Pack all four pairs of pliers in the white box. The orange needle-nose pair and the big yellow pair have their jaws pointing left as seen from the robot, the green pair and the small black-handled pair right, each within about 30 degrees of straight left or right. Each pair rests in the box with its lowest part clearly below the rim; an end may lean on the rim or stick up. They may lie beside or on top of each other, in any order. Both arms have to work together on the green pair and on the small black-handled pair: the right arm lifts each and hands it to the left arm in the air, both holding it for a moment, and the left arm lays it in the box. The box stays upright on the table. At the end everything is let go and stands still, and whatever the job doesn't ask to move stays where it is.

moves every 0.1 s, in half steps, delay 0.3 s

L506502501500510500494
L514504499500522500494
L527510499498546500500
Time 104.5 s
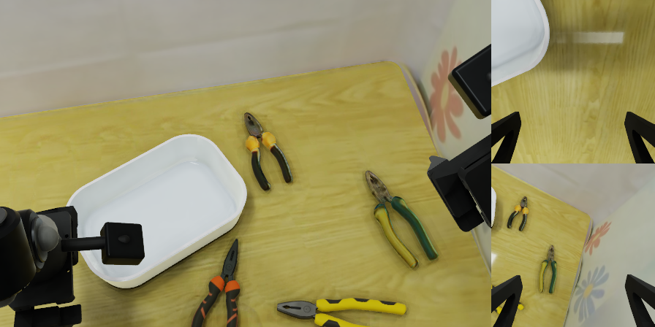C558 R552619331488563577582462543089e596582222 L444679315501600500518500402090e398592254

L538512501500566502500
L546512504502580502500e514478523
L552514503500586500500e517480530
L548510513502588502500
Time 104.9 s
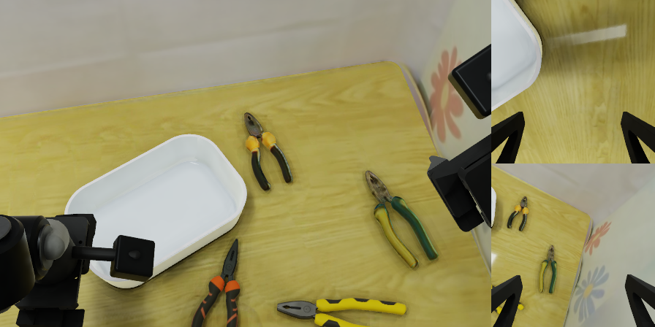C558 R552619331488563577582462543089e596582222 L448681315501600500494500400083e399591255

L550508515504586503500
L553514508502588502500
L552516505502588502500
L552516507502588502500
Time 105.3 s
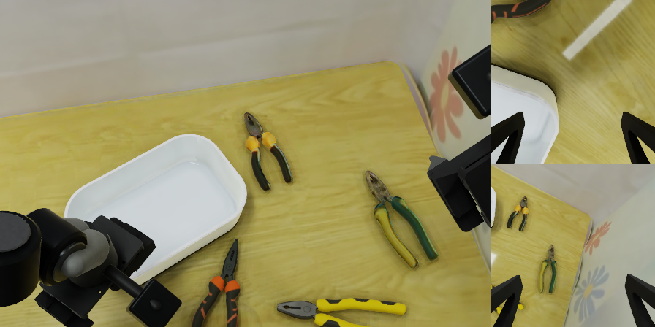C558 R552619331488563577582462543089e596582222 L459684315502600500437501422083e401589260

L555514510502588500500
L552510514502578498500
L549508511502570498500
L535514508502548500500
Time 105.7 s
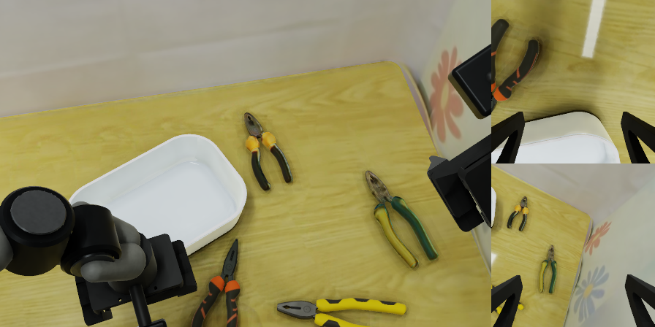C558 R552619331488563577582462543089e596582222 L468689315500600498403500475083e405593270

L525518509502528500500
L513518506502514498500
L506516503
L504508503
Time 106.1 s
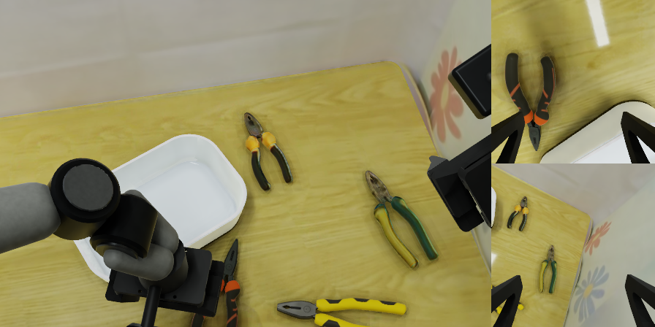C558 R552619331488563577582462543089e596582222 L476692316500600499402500517083e410598279

L504502503
L506500501
L504500501
hold
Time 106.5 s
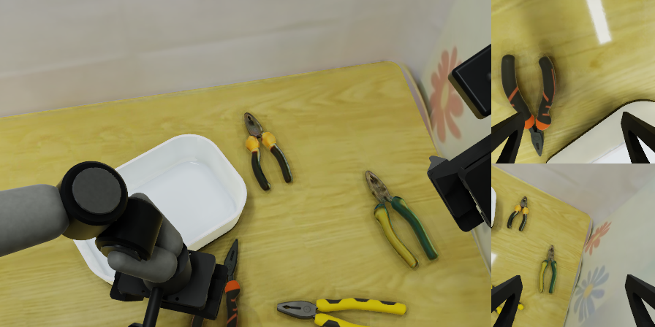C558 R552619331488563577582462543089e596582222 L476694317500600499402500521083e411600281

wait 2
L514506499
L527516495
L551532487500502502500
L560544484
L548552480498504502500
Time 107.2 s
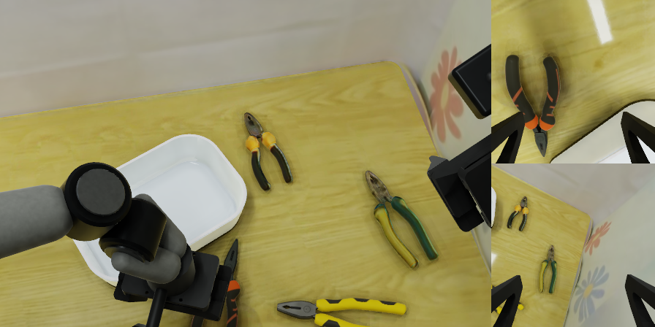C558 R552619331488563577582462543089e596582222 L479695316501600500402501522083e412601282

L527554485
L507542493
L499532494
L497520495500500500488
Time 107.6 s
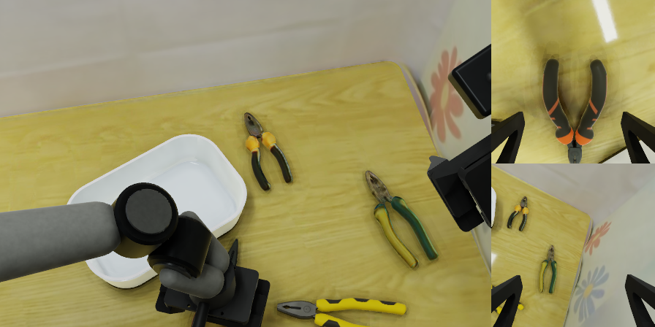C558 R552619331488563577582462543089e596582222 L490702315501600500403501524083e417609287

L499516494500500500488
L497512493498500502460
L497508493498500502460
L499504496498500502460
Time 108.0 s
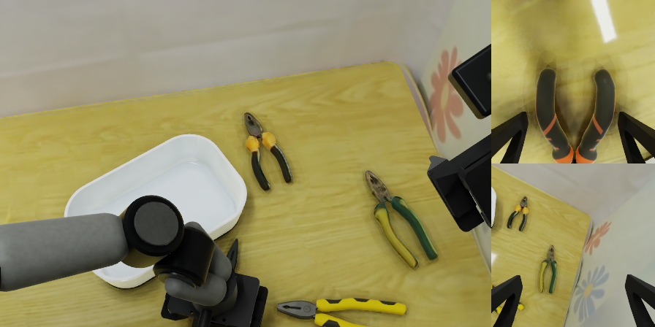C558 R552619331488563577582462543089e596582222 L489708315501600501403500523074e419613287

L499504496498500502460
L496504497500500502460
L499486496
L499466496
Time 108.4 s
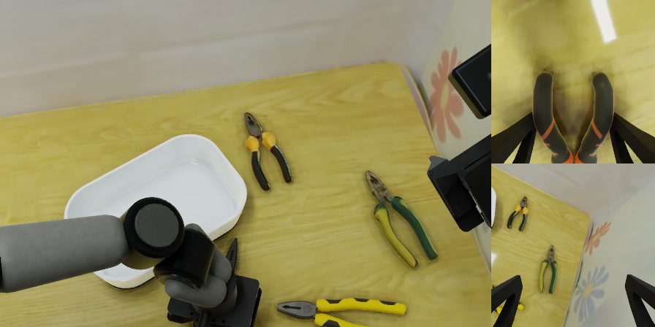C558 R552619331488563577582462543089e596582222 L489708315500600500403500523062e419613287

L496432497
L493408503
L490426508
L492450511
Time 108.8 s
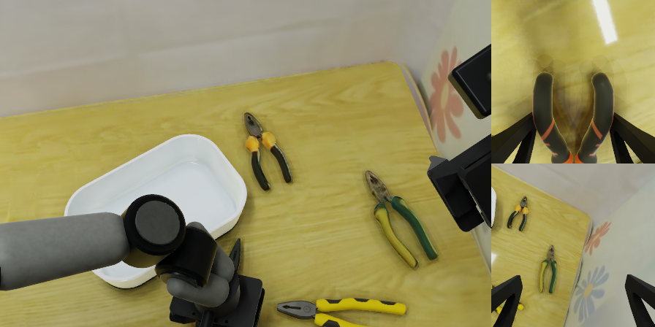C558 R552619331488563577582462543089e596582222 L491705313501600499403501524062e418611287

L492478501
L494490499
L495496503
L496496501
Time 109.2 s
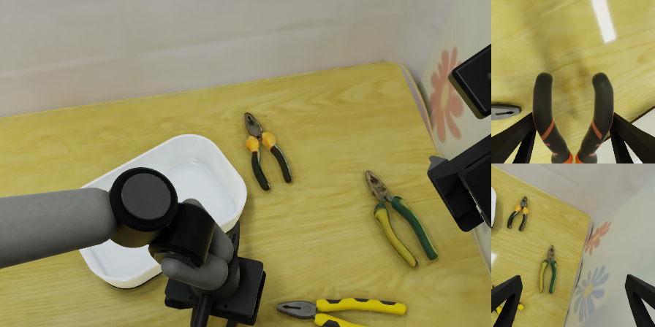C558 R552619331488563577582462543089e596582222 L490693314501600500403501523062e416603286

L496496501
L496496501
L498496502
hold
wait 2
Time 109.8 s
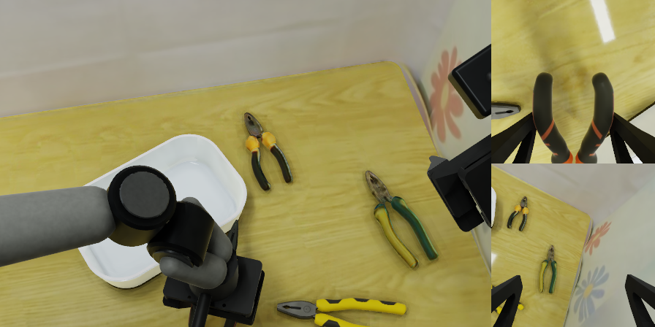C558 R552619331488563577582462543089e596582222 L490692314500600500403500523062e416602286

L500486502
L500472502500498500490
L494478519502480500490
L490490533502464502490
L482502554501440504490
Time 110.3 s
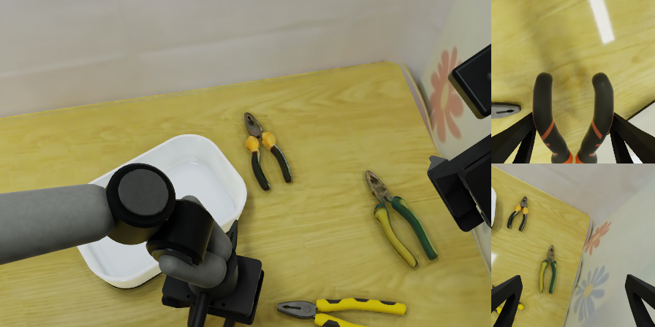C558 R552619331488563577582462543089e596582222 L490690314500600499403500523062e416601286

L482504568501422504490
L478508577501414504490
L479510571501412504490
L481510572501412504490
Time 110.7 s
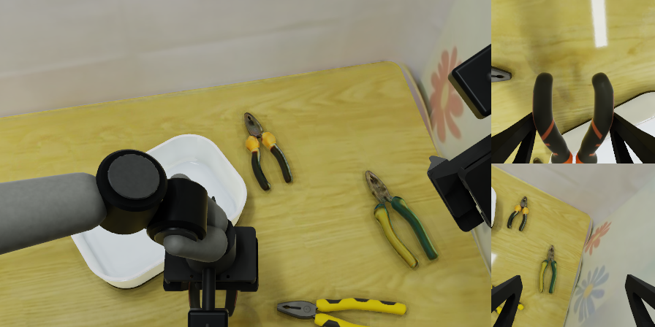C558 R552619331488563577582462543089e596582222 L488687322499600501400499492062e415600285

L487508571504414503490
L489510571506414503490
L487510569504414503490
L490510567504418503490
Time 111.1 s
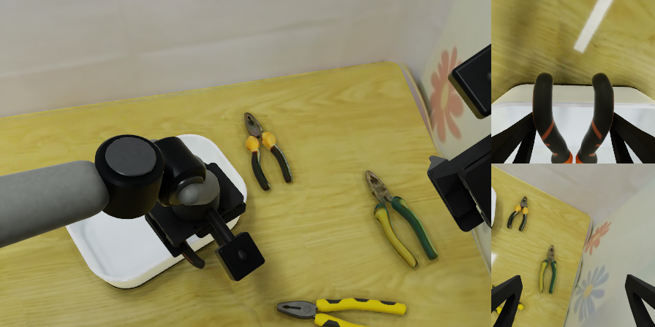C558 R552619331488563577582462543089e596582222 L482687339494600501426496433062e417605287

L494508568506420503490
L499508553506436503490
L503506537504454501490
L503506519502474500490e529500518
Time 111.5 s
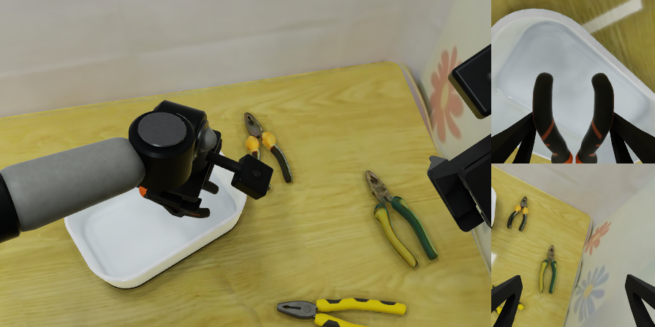C558 R552619331488563577582462543089e596582222 L477688354490600501480499402062e424611293

L504504509502490500490e516494511
L499500506
L499502504
L498504502
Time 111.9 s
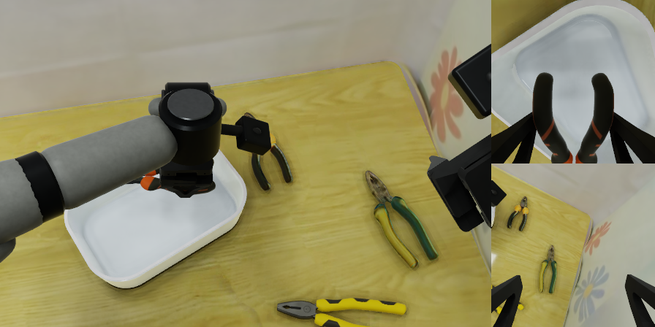C558 R552619331488563577582462543089e596582222 L477689360491600499509500400062e431614298

L498504502
hold
hold
hold
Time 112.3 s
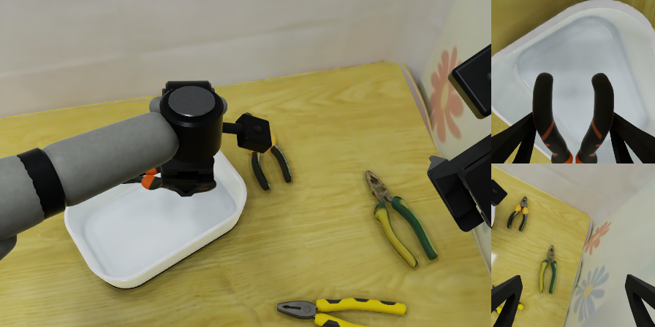C558 R552619331488563577582462543089e596582222 L477689361491600499509500400062e432613298

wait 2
L502512500
L504524503500498502490
L504542501
L505554495
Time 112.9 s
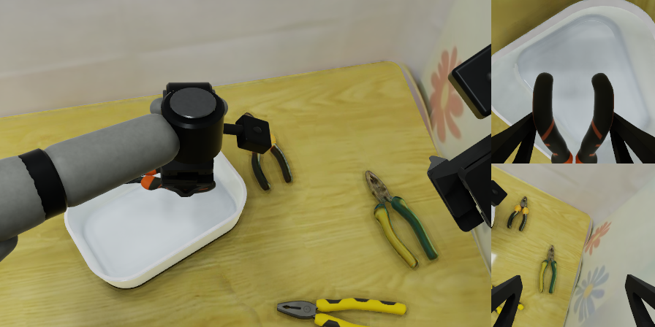C558 R552619331488563577582462543089e596582222 L477689361490599500509501400062e432614298

L503562492
L505564495
L507554493
L507542493
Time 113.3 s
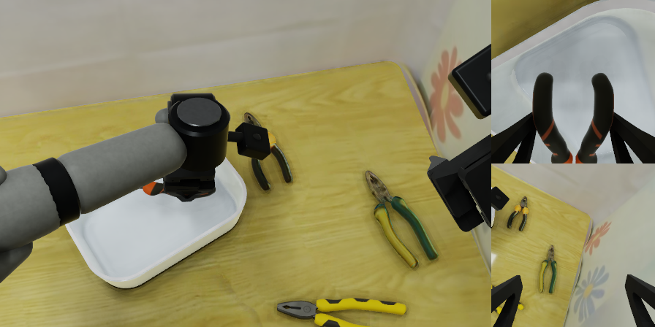C558 R552619331488563577582462543089e596582222 L477697362488599500511502401062e435618298

L505522497
L504510499
L504504501500500498515
L504504499500500498515
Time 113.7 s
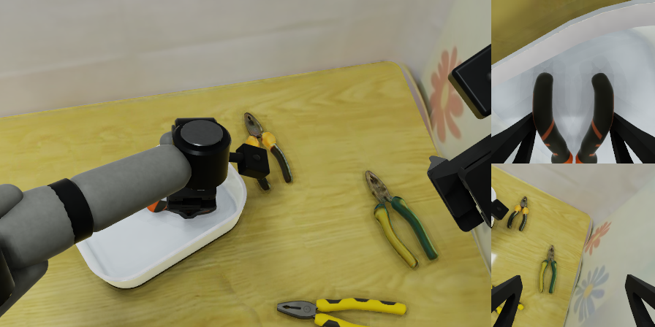C558 R552619331488563577582462543089e596582222 L477706361488599499511501401062e437623298

L504504499500500498514
L502504498
hold
hold
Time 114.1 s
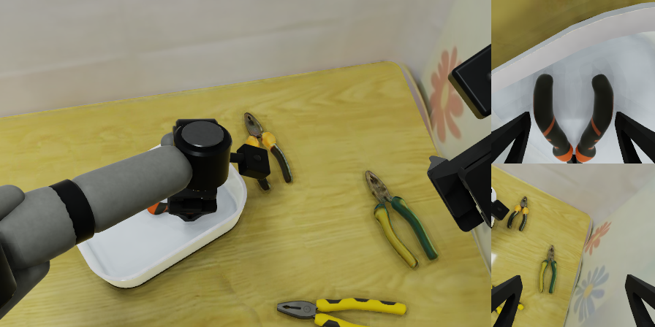C558 R552619331488563577582462543089e596582222 L477707361488599500511501401074e437624298

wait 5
L500482500
L500462500
L504428499
L501404496498500500500
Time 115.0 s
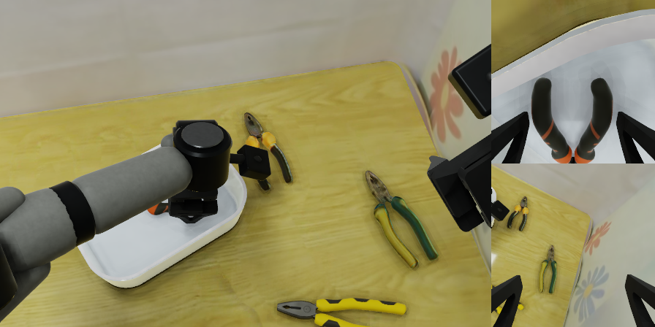C558 R552619331488563577582462543089e596582222 L478707361489599500511501401075e437623298

L521422475497504493500
L541450453496506487500
L567484423494510477500
L582498407493514470500
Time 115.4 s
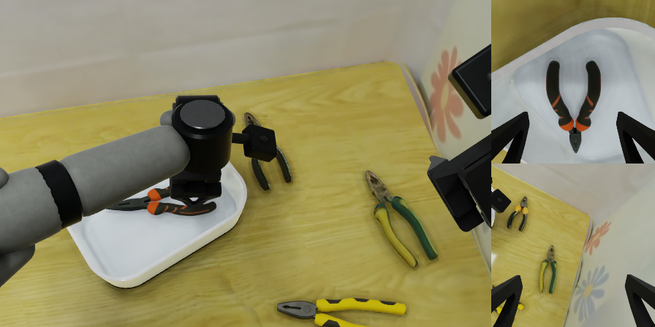C558 R552619331488563577582462543089e596582222 L480693361491600501509502400075e434618298

L590510398492514468500
L589508402494512468500
L593504403496512469500
L594504399496514469500
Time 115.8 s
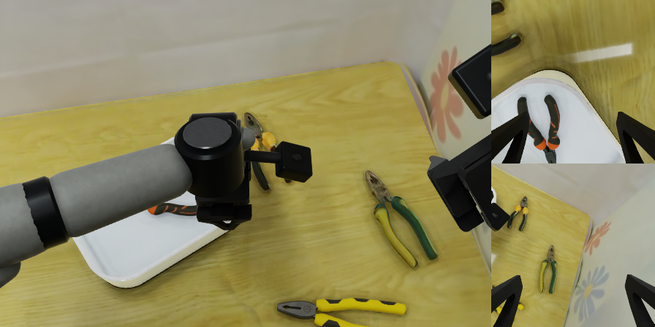C558 R552619331488563577582462543089e596582222 L495688347508600499500499400075e429620295

L583506412497512471500
L572510416496512475500
L547516444497508485500
L532522461498506491500
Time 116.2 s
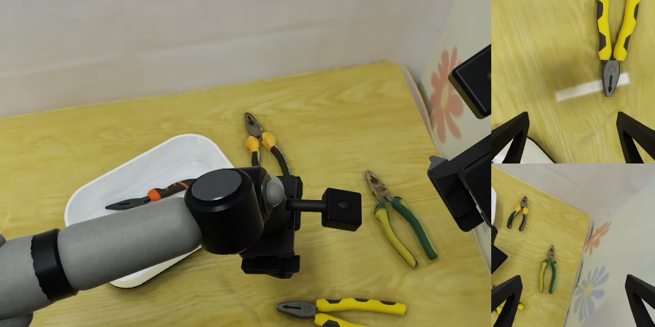C558 R552619331488563577582462543089e596582222 L515687330530595497491500400075e428631289

L515520482
L506518489
L501510494
L503504494
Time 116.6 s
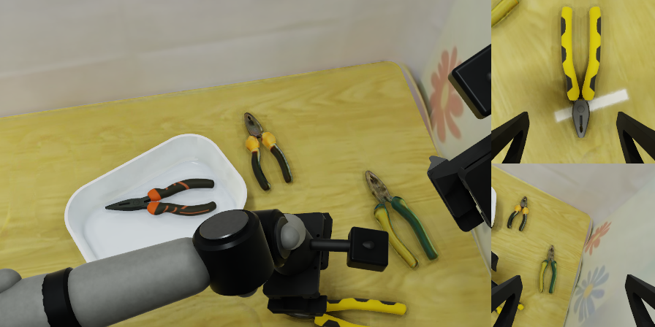C558 R552619331488563577582462543089e596582222 L523690320540592495486500401075e429638285

L501504494
L501504494
L501504494
L501504494
L501502496
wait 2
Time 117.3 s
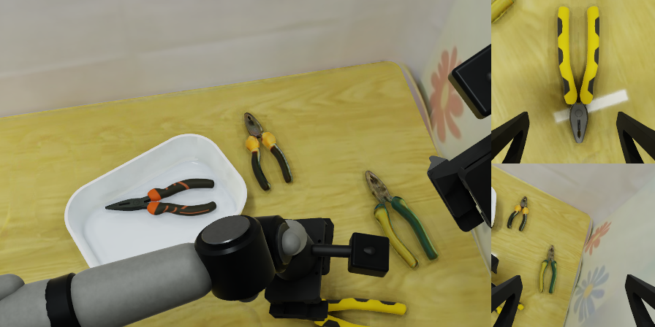C558 R552619331488563577582462543089e596582222 L523691319540591494486500401075e429639284

hold
L513508496
L526518493
L554530485
L572540483
L568544484
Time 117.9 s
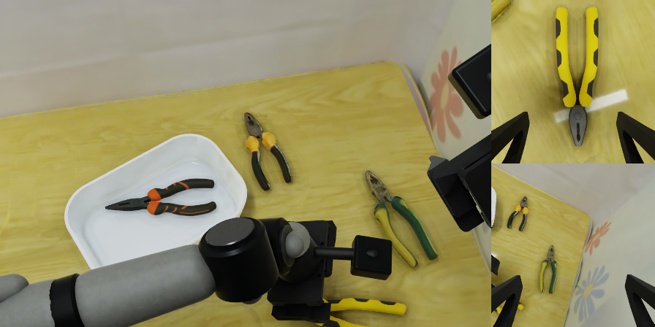C558 R552619331488563577582462543089e596582222 L525693319540592494485500401075e431640285

L553544489
L527538497
L511534494
L504516499
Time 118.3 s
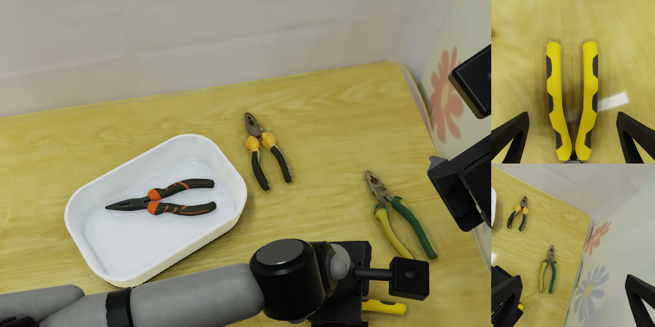C558 R552619331488563577582462543089e596582222 L537701316540591494485500401075e441646285

L502508498
L502506500500500498487
L502508500500500498487
L500508500498500500460
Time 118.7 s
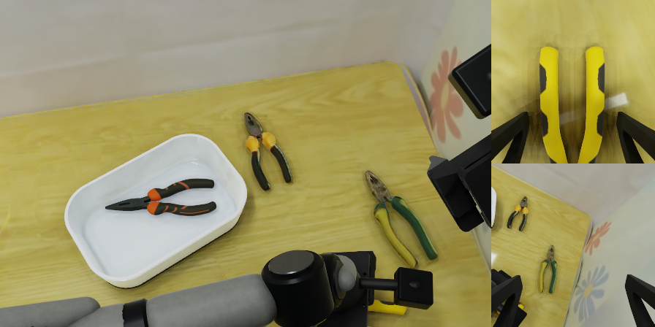C558 R552619331488563577582462543089e596582222 L539707315539592494486499401075e444649284

L497502504500500500460
L498500502500500500460
L498500502500500500460
L500500502500500500460
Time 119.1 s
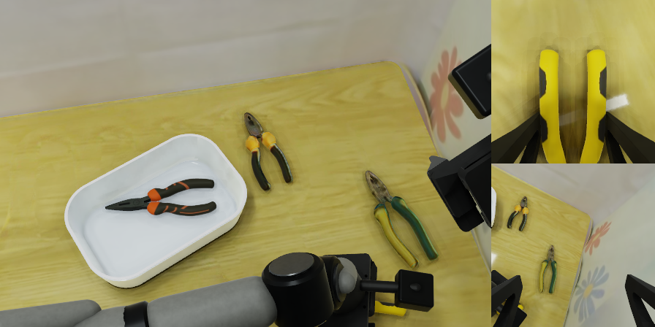C558 R552619331488563577582462543089e596582222 L539708315540591494485499401052e444649284

L500482502
L499462504
L500428502
L503402505
L506420503
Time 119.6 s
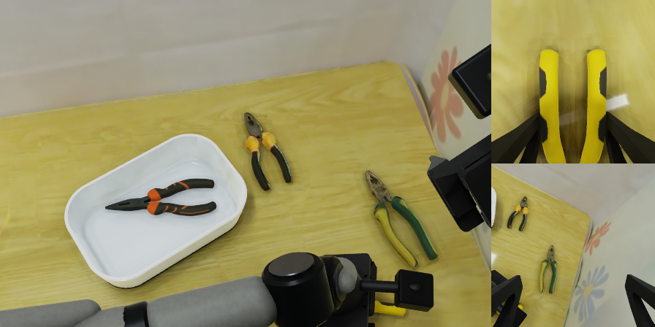C558 R552619331488563577582462543089e596582222 L539707315540592494486499401052e444649284

L506450503
L502478500
L504486503
L504488503
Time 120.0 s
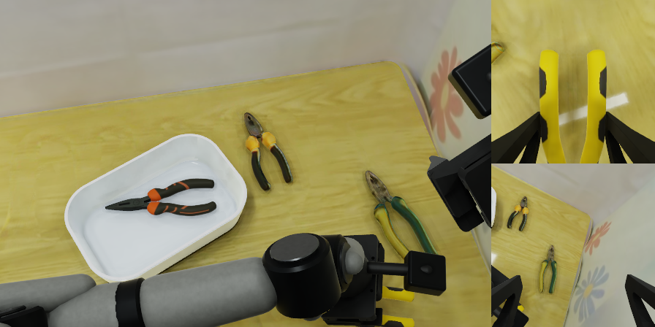C558 R552619331488563577582462543089e596582222 L539694315540592494485500401052e443644288

L504488501
L504488501
L504490503
L504492503
L502494502
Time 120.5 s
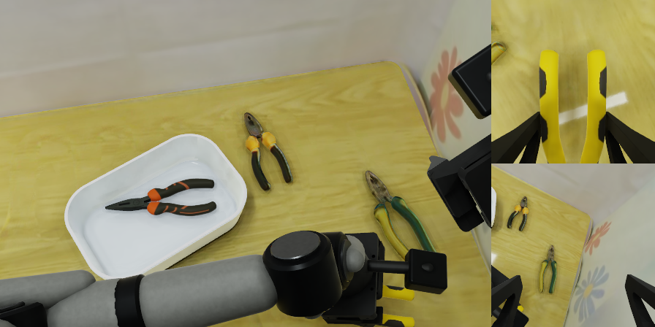C558 R552619331488563577582462543089e596582222 L539693315539592494485500401052e443643289

hold
hold
hold
hold
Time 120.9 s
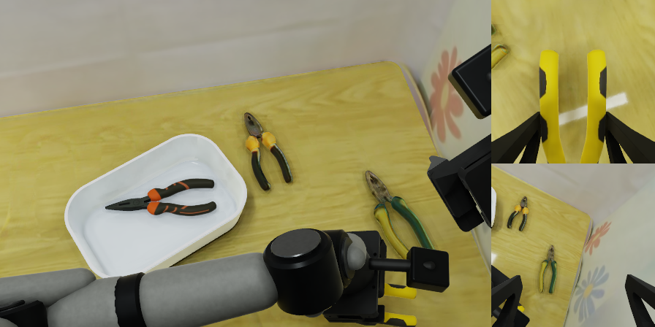C558 R552619331488563577582462543089e596582223 L539692315540592494485500401053e443643289

hold
R489502502499494492473 L488500508
R479506502499486484473 L476500518500496500490
R450514507499468463486 L441500544500492500490
R424522506495454450500 L414502558500490500490
R402530504493442440500 L391504574502488502490
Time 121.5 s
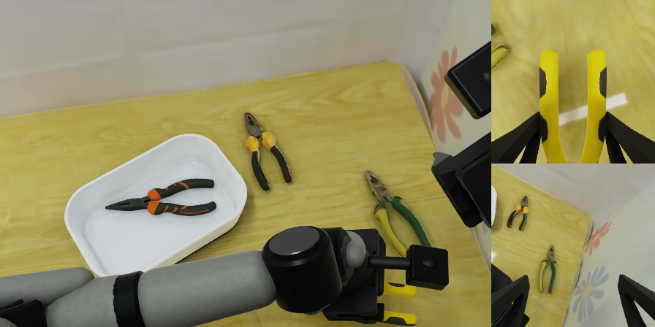C558 R551619332489563577580460545068e596580225 L538691316540591494486500401053e441642289

R399530506493436438500 L387506573499488504490
R395526507495432438500 L387504575499488504490
R397528508495430438500 L389502575500488502490
R402532511495430440500 L387504575500486502490
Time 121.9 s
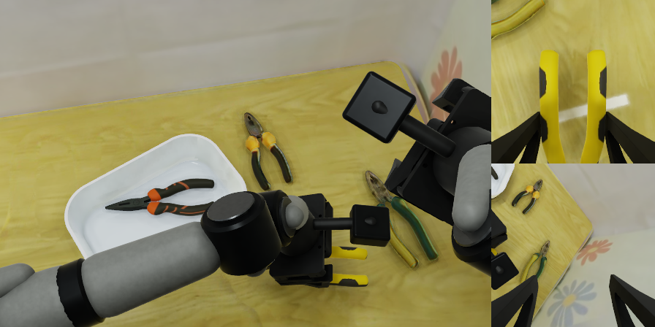C558 R538623334489569572544438566061e592565239 L522690329541591497493500400053e431639286

R410534516494432442500 L385508573500486502490
R426546525496432446500 L385506573498488502490
R437558531495434450500 L387506571498486502490
R466580543494438454500 L403506562500488502490
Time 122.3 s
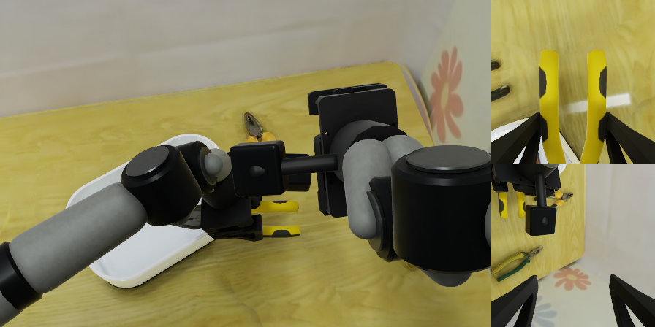C558 R517629336487576563480435574061e580550258 L500688345541591501502501400053e421635282

R479594549496438457500 L419504552500492502490
R498610557495442458500 L452502530
R501616561495442460500e456546606 L470500517500496500490
R506620566494442464500e468564606 L491500506
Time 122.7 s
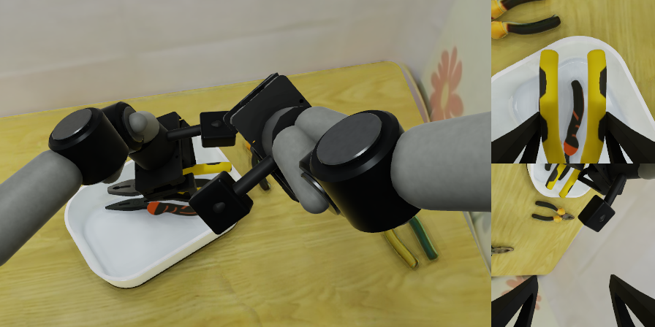C558 R505640344485581556430451552061e565546274 L479689359540591505511500401053e416632280

R511624563492444466500 L493502503
R509622565494442466500 L494504501
R503620562495438471500 L496504501
R499606553496444475500e477592569 L496504501
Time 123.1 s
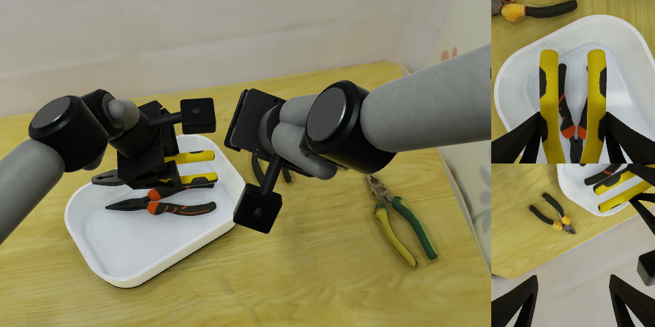C558 R506661359486586549405474517061e556555293 L474689362540591505513500401053e415631281

R500594545496452479500e488590555 L496504499
R503576529496472487500
R502560521497482493500
R491538502496488497500
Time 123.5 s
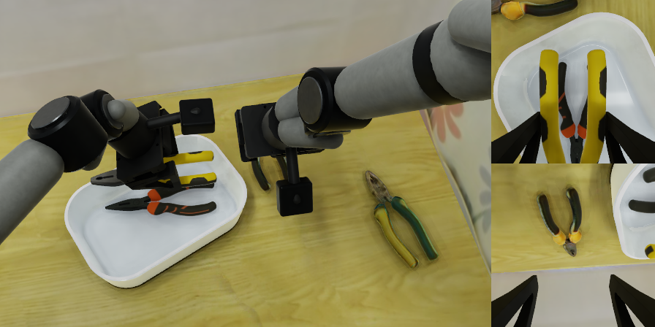C558 R507683372486590542403495477061e547570308 L474689362540591505513500401053e415631281

R494520501e521526508
R498510498e526516505
R510506500
R511508494
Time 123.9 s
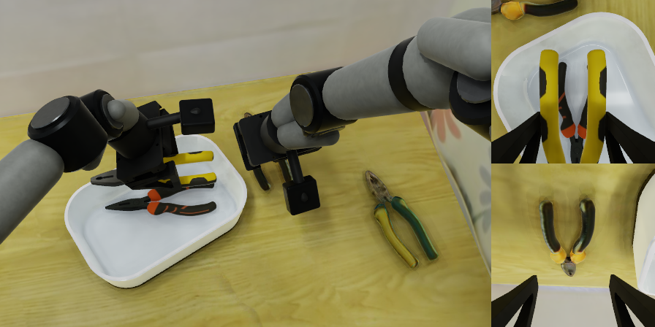C558 R506692376485591539406499466061e545580313 L474689362540591505513500401053e415631281

R507506495
R507506495
R505504497
R502502498
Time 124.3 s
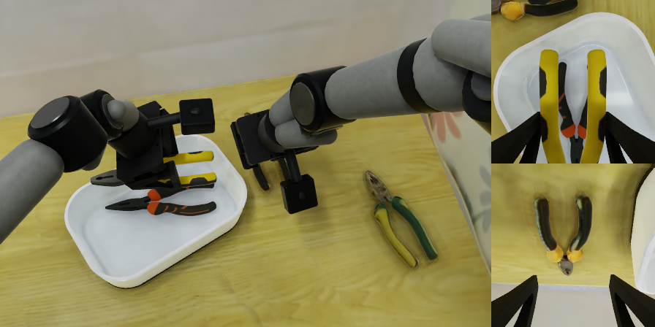C558 R506693376485591539406499466061e548581314 L474689362540591505513500401053e415631281

hold
hold
R498508512500502500500
R495516526
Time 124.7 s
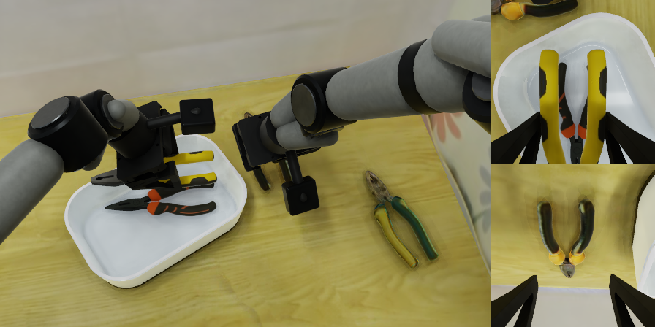C558 R506693376485591539406499466061e548582314 L474689362540591505513500401053e415631281

R493532552502506500500 L506512503
R478538567502506502500 L513522506500502500490
R475548548 L511538504
R476552522499502504500 L508548501
R483540505 L502552498
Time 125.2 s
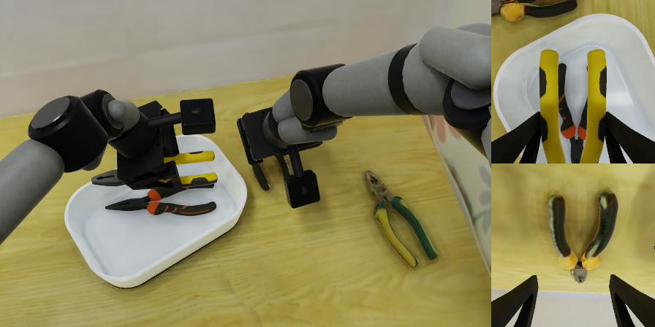C558 R508698383489591540405502470061e546588316 L475690363541591505512500401053e416631281

R485526503 L503550496
R491516504 L502534498
R491508504 L502520498
R500500500500500500500 L500500500500500500490
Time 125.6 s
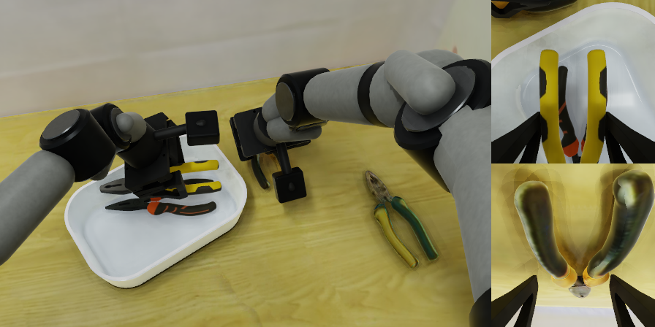C558 R506707388490591540404502471062e540598318 L475698363541591505513499401053e418635281

R500500500 L500500500
R494498501
R495498503
R497498504
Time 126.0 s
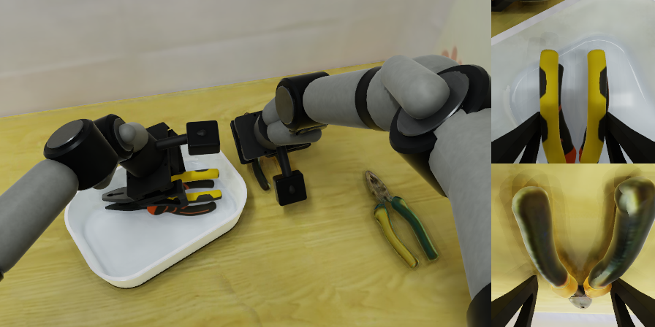C558 R506708388490591539404501471062e540599318 L476702362541591504512499401053e419636281

R497498504
R495498503
R495498503
R495498503
R496498501
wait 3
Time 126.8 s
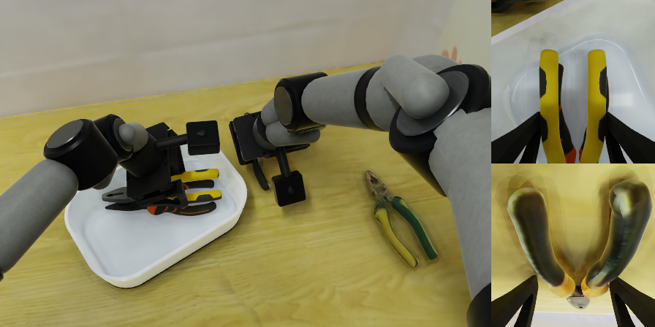C558 R505708387489591539404502471062e540599318 L476702362541591504512499401053e419636281

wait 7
R497496504499500504500 L502500502
R493494507499500506500 L502502502502500502490
R495498507 L500504500
R493506503 L502504500
R492508497499498504460 L502502502502500500515
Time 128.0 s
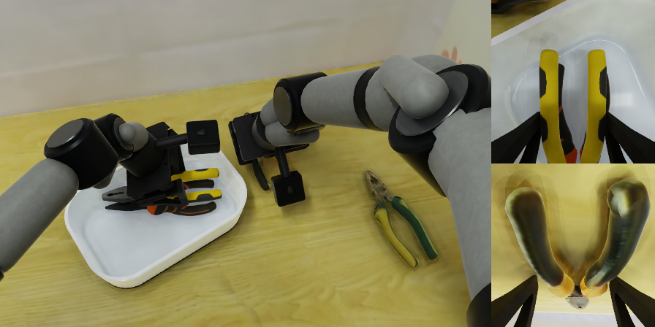C558 R505708388489591539404501471062e539599318 L476702363541591504512499401053e419636281

R493506495499498504460 L500502500502500500515
R498504498500498502460 L500502500500500500514
R500502500500498502460 L498504498
R498502498500498502460 L498506498
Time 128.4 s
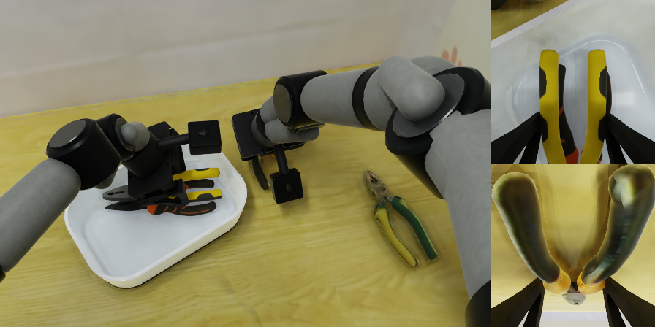C558 R505708389488591539404500471049e539600318 L476702363540591505512500401058e420636281

R498502498 L498504498
L498504498
R498484498 L498484498
R498466498 L498466498
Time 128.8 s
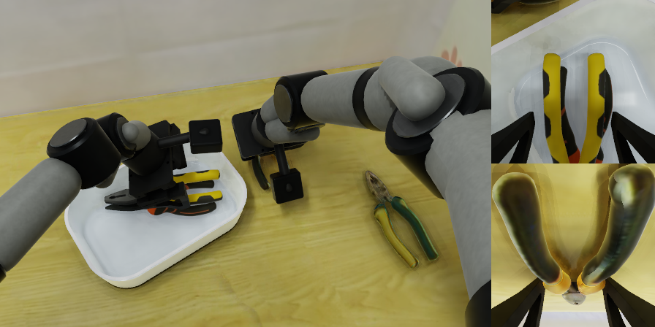C558 R505708389487591539404499471049e539600318 L476701363541591505512500401066e420636281

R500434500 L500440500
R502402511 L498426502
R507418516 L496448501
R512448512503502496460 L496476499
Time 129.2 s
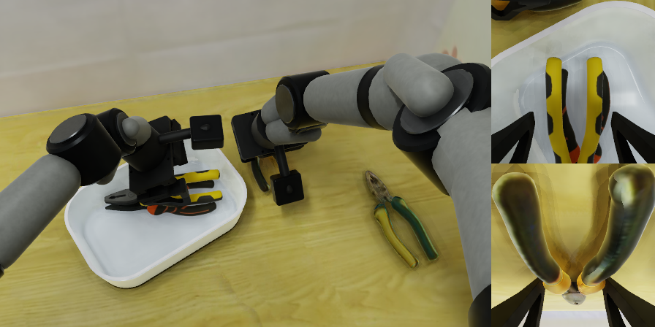C558 R504705387485591538405497470049e540597318 L477697363540591506512501401066e419635281

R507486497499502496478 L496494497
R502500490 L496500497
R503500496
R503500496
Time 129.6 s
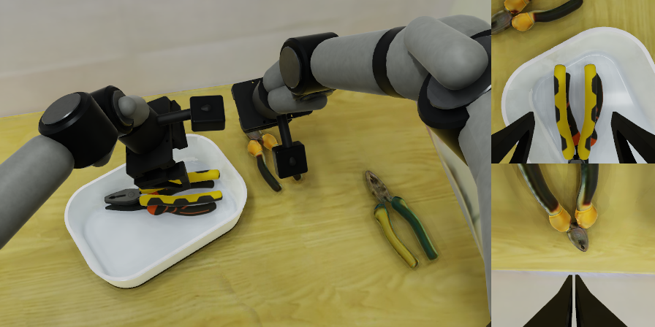C558 R504692390486590541405498470001e542588316 L477688364540591506511502401066e417631282

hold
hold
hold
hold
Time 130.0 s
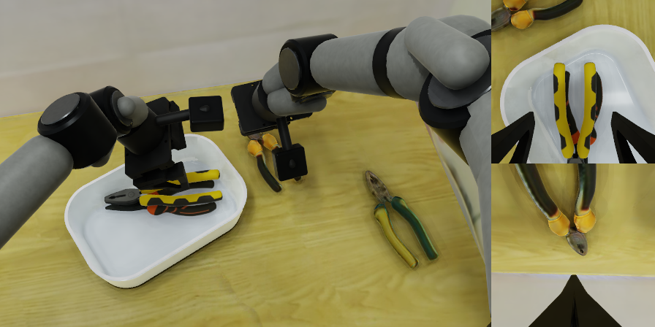C558 R504692389486591540405498470000e543588316 L477688364540591506511501401066e417631282

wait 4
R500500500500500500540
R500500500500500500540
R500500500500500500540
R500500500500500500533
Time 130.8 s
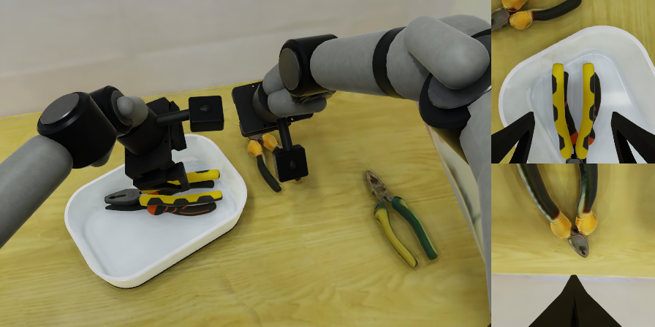C558 R505692389487591540404499471004e543588316 L477688363541591505511501401066e417631282

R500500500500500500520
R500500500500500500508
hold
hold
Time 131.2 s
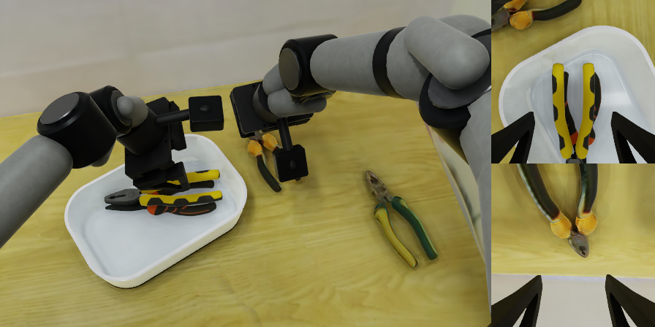C558 R505692389487591540404499471058e542588316 L477688363541591505511501401066e417631282

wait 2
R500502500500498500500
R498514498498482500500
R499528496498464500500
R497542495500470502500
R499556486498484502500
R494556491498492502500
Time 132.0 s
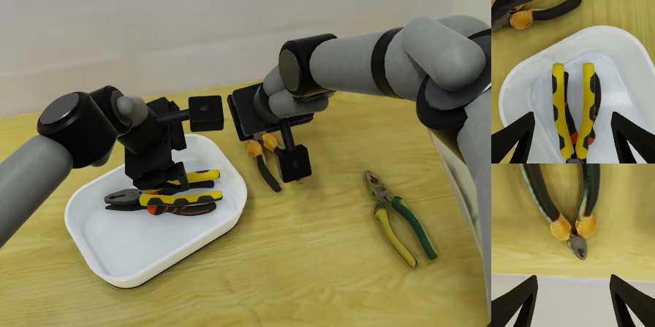C558 R505693388484591538407500463062e542589316 L477688363541591505511501401066e417631282

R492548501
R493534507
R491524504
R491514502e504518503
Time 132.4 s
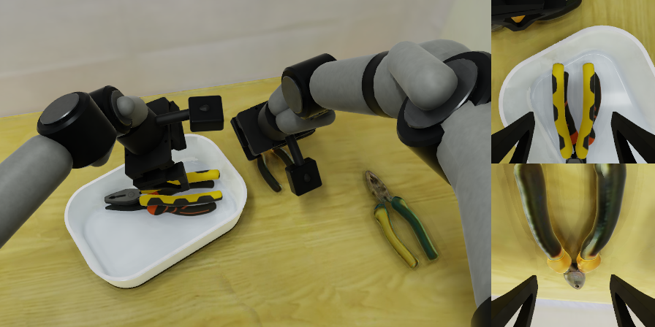C558 R505703387481592535411500454062e540596318 L477688363541591505511501401066e417631282

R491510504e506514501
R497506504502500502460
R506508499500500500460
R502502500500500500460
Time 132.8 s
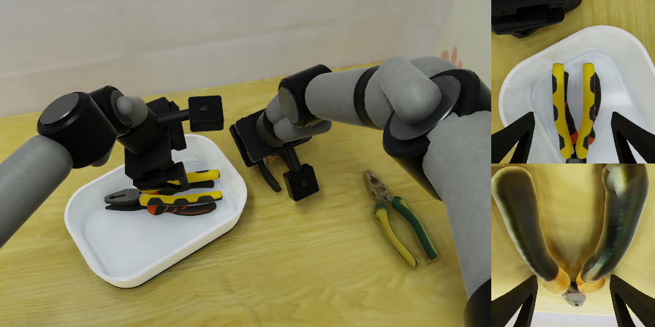C558 R504707387480591535412499453062e539601318 L477688363541591505511501401066e417631282

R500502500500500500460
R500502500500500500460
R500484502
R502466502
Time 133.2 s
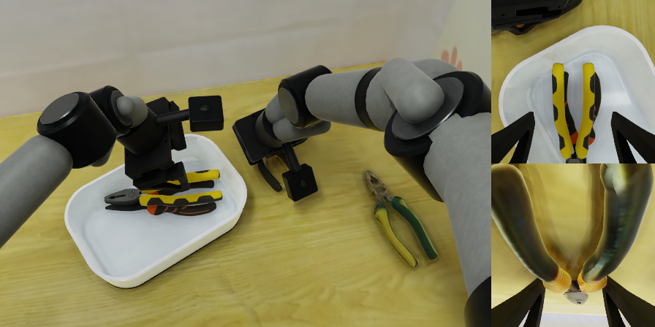C558 R504708388480591535412499453049e539601318 L477688363541591505511501401066e417631282

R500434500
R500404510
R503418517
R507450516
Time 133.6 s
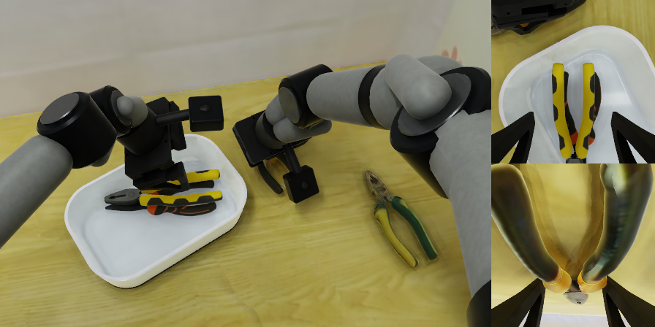C558 R504706385480592533412498452049e540599318 L477688363541591505511501401066e417631282

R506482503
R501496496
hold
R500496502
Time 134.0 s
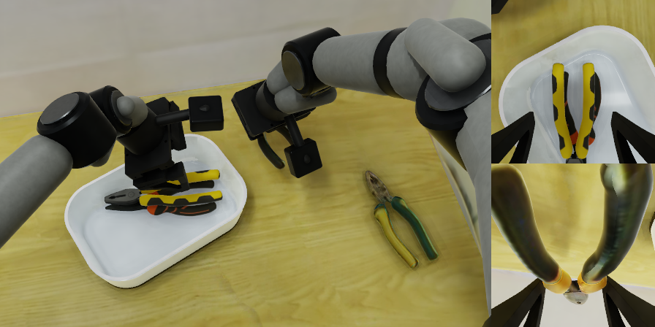C558 R504693388480591536412499453049e542589317 L477688363541591505511501401066e417631282

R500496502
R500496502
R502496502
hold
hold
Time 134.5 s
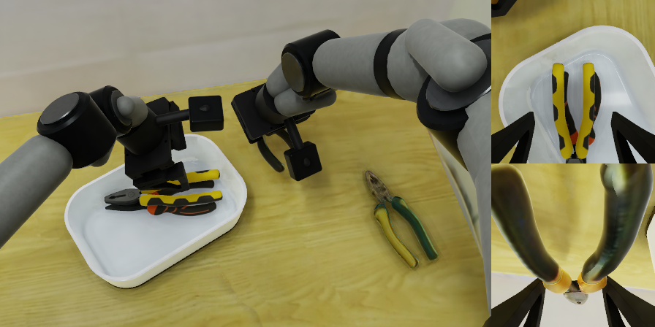C558 R504693387480592535412499453049e543589317 L477688363541591505511501401066e417631282

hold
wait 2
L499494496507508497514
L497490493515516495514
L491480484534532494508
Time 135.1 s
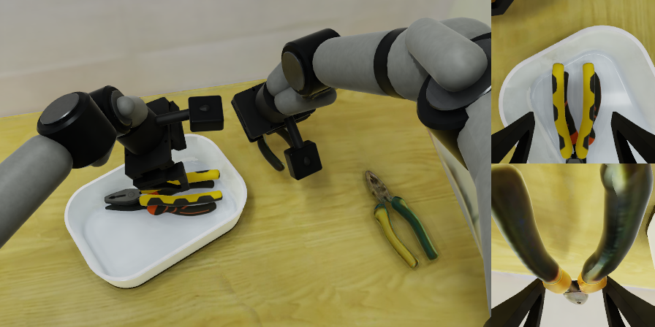C558 R504693387480591535412499453049e543589317 L477688363541591505511501401066e416631282

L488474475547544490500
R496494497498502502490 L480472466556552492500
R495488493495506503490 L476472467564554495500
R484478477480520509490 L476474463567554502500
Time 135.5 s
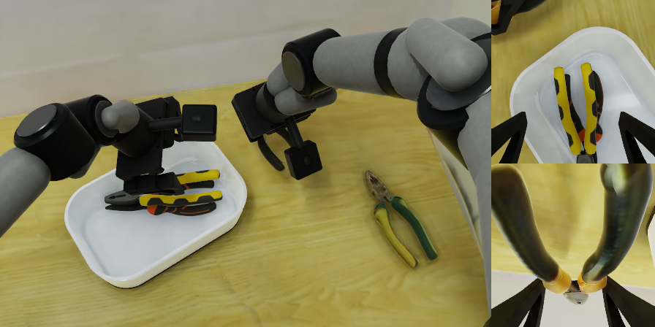C558 R504693387480591535412499453049e543589317 L477684362546588513494517402079e411630276

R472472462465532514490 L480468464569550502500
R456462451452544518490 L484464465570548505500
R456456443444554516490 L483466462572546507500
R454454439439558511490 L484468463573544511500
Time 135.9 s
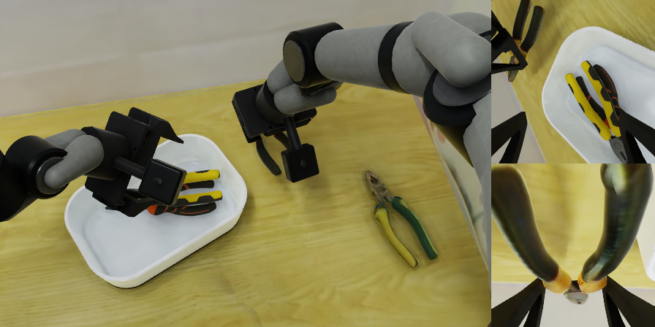C558 R503691383480594526408491463049e543587316 L473676356557575532461559429079e402625263

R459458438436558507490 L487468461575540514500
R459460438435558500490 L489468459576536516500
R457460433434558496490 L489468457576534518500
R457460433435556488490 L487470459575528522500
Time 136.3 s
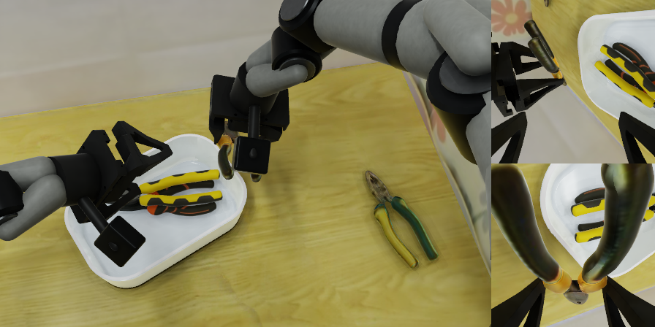C558 R493682370475597494403476508049e544586317 L469667351566557549442580486079e397620253

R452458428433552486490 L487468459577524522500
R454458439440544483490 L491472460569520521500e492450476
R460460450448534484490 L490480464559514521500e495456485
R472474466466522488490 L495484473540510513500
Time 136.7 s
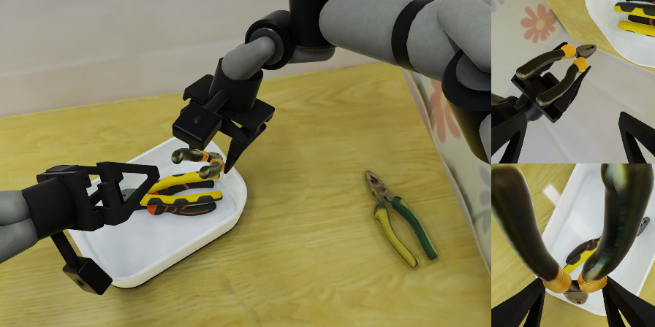C558 R486674356471587460416498555049e546586316 L467658344571534561433561543079e394614245

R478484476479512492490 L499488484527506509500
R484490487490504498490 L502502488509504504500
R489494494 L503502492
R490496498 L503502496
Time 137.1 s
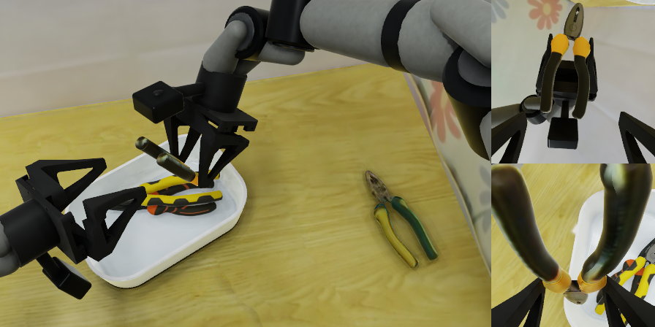C558 R481668348469575441432526569049e545584316 L464653339573518566432531566079e393607242

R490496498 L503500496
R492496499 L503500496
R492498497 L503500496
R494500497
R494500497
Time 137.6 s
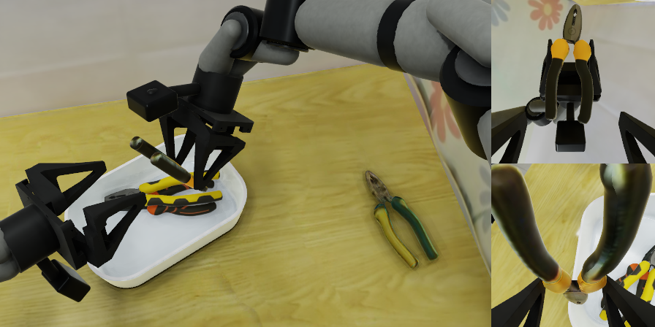C558 R480668347469573440433528569049e545584316 L464653338573518566432529567079e393607241

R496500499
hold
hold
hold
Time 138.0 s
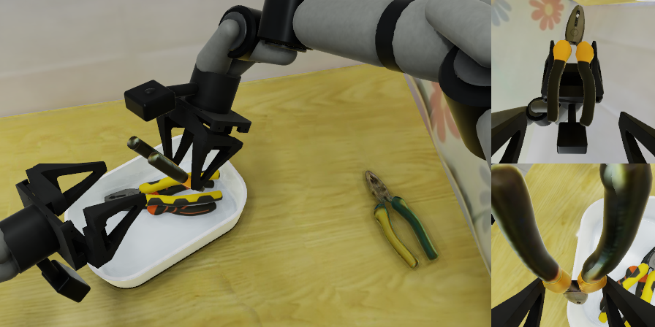C558 R479667346468573439433528569049e545585316 L465653338573517566432529568079e393607241

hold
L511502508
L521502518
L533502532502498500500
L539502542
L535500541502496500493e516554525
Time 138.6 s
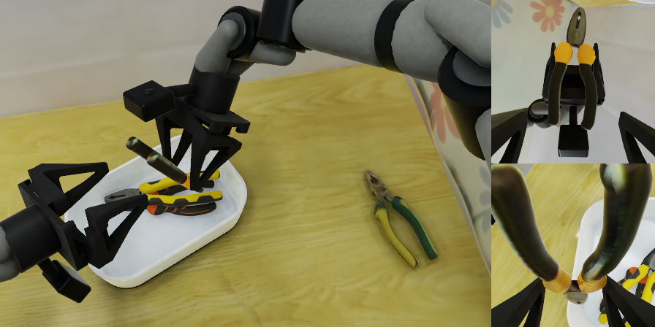C558 R479667346468573439433528568049e545585316 L466653338574518565433529568079e393609242

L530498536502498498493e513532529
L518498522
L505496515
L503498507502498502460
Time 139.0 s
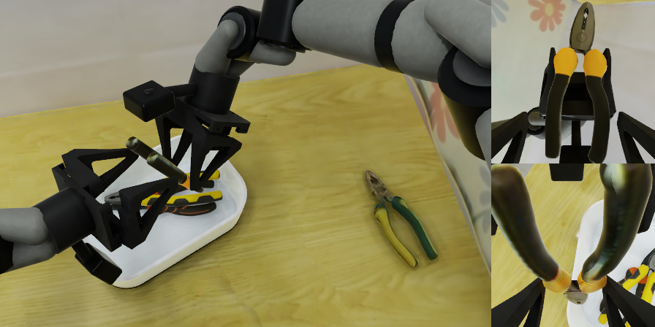C558 R479667346468573439433528568049e545585316 L474655344574518565433530568074e395621244

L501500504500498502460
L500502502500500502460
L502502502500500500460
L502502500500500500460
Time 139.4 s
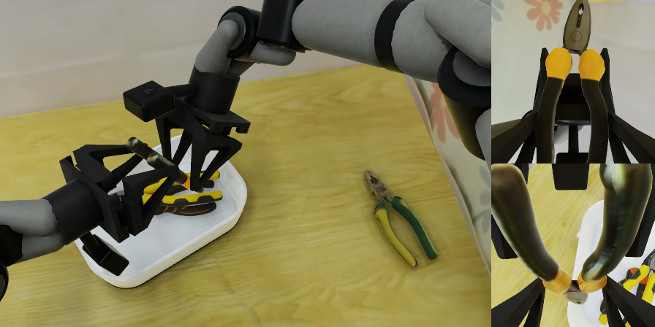C558 R479667346469573439432528568049e545585316 L475655347573517566432528568058e396623246

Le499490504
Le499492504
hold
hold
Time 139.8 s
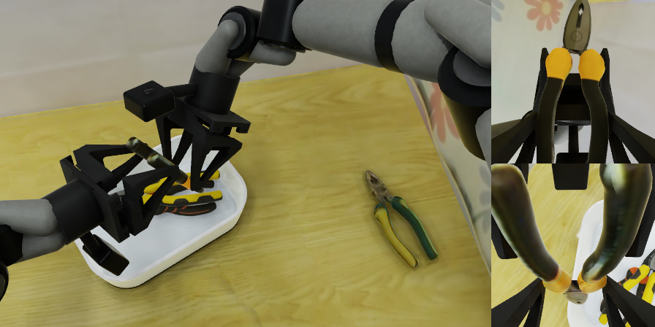C558 R479667346469573439433528568049e545585316 L475655347573517566432528568058e396623246

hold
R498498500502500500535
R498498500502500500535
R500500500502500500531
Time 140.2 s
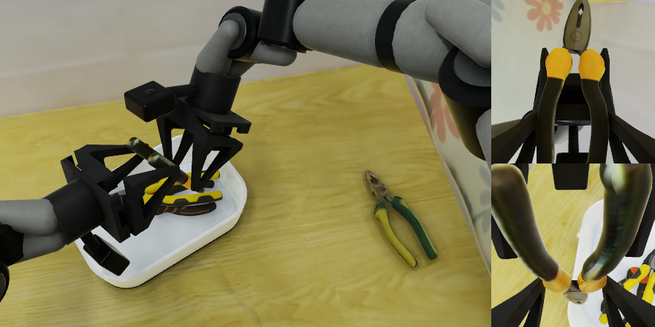C558 R479667346468573439433528568049e545585316 L475655347573517566432529568058e396622247

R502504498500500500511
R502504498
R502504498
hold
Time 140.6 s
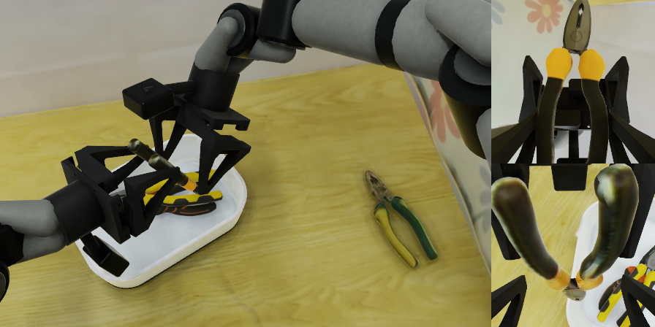C558 R479667347468573440432527569082e545584316 L475655347573518566432528568058e396622247

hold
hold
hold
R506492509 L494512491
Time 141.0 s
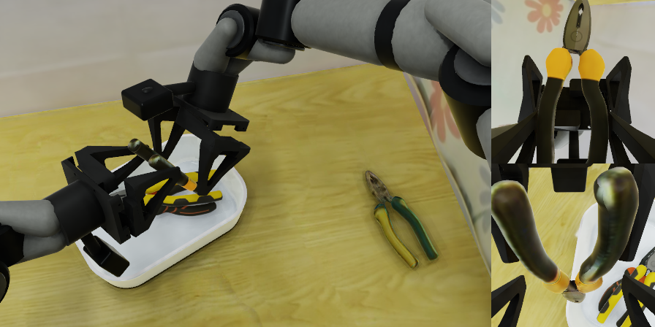C558 R478667346468573440432527568083e545584316 L475655347573518566432528568058e396622246

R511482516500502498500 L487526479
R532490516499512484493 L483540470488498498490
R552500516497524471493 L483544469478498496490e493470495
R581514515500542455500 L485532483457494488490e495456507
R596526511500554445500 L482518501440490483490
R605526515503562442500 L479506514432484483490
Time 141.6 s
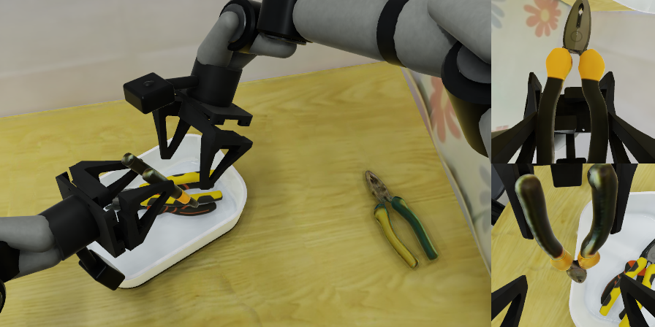C558 R481666348470575441438532572078e545582316 L473661343572520566431532565058e395620245

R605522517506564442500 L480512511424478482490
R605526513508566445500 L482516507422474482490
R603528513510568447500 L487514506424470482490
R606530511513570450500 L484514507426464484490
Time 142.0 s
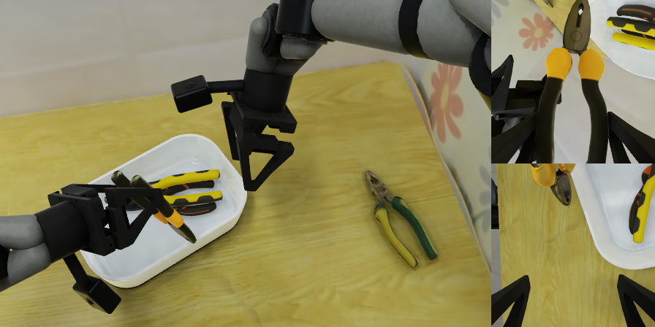C558 R501672351480585452487547587075e547575312 L469667342569540560432565535058e395613247

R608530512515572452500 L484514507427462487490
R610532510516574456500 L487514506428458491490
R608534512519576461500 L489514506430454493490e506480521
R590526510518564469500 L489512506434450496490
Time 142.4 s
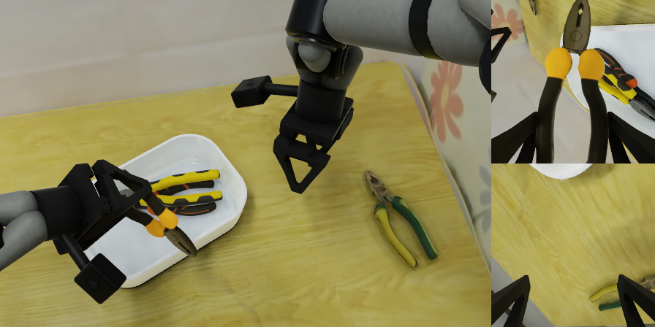C558 R522677354494594467546532583075e549574311 L464672343562563547441577475058e395608251

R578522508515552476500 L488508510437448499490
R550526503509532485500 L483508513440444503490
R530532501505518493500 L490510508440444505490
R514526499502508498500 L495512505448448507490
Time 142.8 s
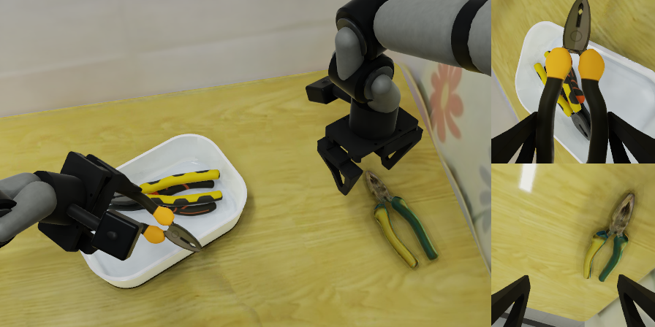C558 R541683356506598479585506553075e555580312 L461678342551581529463550422058e396606255

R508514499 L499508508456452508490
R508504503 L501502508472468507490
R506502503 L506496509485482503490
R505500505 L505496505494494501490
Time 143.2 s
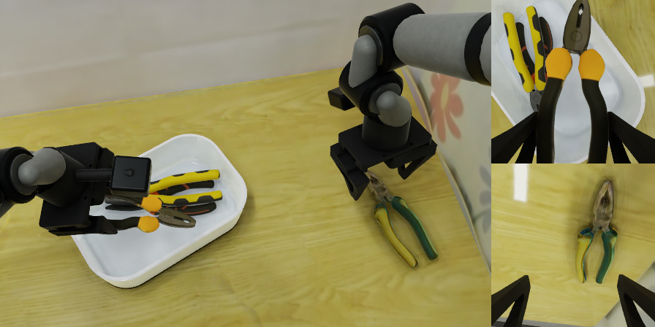C558 R545688355508598482590501543075e557583313 L456682343537592510500511401058e398608262

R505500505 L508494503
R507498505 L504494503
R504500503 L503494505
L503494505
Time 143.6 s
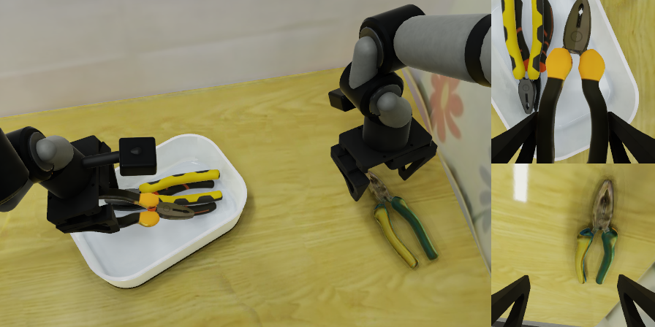C558 R545688356508598482590501543075e557583313 L456683344533594504513500401058e400609266

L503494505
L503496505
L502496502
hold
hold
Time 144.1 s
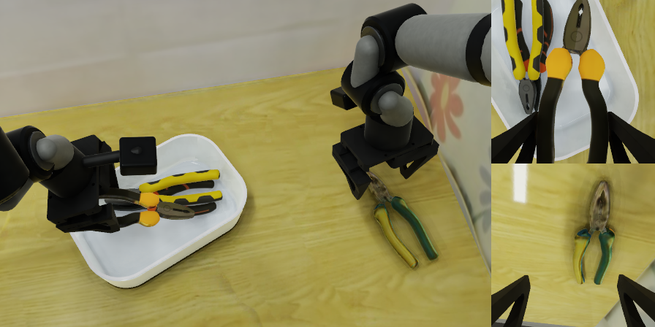C558 R546688356508598482591500542075e557583313 L456682344533594504513500401058e400609266

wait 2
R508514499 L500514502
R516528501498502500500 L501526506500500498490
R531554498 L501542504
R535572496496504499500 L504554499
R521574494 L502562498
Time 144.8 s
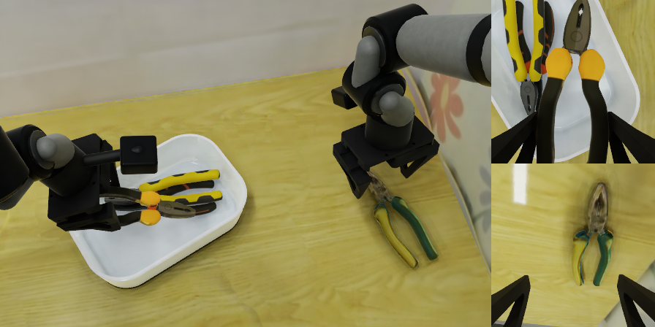C558 R547689357508598483591500542075e557584313 L456683345533594504512500401058e401610267

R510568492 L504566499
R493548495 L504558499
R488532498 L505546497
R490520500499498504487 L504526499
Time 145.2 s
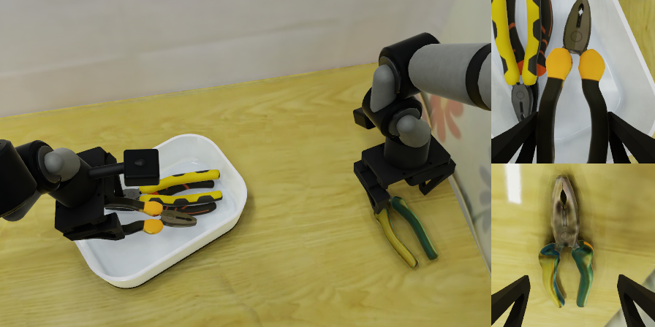C558 R555702356510598481592498539075e558593315 L456693345534594504512500401058e402615268

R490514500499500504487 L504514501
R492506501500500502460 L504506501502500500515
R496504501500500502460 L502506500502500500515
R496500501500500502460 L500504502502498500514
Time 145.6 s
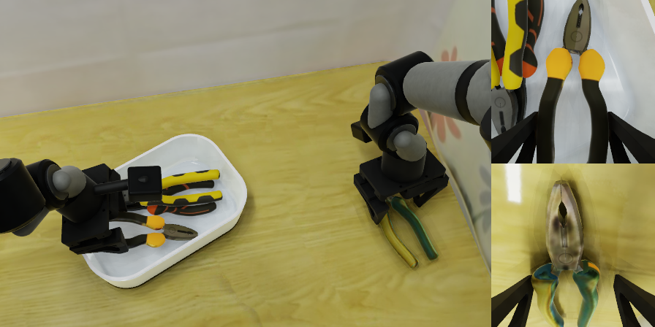C558 R555708356509598481592499539065e557597316 L456700344534594503512499401058e403619268

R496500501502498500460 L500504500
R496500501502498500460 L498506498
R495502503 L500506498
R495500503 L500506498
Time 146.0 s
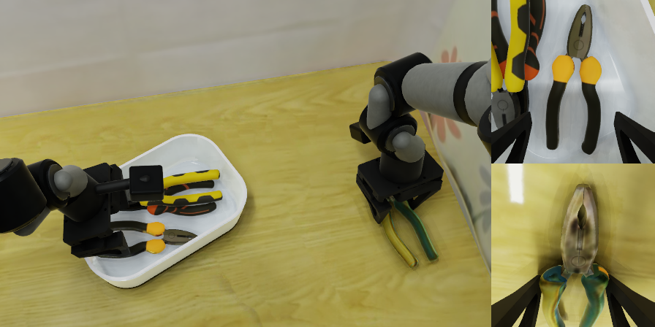C558 R555708356509598480592500539055e556598316 L456700345534594504512500401071e403619268

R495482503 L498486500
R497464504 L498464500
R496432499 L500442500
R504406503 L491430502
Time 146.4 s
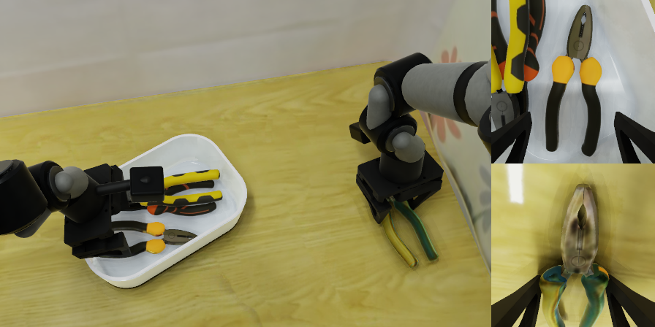C558 R555708356509598481592500539055e557597316 L457700345535594504512500401071e403619268

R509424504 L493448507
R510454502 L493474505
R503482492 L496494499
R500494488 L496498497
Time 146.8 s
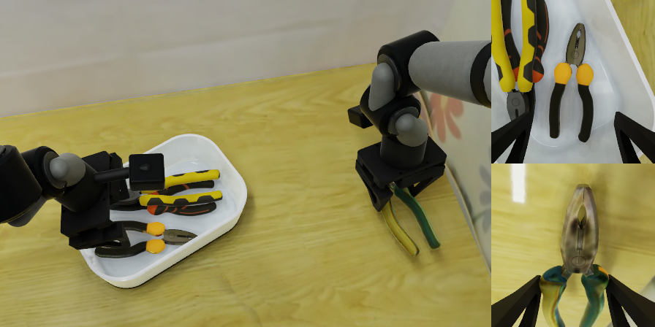C558 R553696357508598482591500540055e559590314 L458691345535594505512501401071e402615267

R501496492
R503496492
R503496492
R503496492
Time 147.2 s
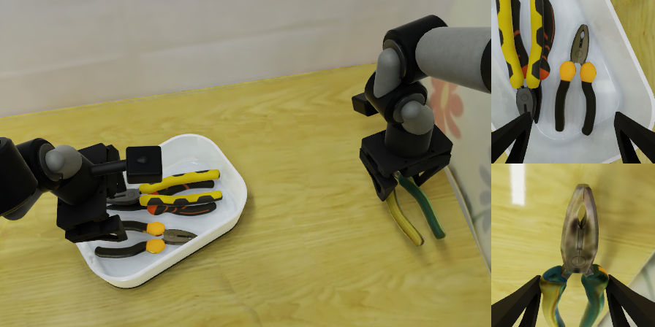C558 R553693357508598483592500540055e560587313 L457689345534594505512501401071e401613267

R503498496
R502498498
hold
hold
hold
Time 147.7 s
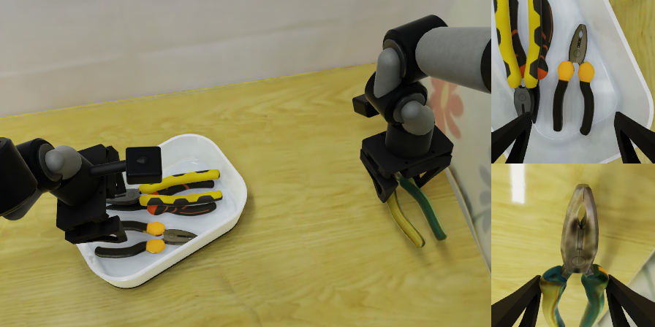C558 R554693356508598482592500540055e560586313 L457689345535594505512501401071e401613267

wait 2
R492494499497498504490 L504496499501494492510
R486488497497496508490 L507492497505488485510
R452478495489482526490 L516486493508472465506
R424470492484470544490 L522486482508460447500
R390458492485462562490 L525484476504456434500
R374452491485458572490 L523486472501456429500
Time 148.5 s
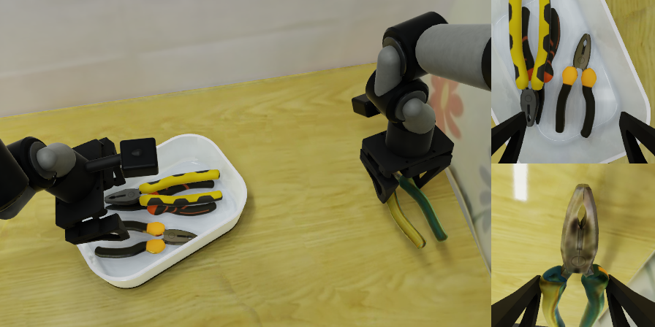C558 R552691355505598479590505543055e560585313 L459685345542590510519502402080e400613264

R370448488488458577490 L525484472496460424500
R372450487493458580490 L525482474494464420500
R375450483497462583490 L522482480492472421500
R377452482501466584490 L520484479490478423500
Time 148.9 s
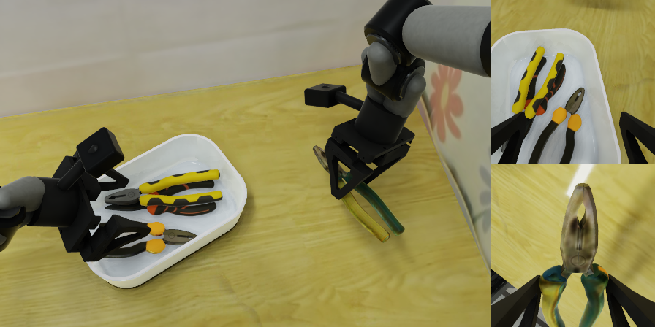C558 R531684353471589464565546561055e561582312 L465678342574560531546489412081e396615252

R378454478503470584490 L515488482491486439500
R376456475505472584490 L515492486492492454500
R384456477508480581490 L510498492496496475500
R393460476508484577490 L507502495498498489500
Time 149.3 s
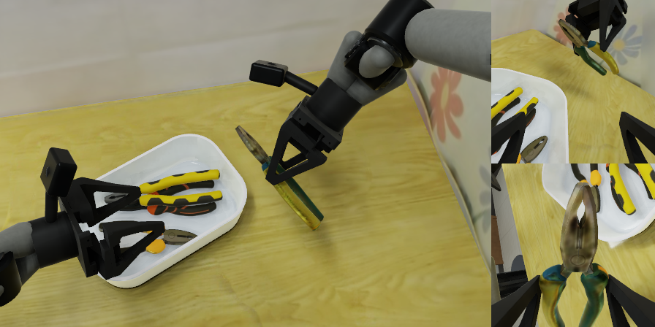C558 R504672351436562454512567573055e564585312 L470672339588516544546459422081e396621246

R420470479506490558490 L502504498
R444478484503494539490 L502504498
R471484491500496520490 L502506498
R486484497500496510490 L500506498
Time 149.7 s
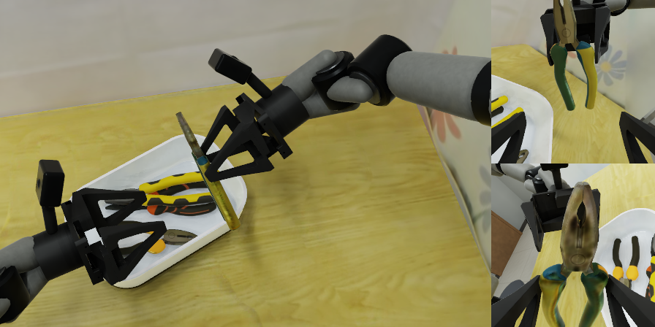C558 R483665348419527448470556577055e566596314 L471671338589503546541450424081e397624244

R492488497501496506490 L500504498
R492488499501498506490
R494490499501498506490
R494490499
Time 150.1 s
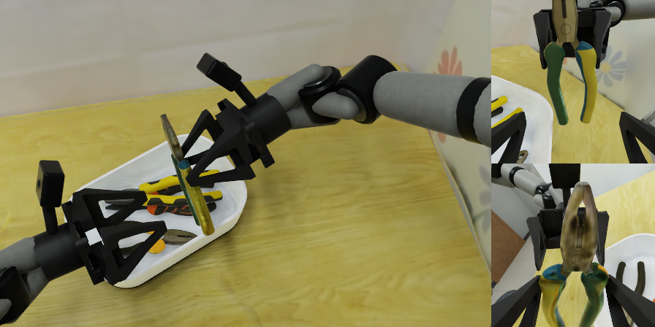C558 R479664347417519447463552577055e565601314 L471671338589503546541450424081e397624244

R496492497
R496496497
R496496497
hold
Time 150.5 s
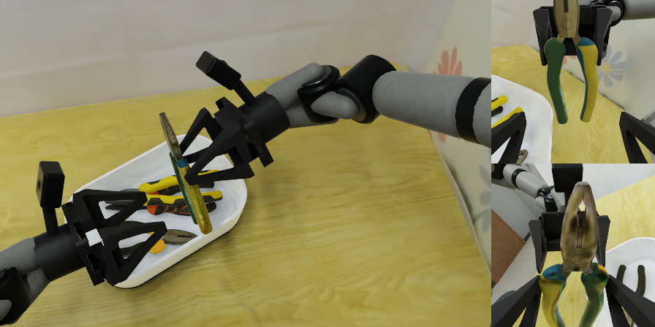C558 R478663347417518447462551577055e565602315 L471671338589503546541450424081e397625244

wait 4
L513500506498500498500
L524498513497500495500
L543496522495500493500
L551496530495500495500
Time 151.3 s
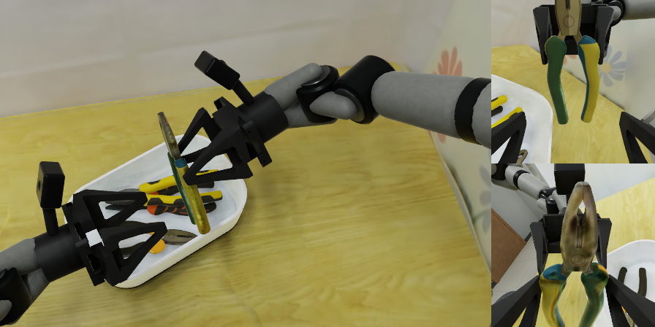C558 R478663347417517447461551577055e565602315 L471671338589502546541450424081e397625244

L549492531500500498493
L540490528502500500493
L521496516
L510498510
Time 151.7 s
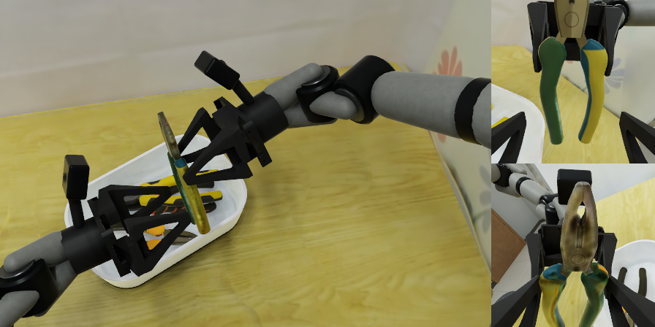C558 R478663347417517447461551577055e565602315 L480671341589499546538445426079e400631247

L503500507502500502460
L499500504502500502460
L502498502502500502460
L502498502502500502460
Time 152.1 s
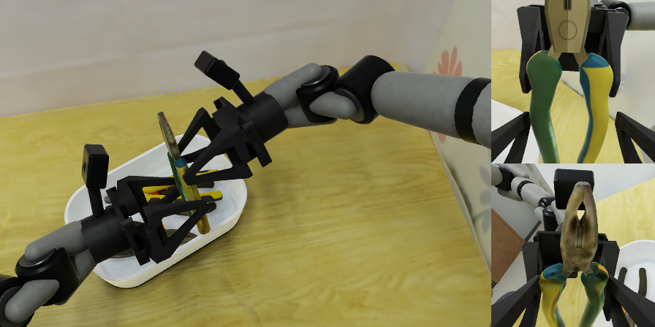C558 R478663347417517447461551577055e565602315 L484670344588498547538445426066e402635249

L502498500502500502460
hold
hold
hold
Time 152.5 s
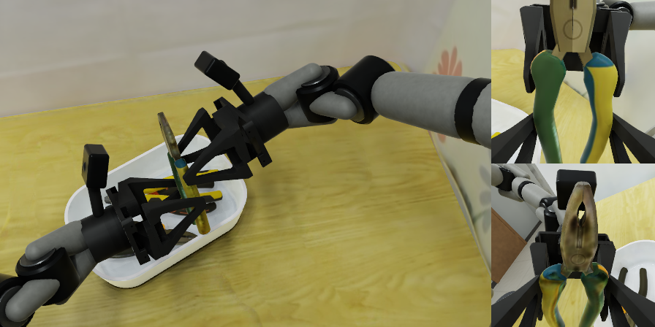C558 R478663347417516447461551577055e565602315 L484671344588499547538445426059e402635249

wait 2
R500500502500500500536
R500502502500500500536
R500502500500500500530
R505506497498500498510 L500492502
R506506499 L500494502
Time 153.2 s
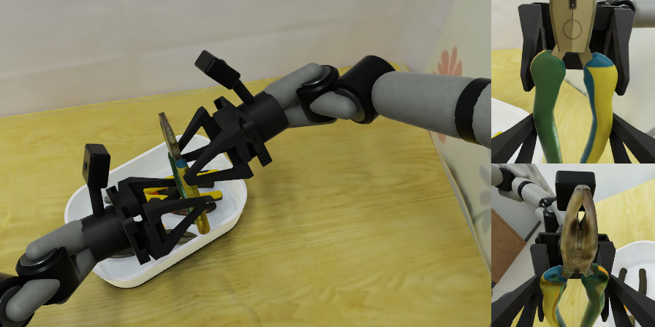C558 R477662347417516447460550577069e565602315 L484672344588501547540446426059e402635249

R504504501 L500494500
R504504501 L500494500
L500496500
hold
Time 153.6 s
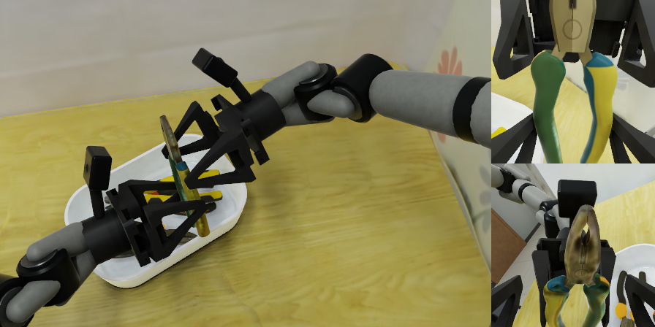C558 R477662347417516447460550577089e565602315 L484672344588501547540445426059e402635249

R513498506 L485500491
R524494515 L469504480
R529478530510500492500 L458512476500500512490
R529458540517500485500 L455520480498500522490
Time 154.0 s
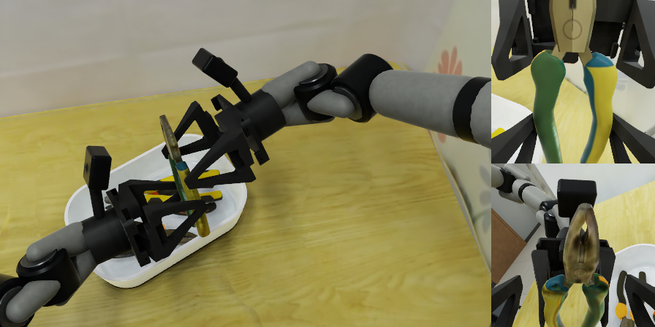C558 R477662347417516446460550577089e565601315 L484672344588500547539445426059e402634249

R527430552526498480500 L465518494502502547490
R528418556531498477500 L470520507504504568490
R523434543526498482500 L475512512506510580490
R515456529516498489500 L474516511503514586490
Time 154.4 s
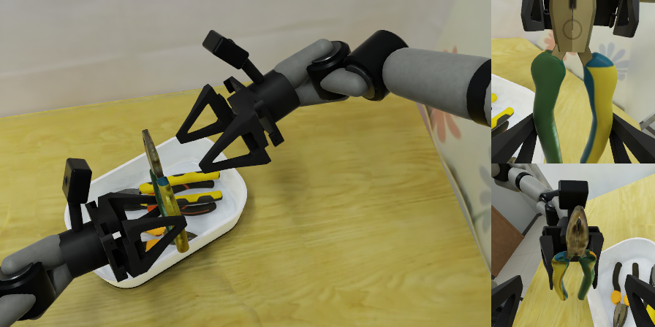C558 R482657352419524447463549579089e566596314 L477674339588510546544449426059e398627247

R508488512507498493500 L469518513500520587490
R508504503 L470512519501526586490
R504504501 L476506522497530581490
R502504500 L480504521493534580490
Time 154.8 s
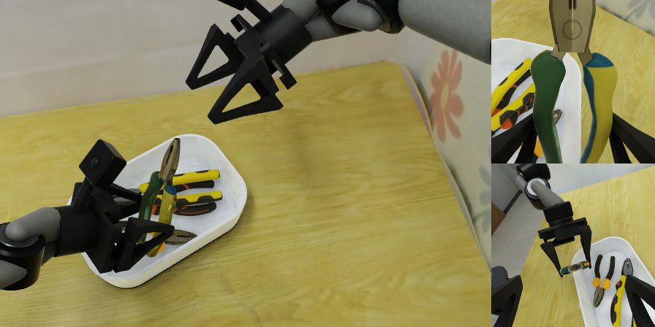C558 R485644359422539451466540585089e565585312 L471680340573558538558479421059e396616252

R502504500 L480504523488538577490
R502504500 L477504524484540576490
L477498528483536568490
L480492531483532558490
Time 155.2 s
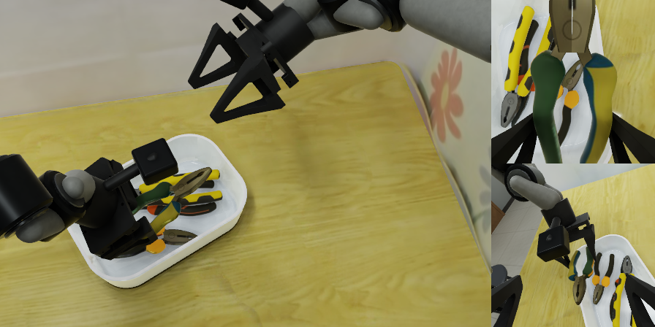C558 R486644359423540451466540585089e565585312 L465684340535592519542503409059e401611266

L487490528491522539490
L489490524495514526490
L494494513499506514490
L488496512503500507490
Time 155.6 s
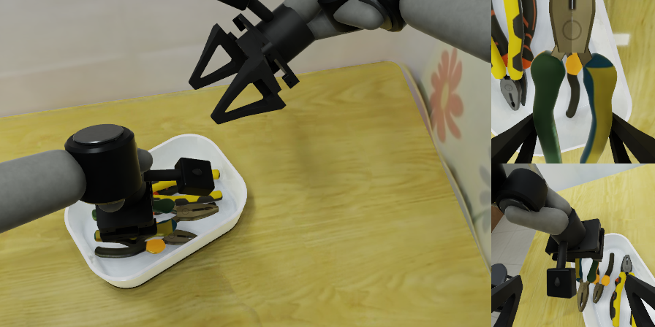C558 R486645359423541451466540585089e565585312 L461687341495600499516500401059e414601284

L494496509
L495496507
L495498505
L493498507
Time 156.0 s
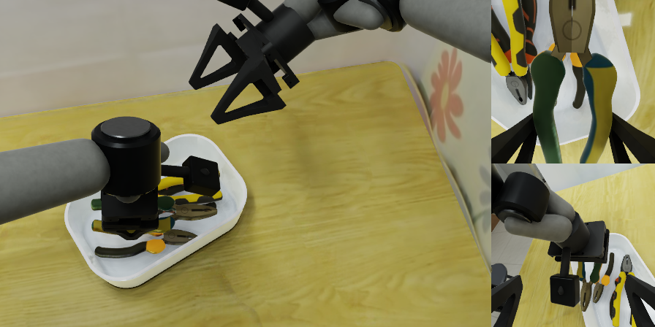C558 R486645359423541451466540585089e565585312 L460687343487599497512498401059e419598288

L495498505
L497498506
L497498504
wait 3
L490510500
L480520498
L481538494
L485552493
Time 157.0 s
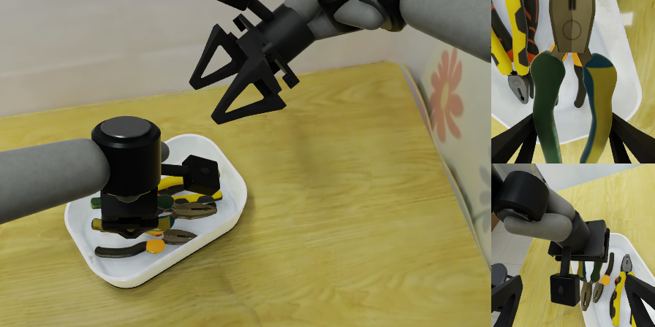C558 R486645359423541451466540585089e565585312 L460687343487599498511499401059e418598288

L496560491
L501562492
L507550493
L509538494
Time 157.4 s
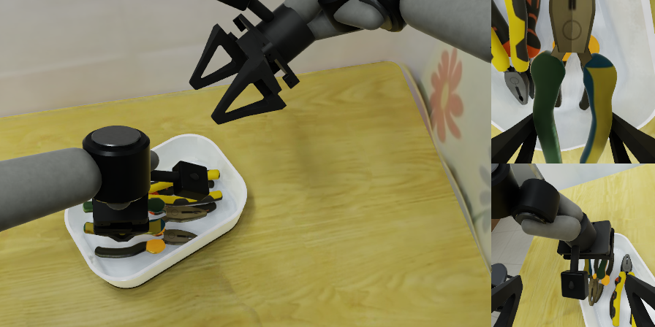C558 R486645359423541451466540585089e565585312 L456693344486599499513501401059e418601288

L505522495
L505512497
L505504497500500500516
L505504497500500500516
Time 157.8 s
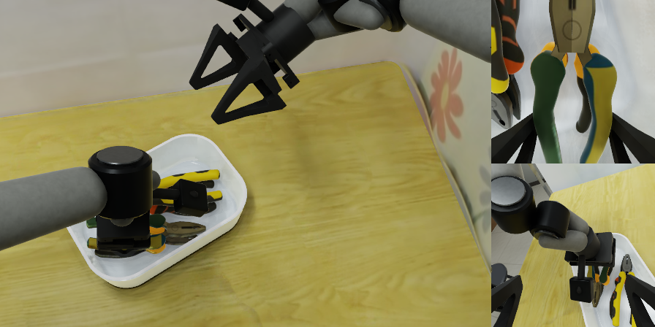C558 R486645359423541451466540585089e565585312 L456701343486599498513500401059e418607288

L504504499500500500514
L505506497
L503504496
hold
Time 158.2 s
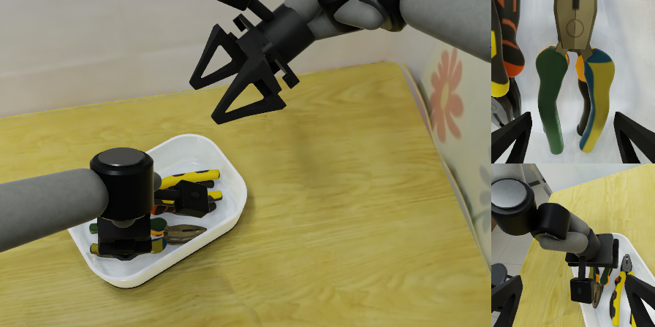C558 R486645359423541451466540585089e565585312 L456702343486599498512500401072e419607288

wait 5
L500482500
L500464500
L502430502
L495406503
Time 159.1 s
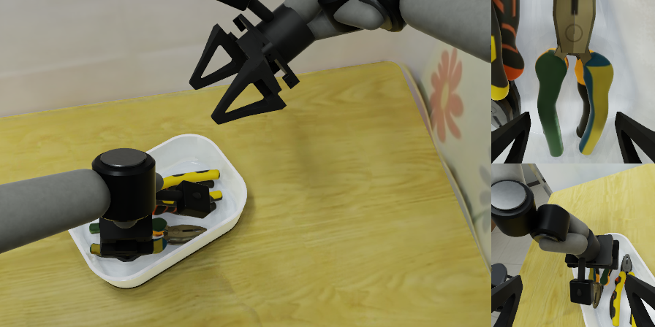C558 R486645359423541451466540585089e565585312 L457702343486599499512500401073e419607288

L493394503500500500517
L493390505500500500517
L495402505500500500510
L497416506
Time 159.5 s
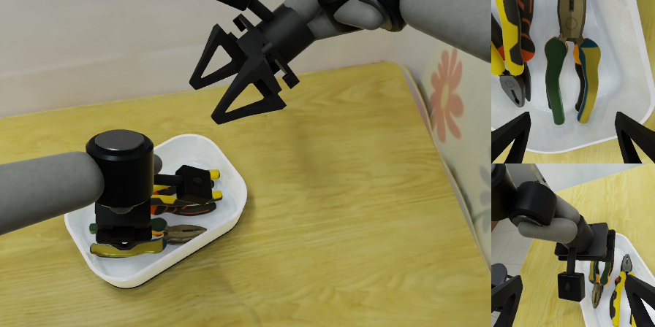C558 R486645359423541451466540585089e565585312 L457689343486599499511500401076e417599287

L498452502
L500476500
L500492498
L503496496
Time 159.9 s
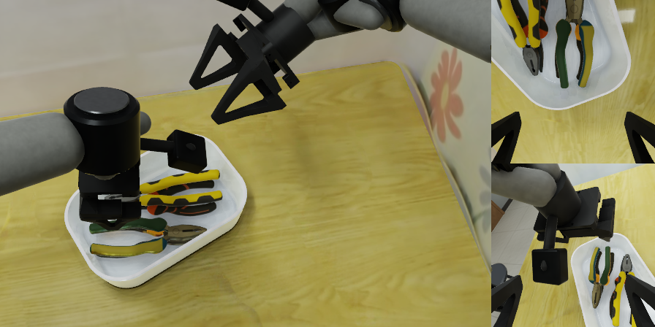C558 R486645359423541451466540585089e565585312 L457672344486599499511501401089e416588284

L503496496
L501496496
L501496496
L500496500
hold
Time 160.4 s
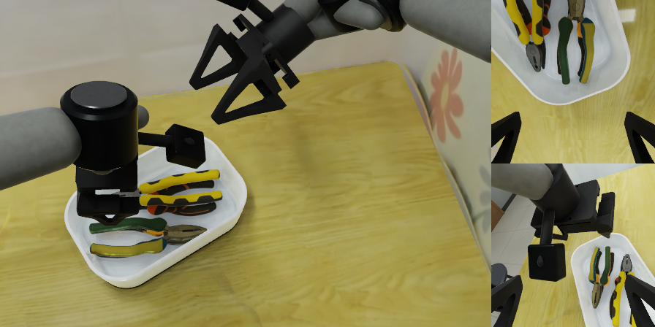C558 R486645359423541451466540585089e565585312 L457671344486599499511501401089e416587284

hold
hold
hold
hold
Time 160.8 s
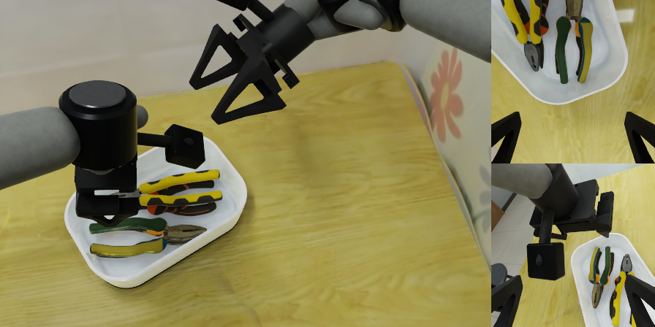C558 R486645359423541451466540585089e565585312 L456670344486599498511500401089e416587284

hold
hold
hold
hold
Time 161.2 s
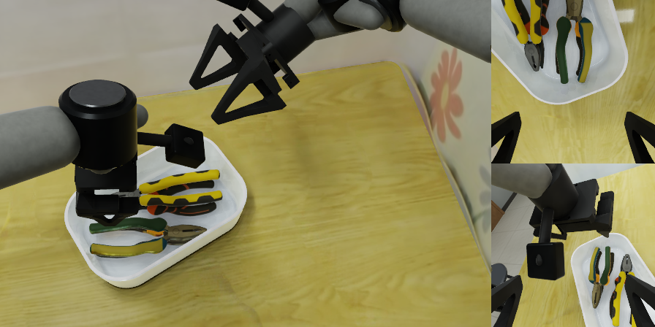C558 R486645359423541451466540585089e565585312 L456670344486599498511500401089e416586284

hold
hold
hold
hold
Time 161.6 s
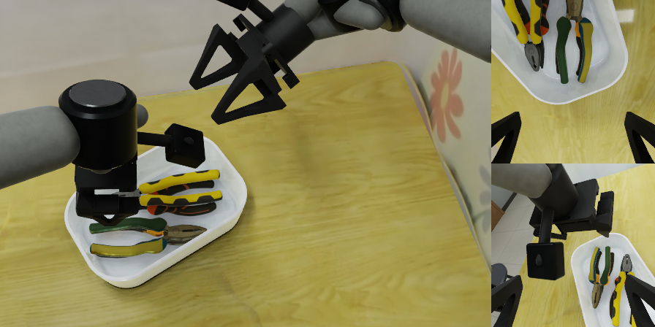C558 R486645359423541451466540585089e565585312 L456670344486599498511500401089e416586284

done
